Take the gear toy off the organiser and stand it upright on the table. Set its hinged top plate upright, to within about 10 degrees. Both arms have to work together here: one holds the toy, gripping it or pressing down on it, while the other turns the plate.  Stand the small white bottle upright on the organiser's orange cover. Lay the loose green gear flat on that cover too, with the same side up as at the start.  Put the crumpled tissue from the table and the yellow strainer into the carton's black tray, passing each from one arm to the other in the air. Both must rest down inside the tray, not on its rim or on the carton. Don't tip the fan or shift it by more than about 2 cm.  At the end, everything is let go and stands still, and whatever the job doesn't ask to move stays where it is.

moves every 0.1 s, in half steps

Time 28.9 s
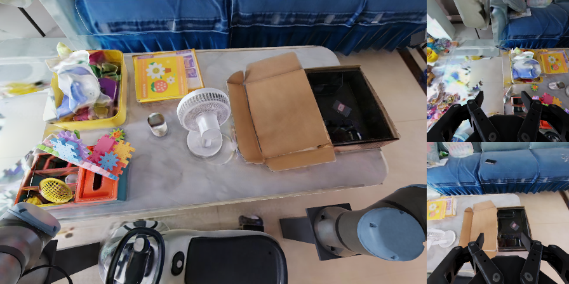C568 R618569335492586550599503510088 L345572304494588548599501511088

R476506492500496500500
R452512484501492502500
R401524466503482501494
R371532454505476502494
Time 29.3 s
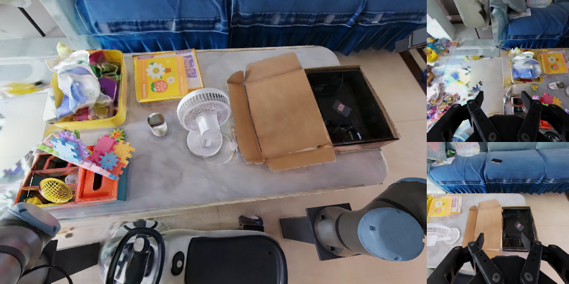C568 R606572331488586550598503517085 L345572304494588548599501511088

R342538446505470502490
R341538444506472504495
R337538444504472503491
R337538444505472502495
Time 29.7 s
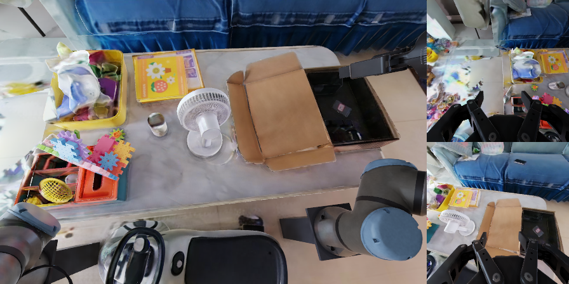C568 R576579321477584550593504535075 L345572304494588548599501511088

R337540444505470502491
R337540444506470504495
R337540444504470503491
R336540442504470503495
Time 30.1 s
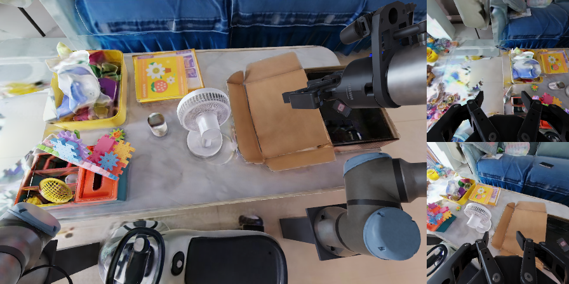C568 R546586311466581547585505553066 L345572304494588548599501511088

R336540442505470502491
R336540442505470502495
R337542444505472502491
R337542444505472502495
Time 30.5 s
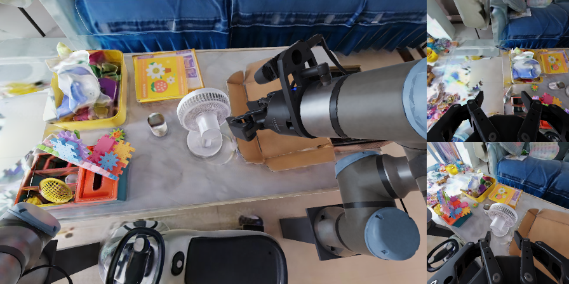C568 R515593300456579542573504568057 L345572304494588548599501511088

R336540442506470504491
R336538442505470502495
R336538442505470502491
R336538442505470502495
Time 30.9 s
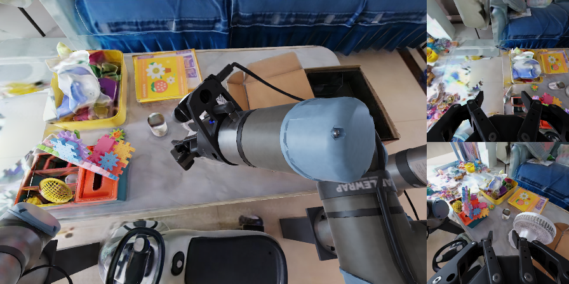C568 R485600290448577536559503581048 L345572304494588548599501511088

R336538442506470504492
R335540441504470503495
R340538442504472503492
R346538444505472502495
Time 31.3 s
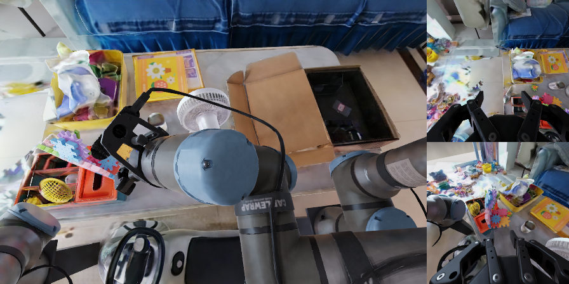C568 R455607279440575528543501590040 L345572304494588548599501511088

R384528459505478502494
R414520471503484501500
R462508485500494500500
R482504495
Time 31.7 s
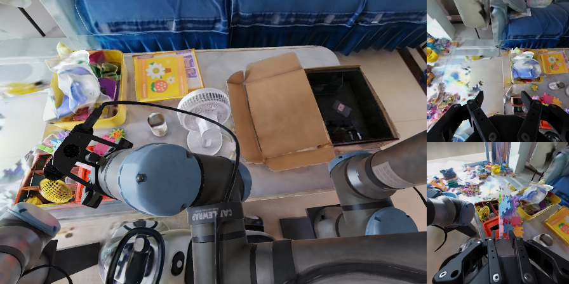C568 R441611274437574523535500594036 L345572304494588548599501511088

hold
hold
hold
R485518505
R472536511
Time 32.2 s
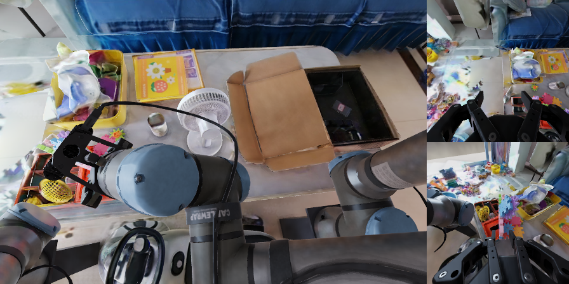C568 R440612275438574524535500594036 L345572304494588548599501511088

R452560519
R443572524
R448564521
R461550515
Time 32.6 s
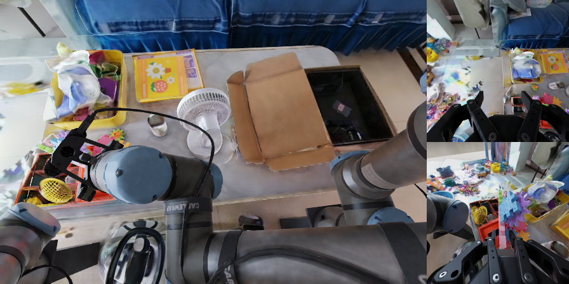C568 R431624279438574524535500594036 L345572304494588548599501511088

R475528508
R483522506
R490510503501500502464
R496506502501500502464
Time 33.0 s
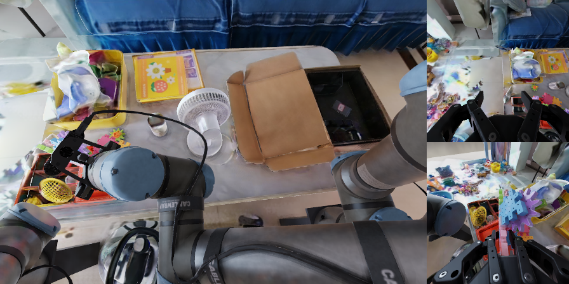C568 R428627280437574524535500594028 L345572304494588548599501511088

R498502501500500500464
R502504499499500498479
R500504500499500498488
R500504500500500500488
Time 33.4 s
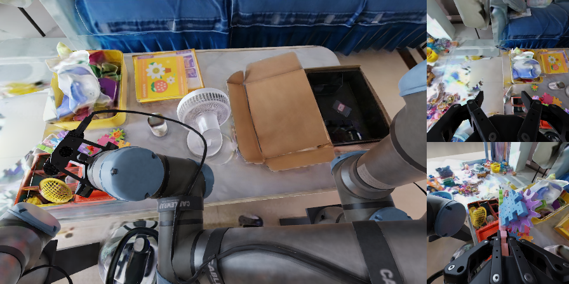C568 R428627280437574524535500594012 L345572304494588548599501511088

R500504500500500500488
hold
hold
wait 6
R502482499 L523510497497512499500
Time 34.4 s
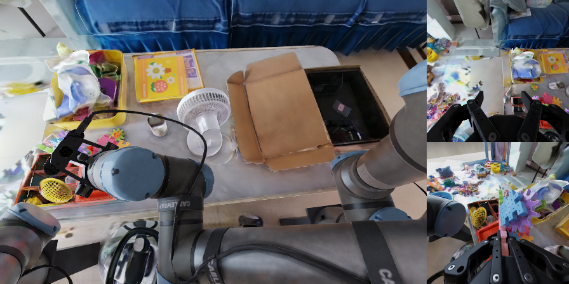C568 R428627280437574524535500594012 L345572304494588548599501510088

R502462499 L547518497494524496500
R512440497 L595538494489548492500
R520430495499502503490 L623550493486562489500
R560436486499508503490 L647560490483574488493
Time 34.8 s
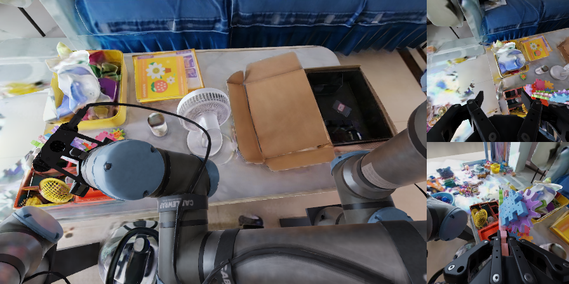C568 R431619279438575524536500593012 L363579303512591540598496480088

R598450481501512502490 L651562490482576486493
R625462474501514502490 L653562490482576486490
R630468474501514502490 L653562490482576486500
R627500473499514503490 L652562488480576487494
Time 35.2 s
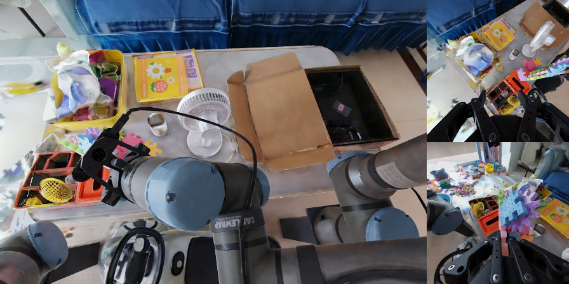C568 R453613275440574530544500590012 L391590301535592517576483437077

R624526475499514503490 L651562486480578487500
R596572482501512502490 L649558487482578486495
R573596486501510502490 L650558489482578486500
R543622492 L650558489482576486495
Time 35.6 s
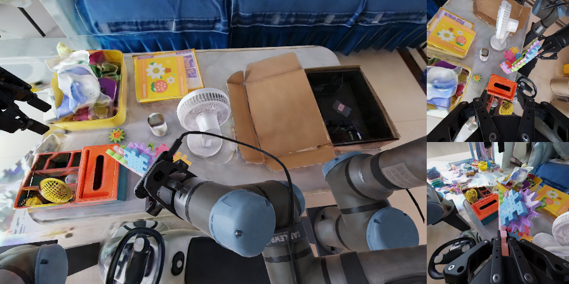C568 R470627271442574534550500586012 L419602298544589486535469412072

R528628493 L649560487483576488500
R512612497 L649560487483576488494
R505594497 L649560487482578486500
R500564500 L643558488482574486494
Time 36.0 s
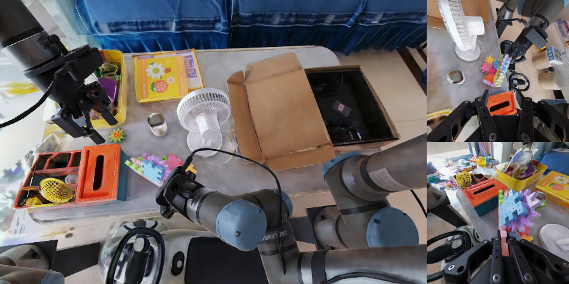C568 R473647271442574534551500586012 L446613296536582456487458410066

R498550501 L639556488483572488500
R498528501 L607544490487556491500
R498522501 L577532493490542494500
R500508500 L534514497496518497500
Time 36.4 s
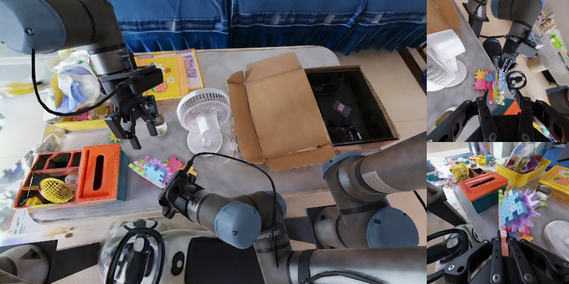C568 R473653271442574534551500586012 L463620294524577440458453423063

L515506499497506499500
hold
hold
hold
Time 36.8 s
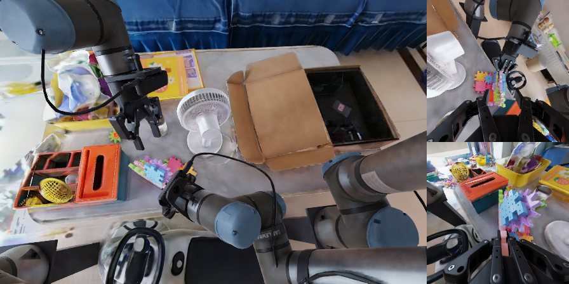C568 R473654271442574534551500586012 L465621294522576439455452425063

hold
L505518487
L510538471
L519568444502498499500
L525580432
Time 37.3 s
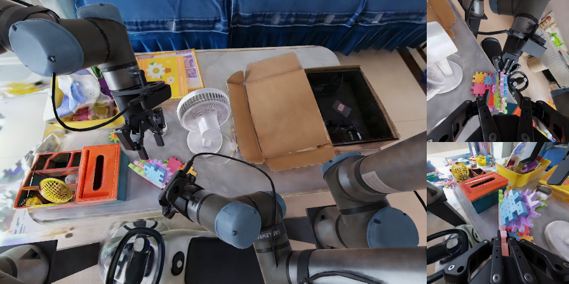C568 R473654271442574534551500586012 L468629288523576439456453424063

L521570438
L516552455
L510532471
L507524479
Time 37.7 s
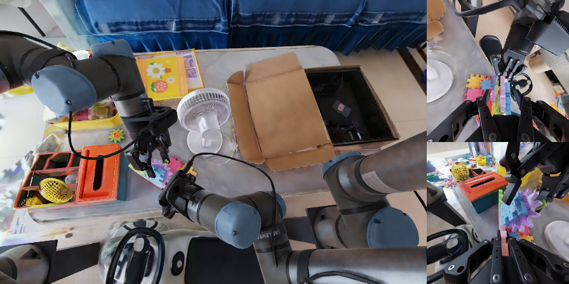C568 R473654271442574534551500586012 L470639280523576440456453424063

L504510489499500498460
L502504495499500498460
L500500496500500500460
L498500496500500500460
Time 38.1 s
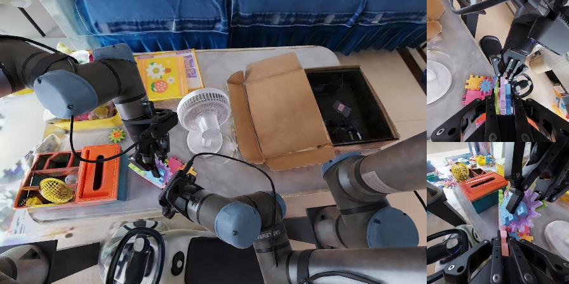C568 R473654271442574534551500586012 L471639279524576440456453424034

L499500498500500500466
L499500498500500500466
L499500498500500500466
L498498496511500495490
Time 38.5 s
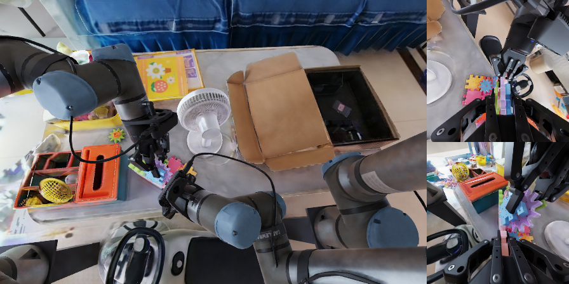C568 R473654271442574534551500586012 L471639279524576440456454423034

L497496495522500487490
L496494493533500481490
L496494491537500480490
L496494491539500479490
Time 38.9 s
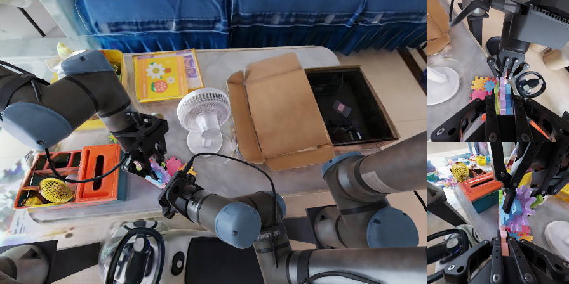C568 R473654271442574534551500586012 L470638278533584457452476416034

L496494491538500477490
L496496493531500481490
L496498493526500485490
L498498496514500493526
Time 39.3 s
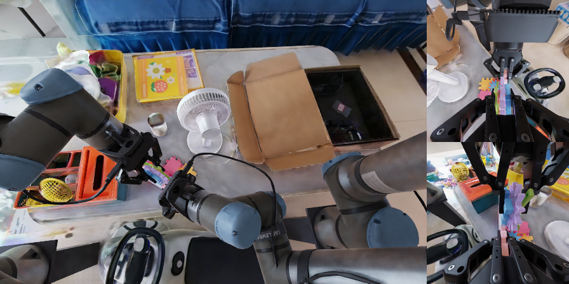C568 R473654271442574534551500586012 L469637277543586473450498413034

L499500498505500497526
L500500500498500501526
L501500502500500500517
hold
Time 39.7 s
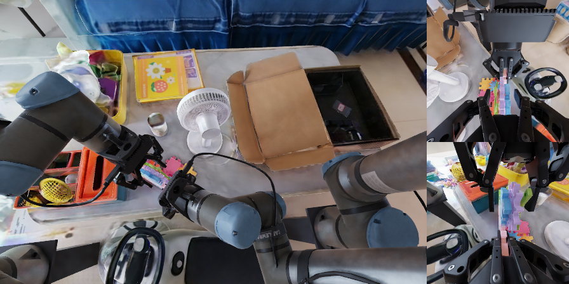C568 R473654271442574534551500586012 L469637276543586474450499413060

hold
hold
hold
R501500502500502500522 L490480507
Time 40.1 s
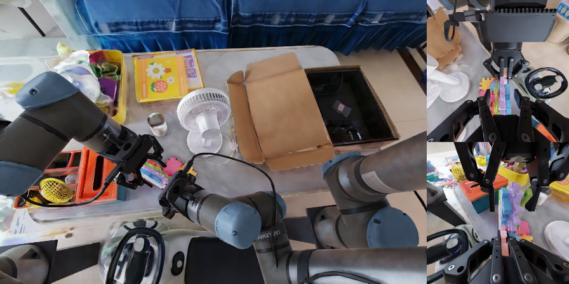C568 R473654271442574534551500586012 L469637276543586474450499413060

R503498501500502500522 L479458512
R502498499500500500522 L461426526
R499496498500500500514 L450410529
R515476490 L417428539503516505500
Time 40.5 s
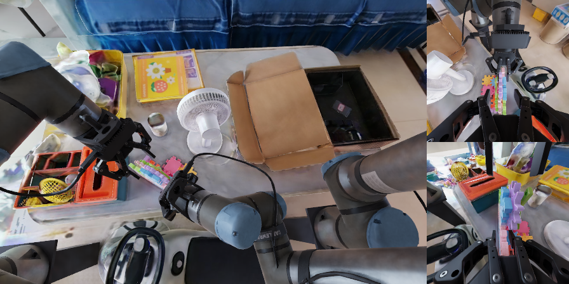C568 R473653270443574535551499586034 L461625280543587473449499414060

R532456480 L391456542505532511500
R555418471 L369496546508548516500
R566402467499498503500 L365514544509554518500
R558374505500490504506 L362536541510558520500
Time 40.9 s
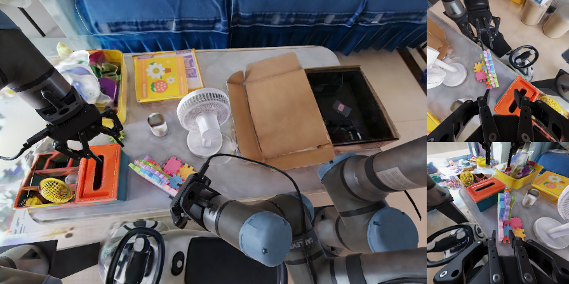C568 R483639266442574534550500586034 L438624288525591468426496432060

R543362541500484504506 L362540541508558521500
R524358580500480504511 L364548540508558521500
R515360589498478505506 L366552539508558521500
R503368601498476505511 L367554538510558520505
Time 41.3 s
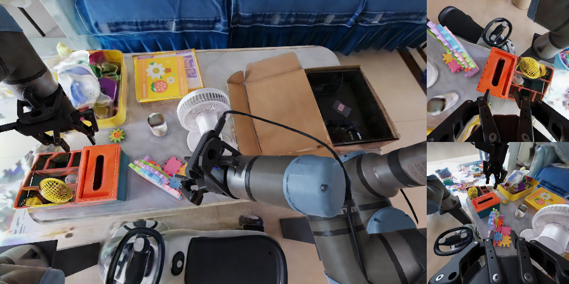C568 R488614279436573526538501592045 L413632296500595468408488464060

R500370605498476505507 L366556537510558520505
R496374611500476504512 L365556537508560521506
R496376611500476504507 L365558537509560522500
R495378612500476504512 L369556537508558521500
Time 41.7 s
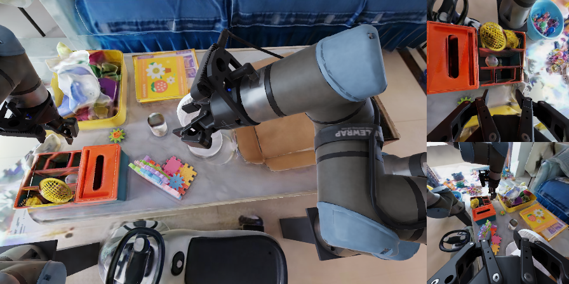C568 R487591299431571515523503597057 L388643303476595479403476500066

R494380610498476505507 L373554536510556520500
R496406587500480504508 L402540528505542515500
R497430566499486503500 L427530520503532512500
R500466531501494502500 L467514510501514506500
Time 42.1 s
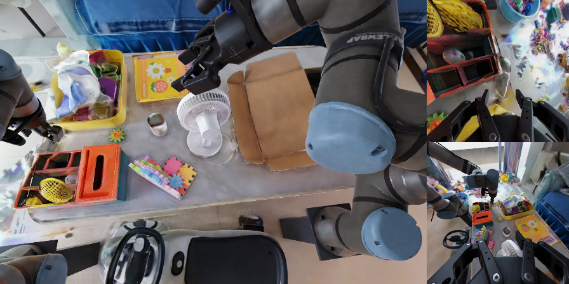C568 R487575314428569506512503599065 L371650308464593490409467523066

R498484514 L486506503501506502500
hold
hold
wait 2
L496502500505504487500
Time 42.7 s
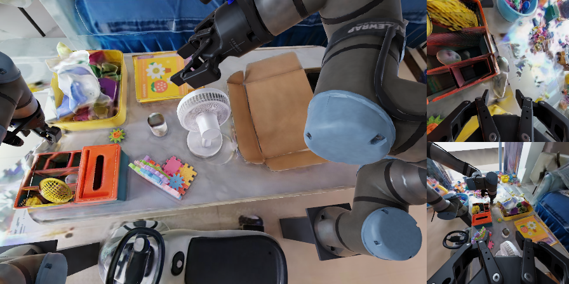C568 R486574315428569506511503599065 L370650308464593491409467524066

L492506502511508472500
L481548503512508470500
L476586501508506476500
L477598498504502489500
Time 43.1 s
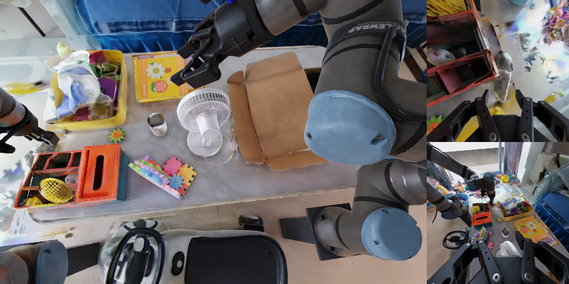C568 R486574315428569506511503599065 L367660308479598498406480527066

L484578499
L491552500
L492536497
L495516498500500500460
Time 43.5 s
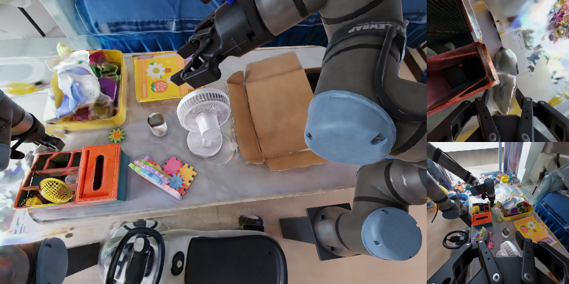C568 R486574315428569506511503599065 L365670308480598499405481526065

L497508499500500500460
L500502500500500500460
L500502500500500500460
L500502500499500498466
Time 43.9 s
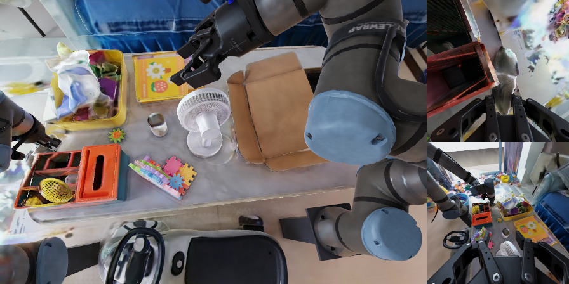C568 R486574315428569506511503599065 L365670308480598499405481526034

L500502500499500498466
L500500500500500500466
hold
hold
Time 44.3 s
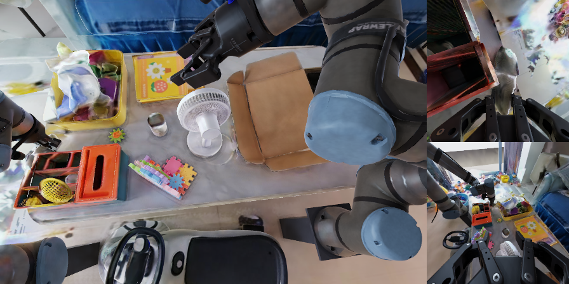C568 R486574315428569506511503599065 L365670308480598499405481526034

hold
hold
L496476497
L492450497
L482400495
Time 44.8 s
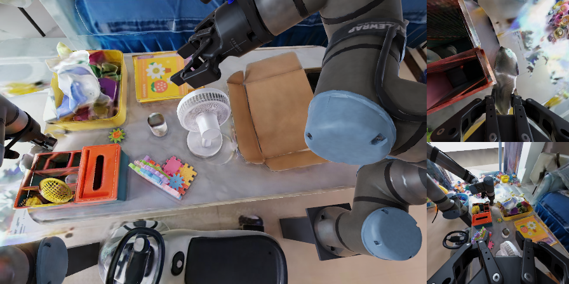C568 R486574315428569506511503599065 L364664307480598498405481527034

L478372491
L480348481500498500490
L485348474499494498490
L498352459499490498490
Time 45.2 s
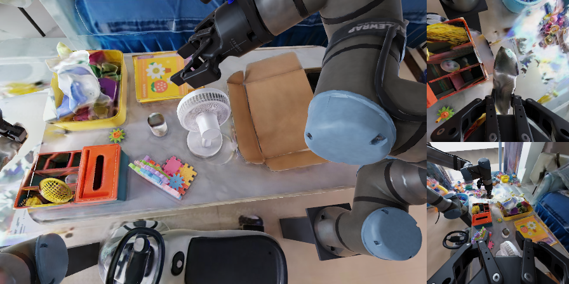C568 R486574315428569506511503599065 L361638303481598497405482525033

L508358447499486498490
L533378422497480499468
L547396406497476499471
L577434393496470497471
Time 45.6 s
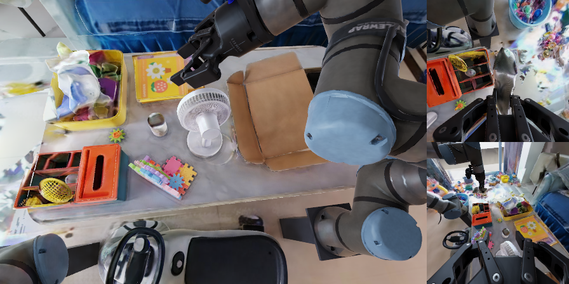C568 R486574315428569506511503599065 L367617288483598493402484512029

L592456392496464497471
L612472420496456495490
L618470451496452495490
L625470492493448495490
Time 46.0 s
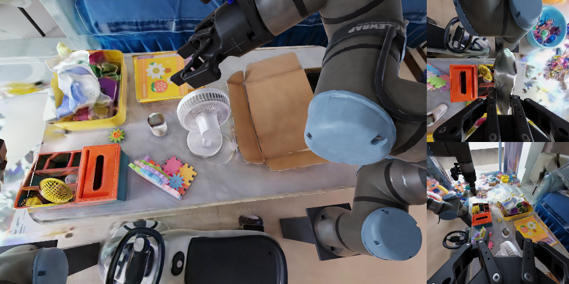C568 R486574315428569506511503599065 L388610275488598486402486485029

L626470512492444493490
L630468539492440493490
L633466553492440493490
L633466571493440495490
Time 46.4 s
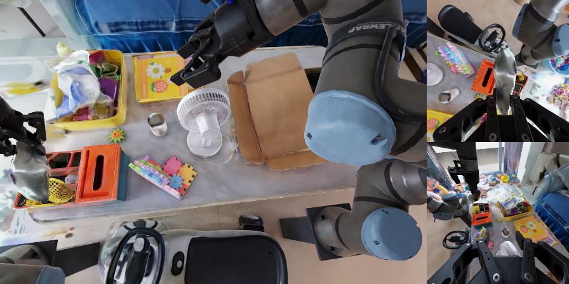C568 R486574315428569506511503599065 L412604282500598478414489450029

L630466579492440493490
L625466588493440495490
L621468592490442494490
L620470595491444495490
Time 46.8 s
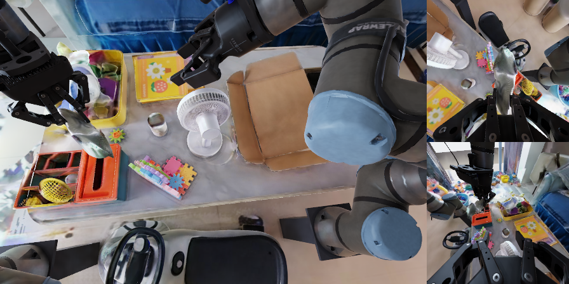C568 R486574315428569506511503599065 L435598298512596475438488422029

L618470596492444493490
L616470595493446495490
L614470596493446495490
L591476576494458496490
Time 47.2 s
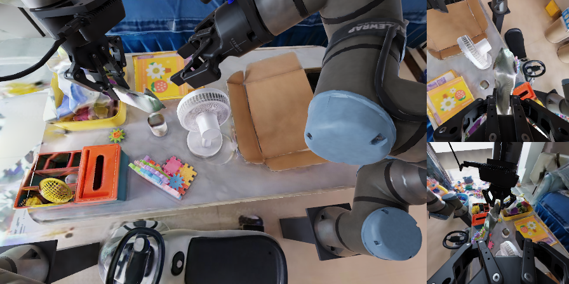C568 R486574315428569506511503599065 L456593315524594477468486406029

L567484554496468495490
L530492525499484498490
L514498511500494500490
hold
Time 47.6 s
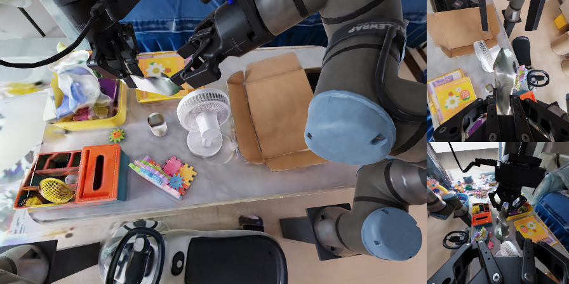C568 R486574315428569506511503599065 L462591320527594479478485404028

hold
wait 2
R493510504487506502500
R483520506478512504500
R461542510465520506500
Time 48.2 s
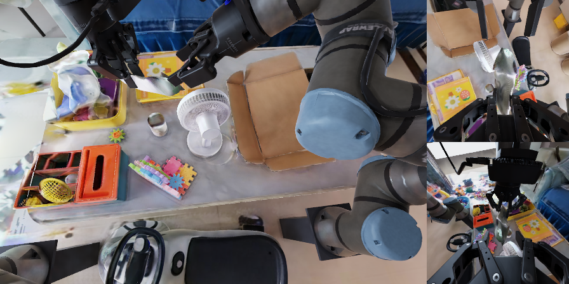C568 R484576316427568503516512598065 L462591320527594479478485404028

R444556509463524507500
R445558507475516503500
R457546503489506501500
R470528499
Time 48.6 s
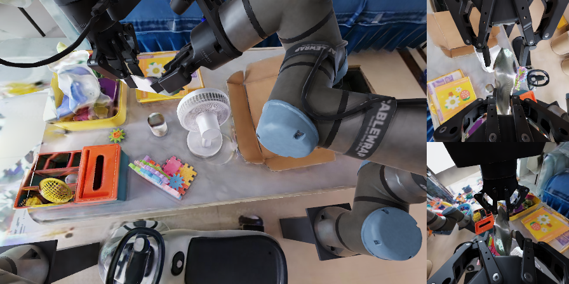C568 R476586317426567500524526594065 L462591320527594479478485404028

R478520500
R487508502500502500460
R494506501500502500460
R498502501500500500460
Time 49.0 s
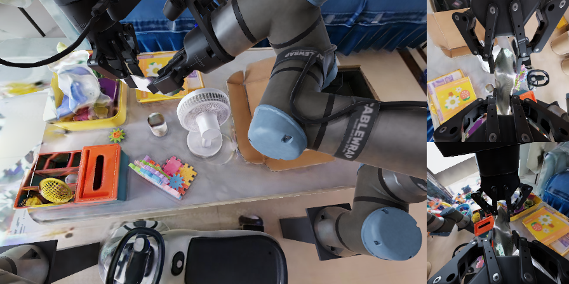C568 R474587317426567501525526593045 L462591320527594479477485404028

R498502501500500500460
R497500499500498500461
R497500499500500500461
R497500499500500500461
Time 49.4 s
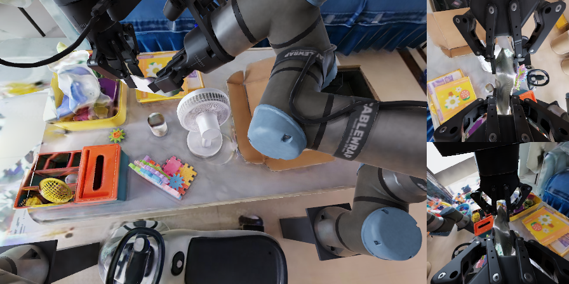C568 R474588317426567501525526593039 L462591320527594479477485404028

hold
hold
hold
L500498500499500498540
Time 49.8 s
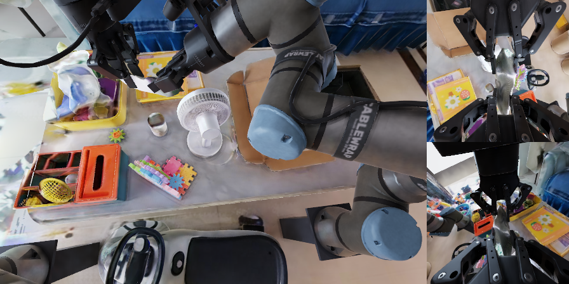C568 R474588317426567501525526593039 L462591320527594479477485404028

L500498500499500498540
L500498500499500498540
L500500500500500500534
R529498495 L496488502500500500521
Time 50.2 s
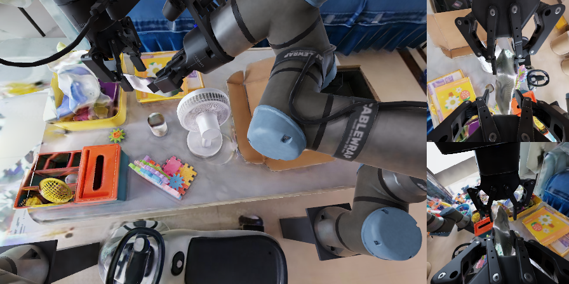C568 R474587317426567501525526593039 L462591320528594479477485404068

R557496490 L494476505500500500508
R617498489502498499490 L487462509
R652504492502496499490 L486454512
R682516502502494499490 L480470510503504501500
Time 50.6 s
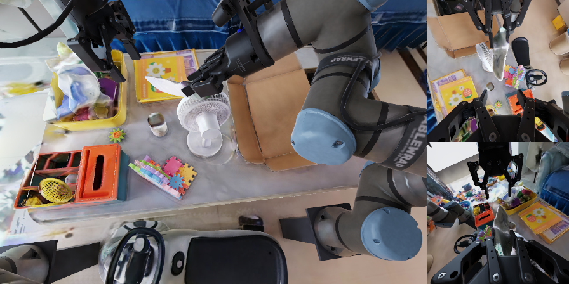C568 R495588315426567500523525594039 L460584322528594479477485404072

R682526509502492499490 L477492507504506505500
R681538520504490498490 L466532503508514507494
R680544526506490499490 L460550500512520510494
R677552534506488499490 L454574498514526511489
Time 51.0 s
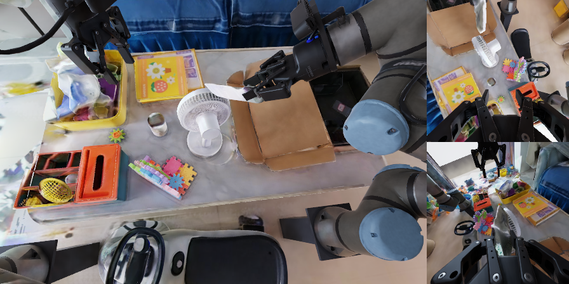C568 R528595319426568497517523596039 L454590323521596482468489406066

R676556536506488499490 L452580497515528513495
R673560540505486497490 L452588497515528513490
R671562541505488497490 L454588496515528513495
R671564543506486499490 L455590495515528513491
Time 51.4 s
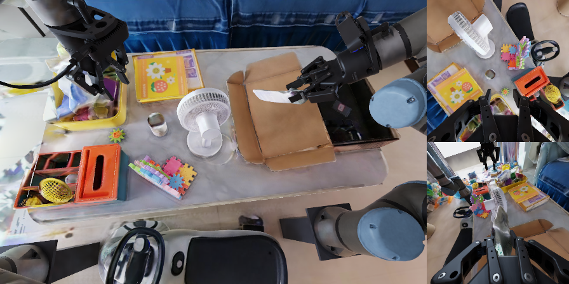C568 R560606326428569493509519598039 L445606322511599489453495412056

R670562546506488499490 L455590495515528513500
R671562543506486499490 L455588495515528513491
R671562543505486497490 L455588495515528513495
R671562543506486499490 L455588495515528513490
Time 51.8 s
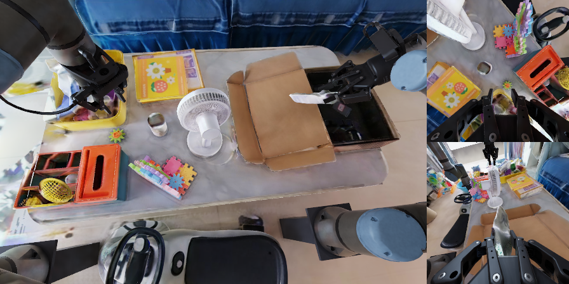C568 R592618334429570490500515599039 L437623322501600497438499422047

R671562545508488498490 L457590494515528513495
R671564543506488499490 L457590494515526513491
R671564543505486497490 L455590495515526513500
R667562541505486497490 L460580495514524511492
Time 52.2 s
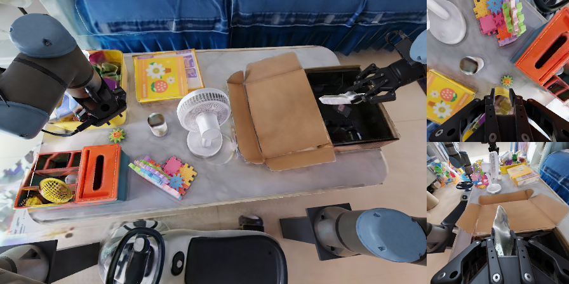C568 R623629343431571487492511599039 L429639321494599508426500433037

R664560540505486497490 L464572495512522510500
R627546531504490498490 L474552497508516507495
R591534522502492499490 L481538498505512506500
R540516509 L490518498504506503500
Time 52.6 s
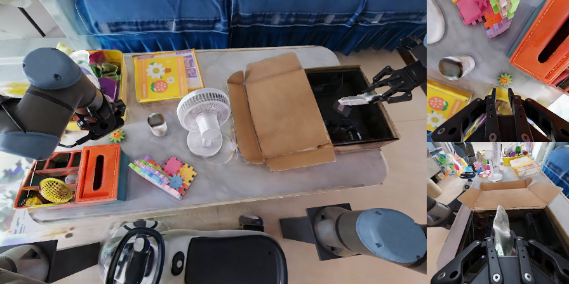C568 R645637348432572484486508599039 L425648321490599514419500441032

R517508503 L495510498
hold
hold
hold
R502526499502504499490 L498520501
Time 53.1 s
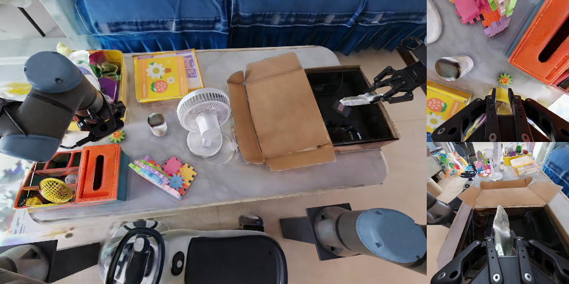C568 R646638348433572484486508599039 L425649321490598514419500441032

R504552498505508497490 L496540502
R504590498505508497490 L495566504
R502608499504506498490 L495576507
R500598500 L496570506
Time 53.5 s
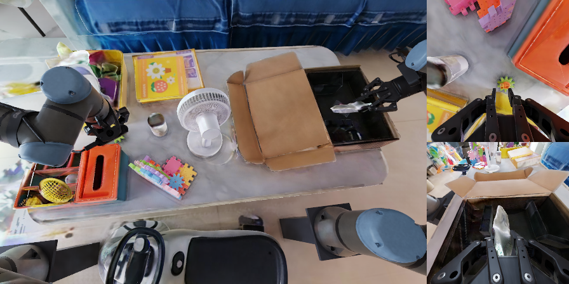C568 R646654348433574489490506599039 L424660322490598515419500441032

R500572500 L495554504
R500542500 L496534502
R499530498 L496526502
R499514498500502500520 L498514501499500498468
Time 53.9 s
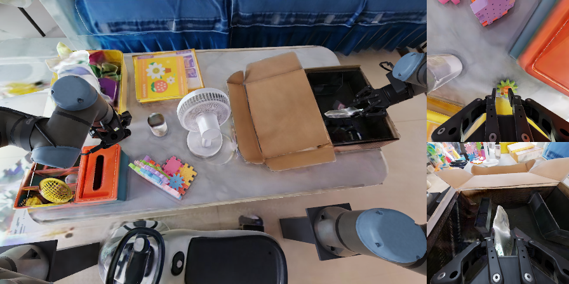C568 R646662348433574489490505599039 L423667323490598515419501441031

R500506500500502500520 L500508500499500498468
R500500500500500500520 L500502500500500500470
R502500499500500500516 L502502499498500501487
L499502498498500501490
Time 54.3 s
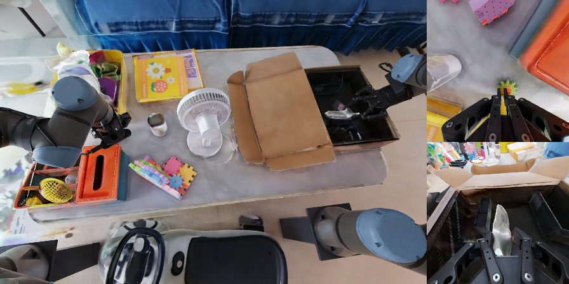C568 R646662348433574490491506599059 L423667323490599514419500441010

L501502497500500500490
L501502497500500500490
L499500498
L499500498
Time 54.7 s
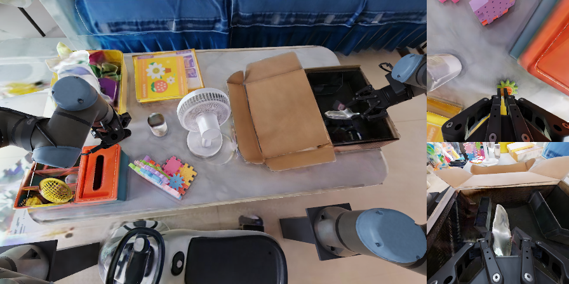C568 R646662348433574490491505599059 L423667323490599514419501441010

hold
hold
R500472500 L505472496
R500446500 L509444491
R496420500 L518390482
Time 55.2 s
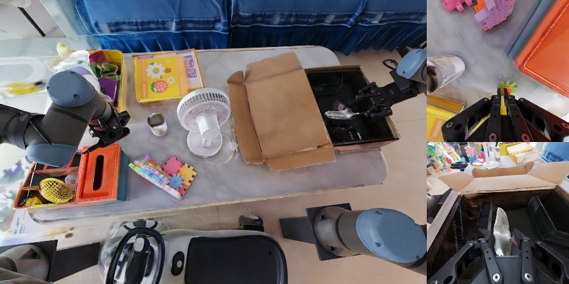C568 R646657348433573489491506599059 L424661321490599513419500441010

R488416499 L522360476500496500490
R443418488501494497500 L524338462502488499490
R402426477502488495500 L520342450503480501490
R359434462501484493493 L515366421503464501490
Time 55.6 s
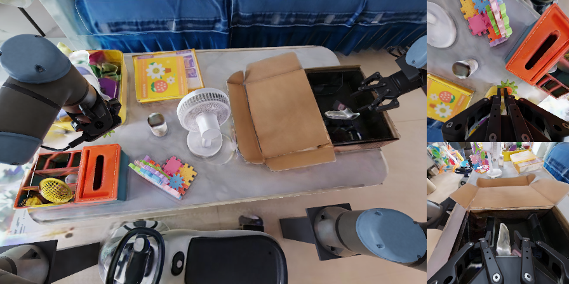C568 R634642345435575487486506599059 L428633313489599513425500434010

R347438457500482491493 L509386400500450500490
R338440455500482491489 L497450377500432500490
R338444455502482490495 L487498368500424500490
R335446454501482493493 L480550365500420500490
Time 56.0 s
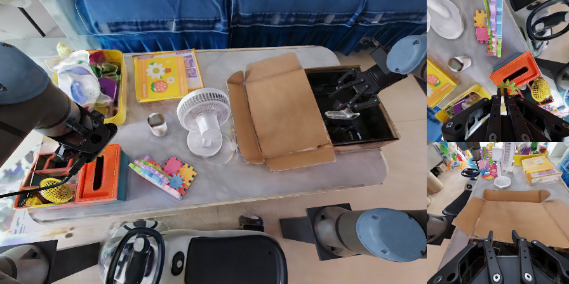C568 R605632337441578480475507597049 L427626291485599507459500409010

R335446454501482493500 L480560369500420500490
R335446454498482496494 L487566406500444500490
R335446454498482496500 L492560442500466500490
R334446452497482499494 L497546479500488500490
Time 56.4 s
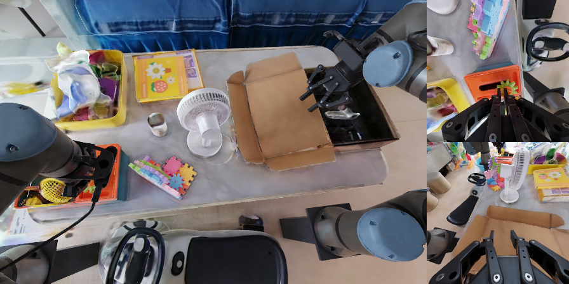C568 R574622328447580472464509593042 L425637275484599502491500400010

R333444455497482499500 L498534492
R335444454495482503500 L500516500500500500520
R333444455493480504500 L500506500500500500520
R333446455492482506500 L500498500500500500520
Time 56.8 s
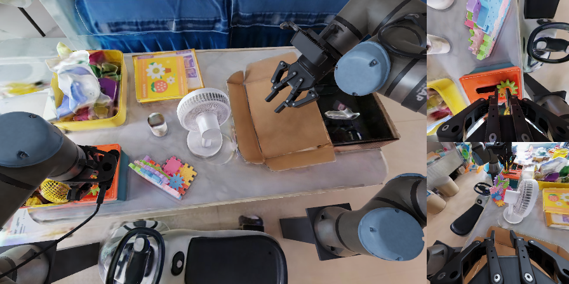C568 R547613320449578464455511589040 L425640275484599501492500400021

R333446455492482506500 L500498500501500502509
R335446454489482510500 L500474500
R332444453489480510500 L500450500
R333444455488482512500 L483446502489508496509
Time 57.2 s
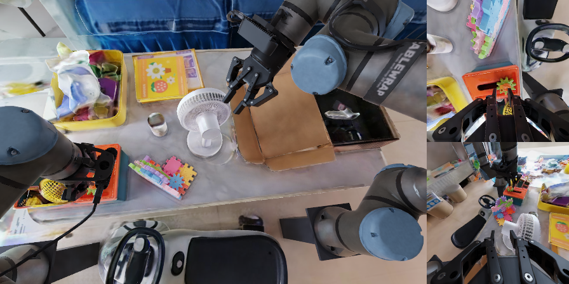C568 R513602311450572452443514581040 L424635275483599501492500400031

R332444453486482513500 L464460504479516493509
R335446454485482514500 L436480509460528486527
R332446453485482514500 L419490511451534482518
R339448454486482513500 L403502512441540480537
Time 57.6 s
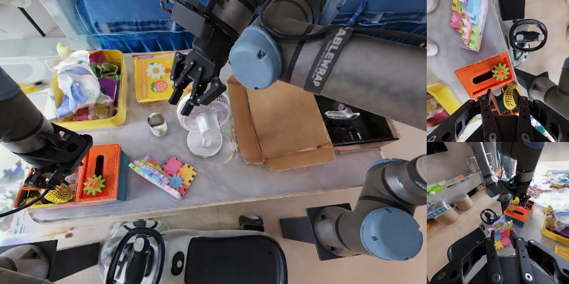C568 R482592303450563440433515572040 L412632276490597478473476407056

R342450455486482513500 L399506512438544479523
R380462465490486512500 L416508510447538483529
R412472474493490508500 L433506508460528486515
R461486488495496504500 L466504503481514494510
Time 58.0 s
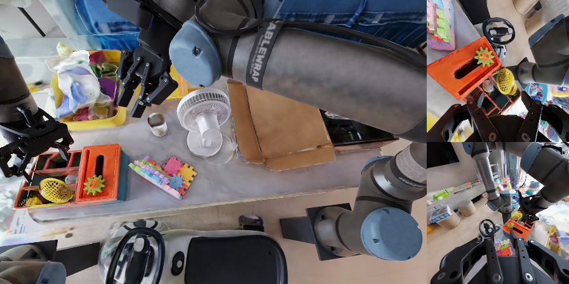C568 R463585297451556433426515566040 L399633277492588453452455425088

R481494494 L486500503492506497500
hold
hold
hold
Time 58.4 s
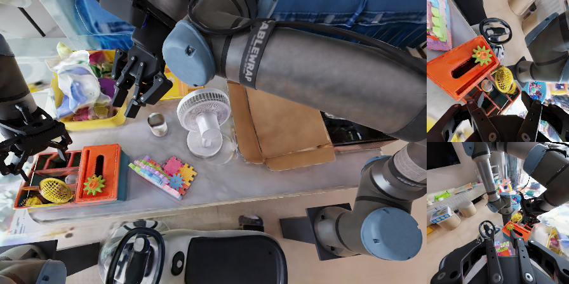C568 R460585296451555432426515565040 L397633277492586450450453428088

hold
L497516490502500499500
L496534482504502498500
L493556468505504497500
L493564463505504496500
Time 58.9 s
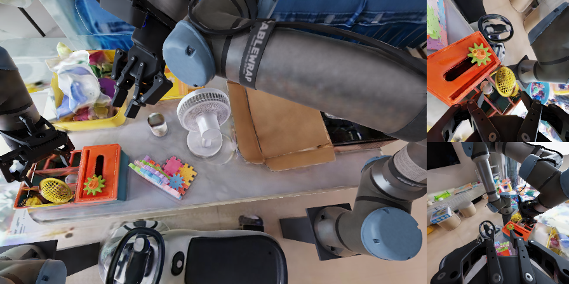C568 R460585296451555432426515565040 L397640274492587452448455427088

L493558468
L495544476
L497528484
L497522486
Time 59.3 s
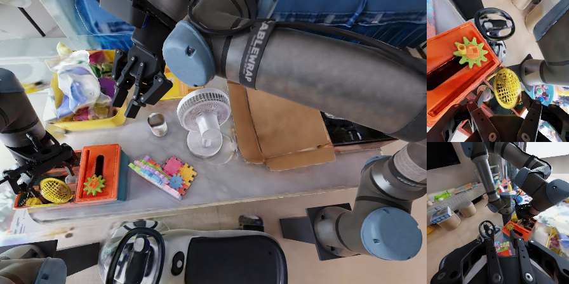C568 R460585296451555432426515565040 L396648269493588452447456427088

L499512494500502500460
L500506496500502500460
L500502500500500500460
L499502498500500500460
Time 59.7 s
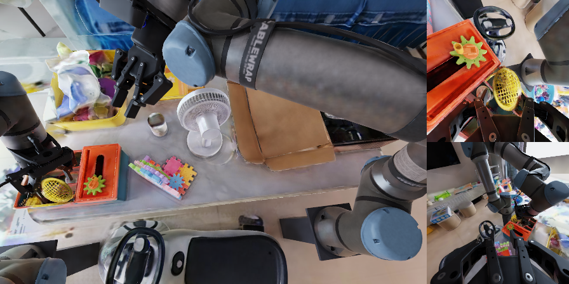C568 R460585296451555432426515565040 L396648269492588453447456428070

L499502498500500500460
L499502498500500500460
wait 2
L499472498
L499442498
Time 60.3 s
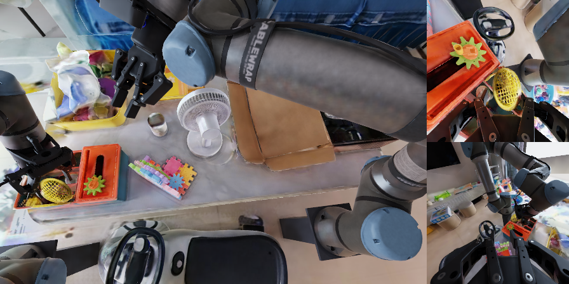C568 R460585296451555432426515565040 L396646269492588452447456428070

L500390500
L501362502
L510368506505500496490
L520396510506500490490
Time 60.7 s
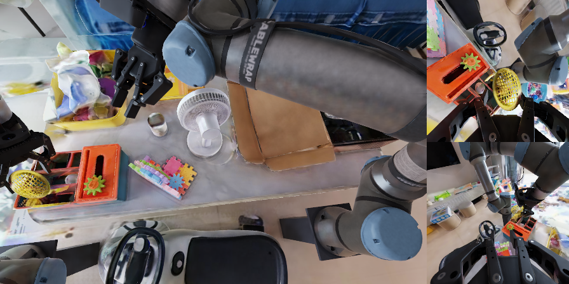C568 R460585296451555432426515565040 L397623269493588454446458427070

L562412527514500469490
L597406544518500451490
L626406556525500437490
L629408559526500434490
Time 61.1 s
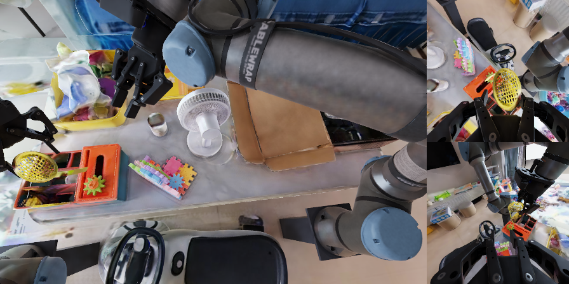C568 R460585296451555432426515565040 L414607277522591465437485424070

L632412560527500433490
L629412559527500433490
L603432547524500448490
L576448536516500461490
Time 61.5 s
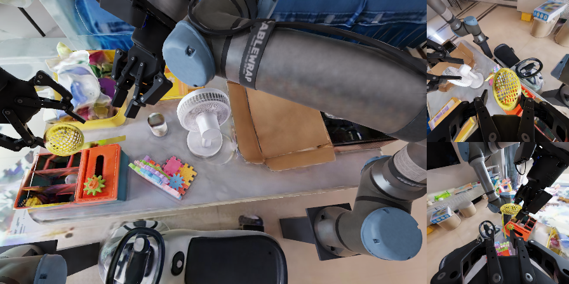C568 R460585296451555432426515565040 L436592287555581478439521424070

L537476517509500482490
L514490506503500492490
hold
hold
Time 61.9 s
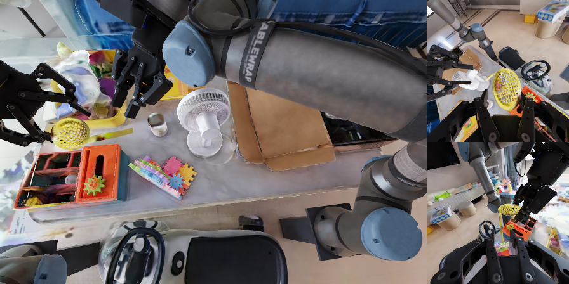C568 R460585296451555432426515565040 L439590288559578480440527425070

hold
hold
R487514482504496498500
R473530464507490496500
R465542451507488496500
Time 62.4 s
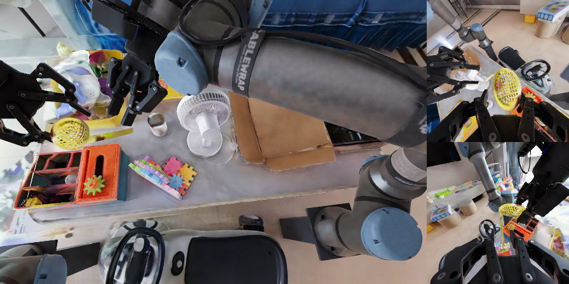C568 R457588292455557432423514563040 L439590289559578480440527425070

R465540452505492497500
R473530464
R483522475
R493510490500498500460
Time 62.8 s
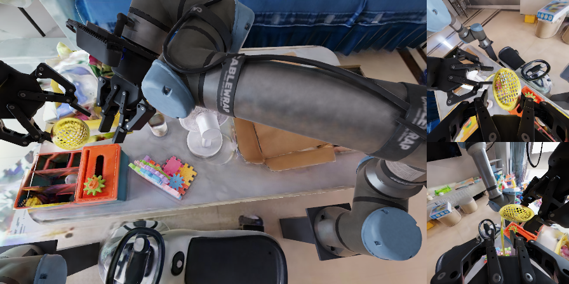C568 R453593286457559431422514561040 L439590288559578480440527425070

R497506495500498500460
R498502501500500500461
R498500501500500500475
R500500500500500500490
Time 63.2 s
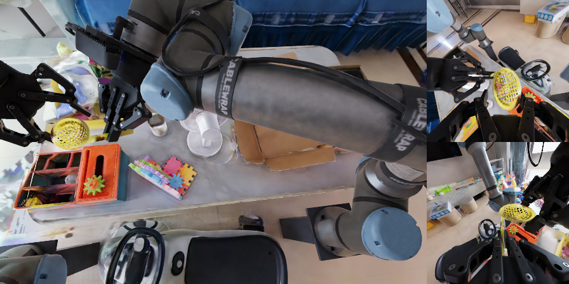C568 R453594286457559431422514561010 L439590288560578480440527425070

R501500502500500500490
R501500502500500500490
hold
L501498502500500500518
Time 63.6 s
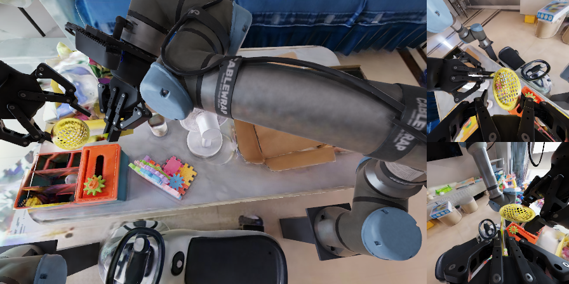C568 R453594286457559431421514560010 L439590288560578480440527425070

L500498500500500500518
L500498500500500500518
L500498500502500499511
R518498491502502499490 L491486504
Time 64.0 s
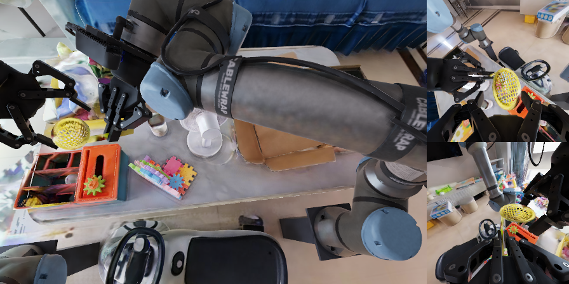C568 R453594286457559431422514560010 L439590289560578480440527425088

R536496482 L481474507
R589504499510504497490 L474466511
R625512523516506497490 L473468513499502503500
R660522553522508496490 L487498529502504508500
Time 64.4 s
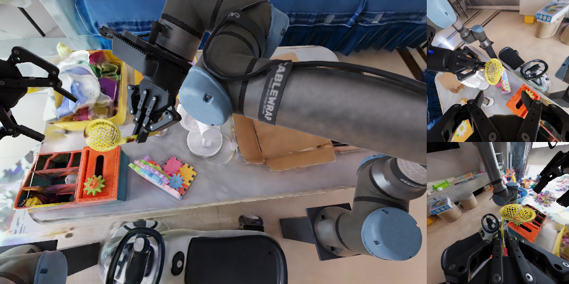C568 R470595287457564437424511564010 L435585291559578480439527425088

R664526562523508497490 L504528540504508513500
R668530571523508497490 L523562556506510517500
R667530572525508497490 L530576561506512522500
R666532575524508495490 L536586565507512523500
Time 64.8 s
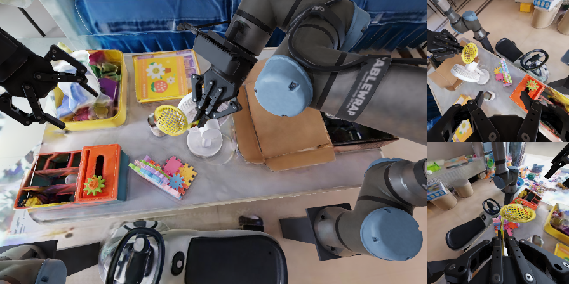C568 R501601300455574450427503569010 L438595301548585480432522430088

R666532575524508495490 L538590564507514523500
R667532576524510495490 L538590564506514522500
R668532576524510495490 L538590564506512522500
R668532576524510495490 L539588561506512522500
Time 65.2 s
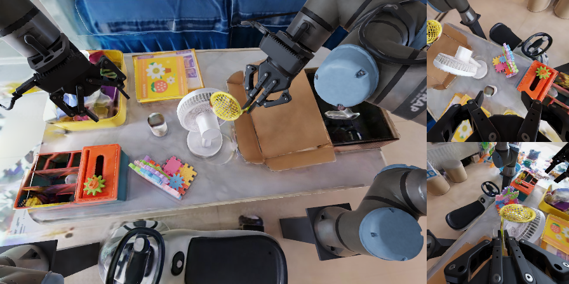C568 R528606313455581463431495572010 L444610312536591481424516436088

R666532575524508495490 L539588561506512522500
R666532575525508497490 L540588563506514522500
R666532575525508497490 L540590563506512522500
R667532576525510497490 L537584558508512521500
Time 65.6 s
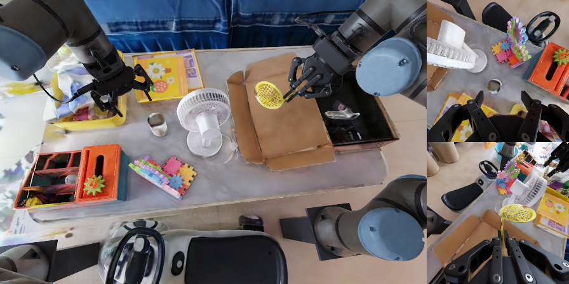C568 R562613328456588480435484575010 L452628324519597483417506444088

R667532576524510495490 L535580554507510519500
R667534576524510495490 L526558539505508515500
R667534576524508495490 L519542529503506510500
R666536575524508495490 L508518512
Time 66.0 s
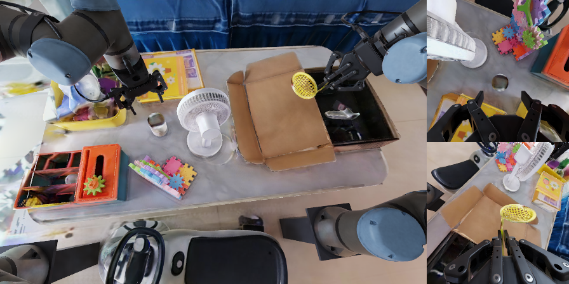C568 R593619343458591497439474575010 L456638331510598485414501448088

R666538575524508495490 L505508506
R663544574522508496490
R663550574522508496490
R652566570522508496490
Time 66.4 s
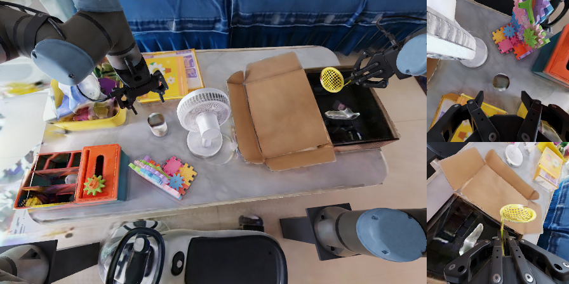C568 R624628357461591513442465574010 L457639332510598485414501448088

R642578566522508496490
R593580544514506497490
R552572524506504499490
R514542506
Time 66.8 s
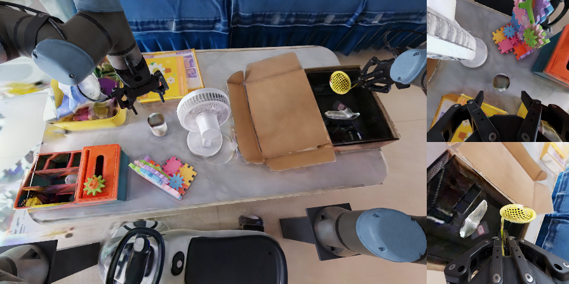C568 R640641364463590522444460573010 L457639332510598485414501449088

R505518502
hold
hold
R499526498 L503522496500502500500
R499552498 L506542495500506500500
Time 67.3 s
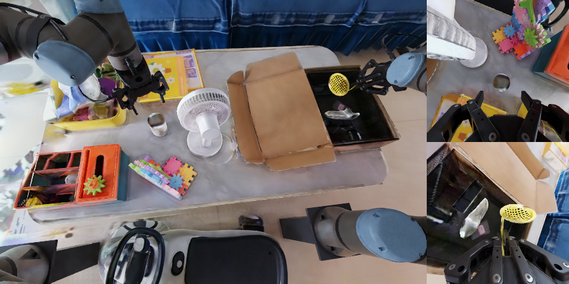C568 R640645364463590522444460573010 L457641332510598485414501449088

R500590500 L510572488500508500500
R500608500 L512584488500508500500
R500598500 L509576487
R499574498 L505558491
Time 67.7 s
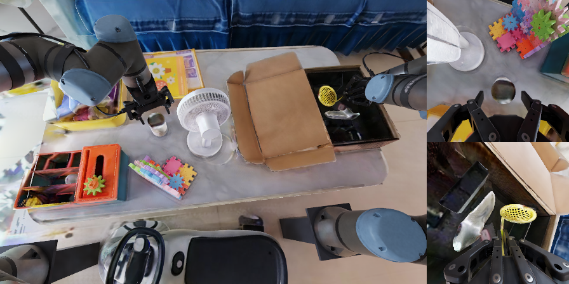C568 R640662364463590522444460573010 L459654330509598485412501453088

R500544500 L502536495
R499532498 L502528495
R500514500500498500520 L502514495500500500460
R499506498500498500520 L500508496500500500460
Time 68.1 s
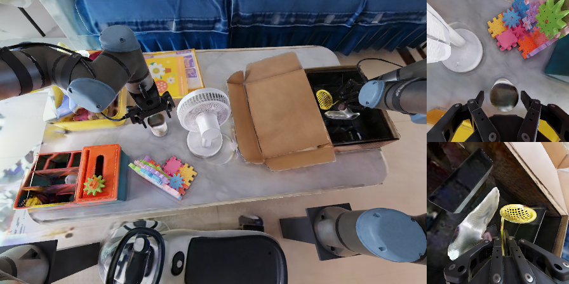C568 R640667364463590522444460572014 L459658329509598485412501453077

R500500500500500500520 L499502498500500500460
R500498500500500500511 L500502500500500500460
L499502498498500501460
L499502498498500501460
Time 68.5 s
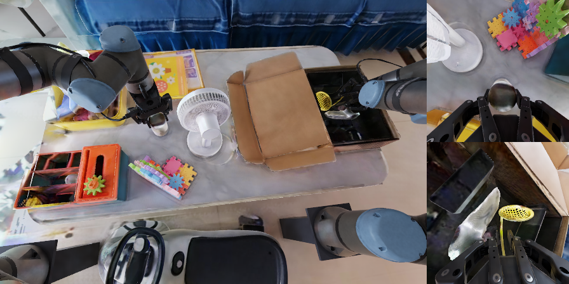C568 R640667364463591521444460572029 L460658329509598485412501453060

L499502498498500501460
hold
hold
R501486502 L499476498
R501474502 L499452498
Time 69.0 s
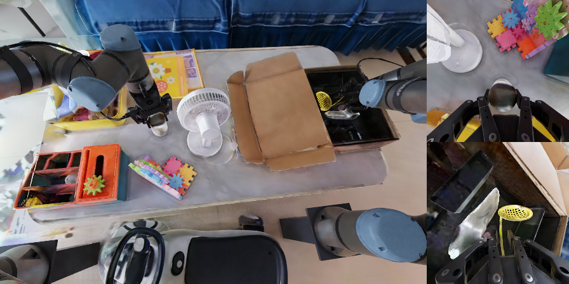C568 R640666364463590522444460572029 L459657329508598484412500453060

R500448500 L492404493502494499490
R500432500 L483376484502488499490
R500410500 L459366462502472499490
R500402500 L440378445500460500490
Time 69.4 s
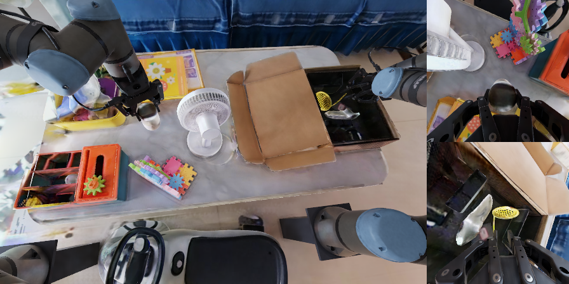C568 R640652364463591521444460572029 L455636324510598485417500444060

R500396500 L417412421500444500490
R500398500 L407438410500438500490
R500408500 L397468399502430499490
R500416500 L395478400502430499490
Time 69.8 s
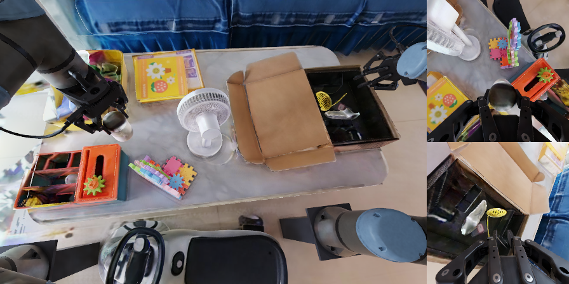C568 R640634364463590522444460572029 L437625307515598491446500416060

R500440500 L400496404502434499490
R500456500 L409504413499440498490
R499482498 L441522442499460498490
R500492500 L466532468500476500490
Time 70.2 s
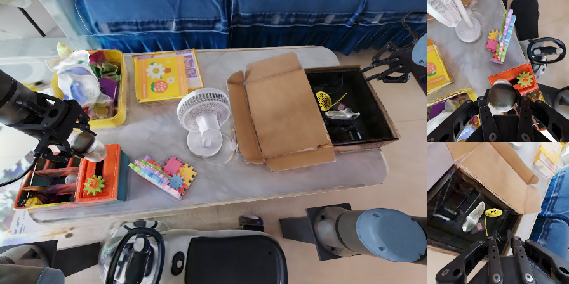C568 R640627364463590522444460572029 L423627293518598496477500403060

L491534491500492500490
L496526495
L500512500502500499522
L500506500502500499522
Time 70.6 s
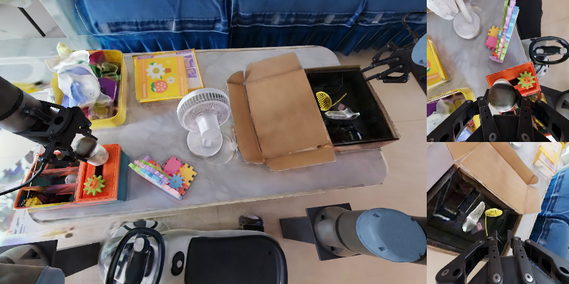C568 R640627364463590522444460572029 L422631293517598497479500402064

L500500500500500500522
L500500500500500500514
L500474500
L500448500
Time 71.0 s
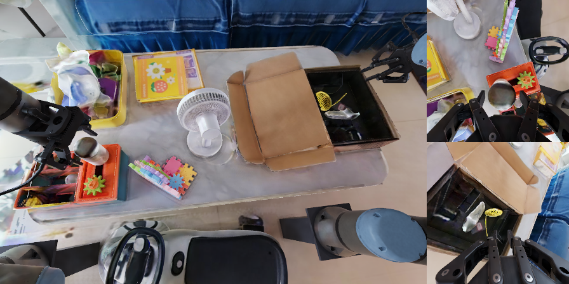C568 R640627364463590522444460572029 L422629293517598497479500402082

L500402500
L500378500
L500386500
L500418500
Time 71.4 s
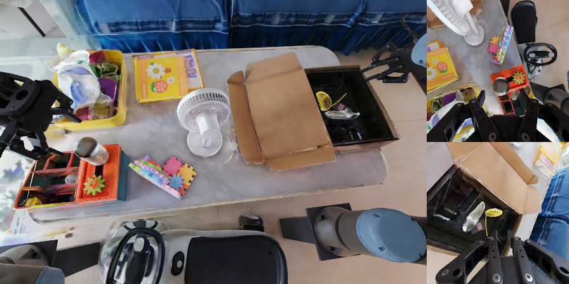C568 R640627364463590522444460572029 L422610293517598497479501402082

L500460500
L500482500
hold
hold
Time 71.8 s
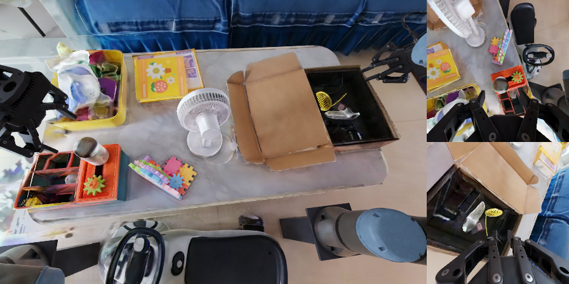C568 R640627364463591521444460572029 L422606293517598497479501402082

hold
hold
hold
hold
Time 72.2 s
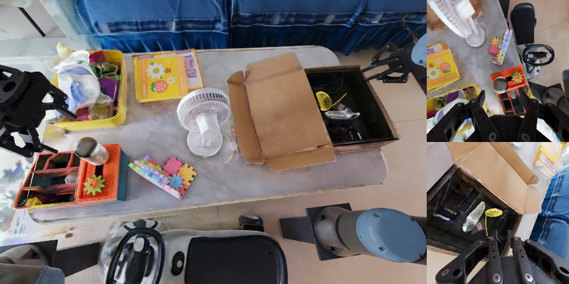C568 R640627364463591521444460572029 L422606292517598497479501402082

hold
hold
hold
hold
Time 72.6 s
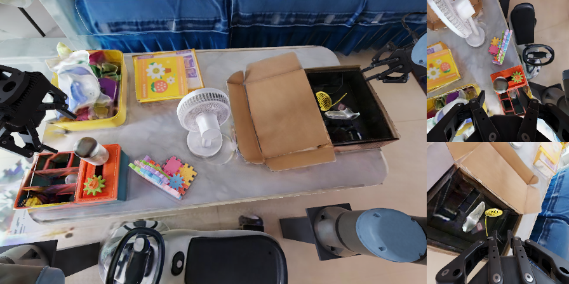C568 R640627364463591521444460572029 L422606292517598497479501402082

hold
hold
hold
hold
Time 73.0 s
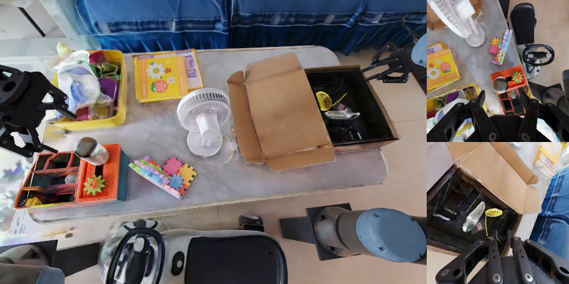C568 R640627364463591521444460572029 L422606292517598497479501402082

done
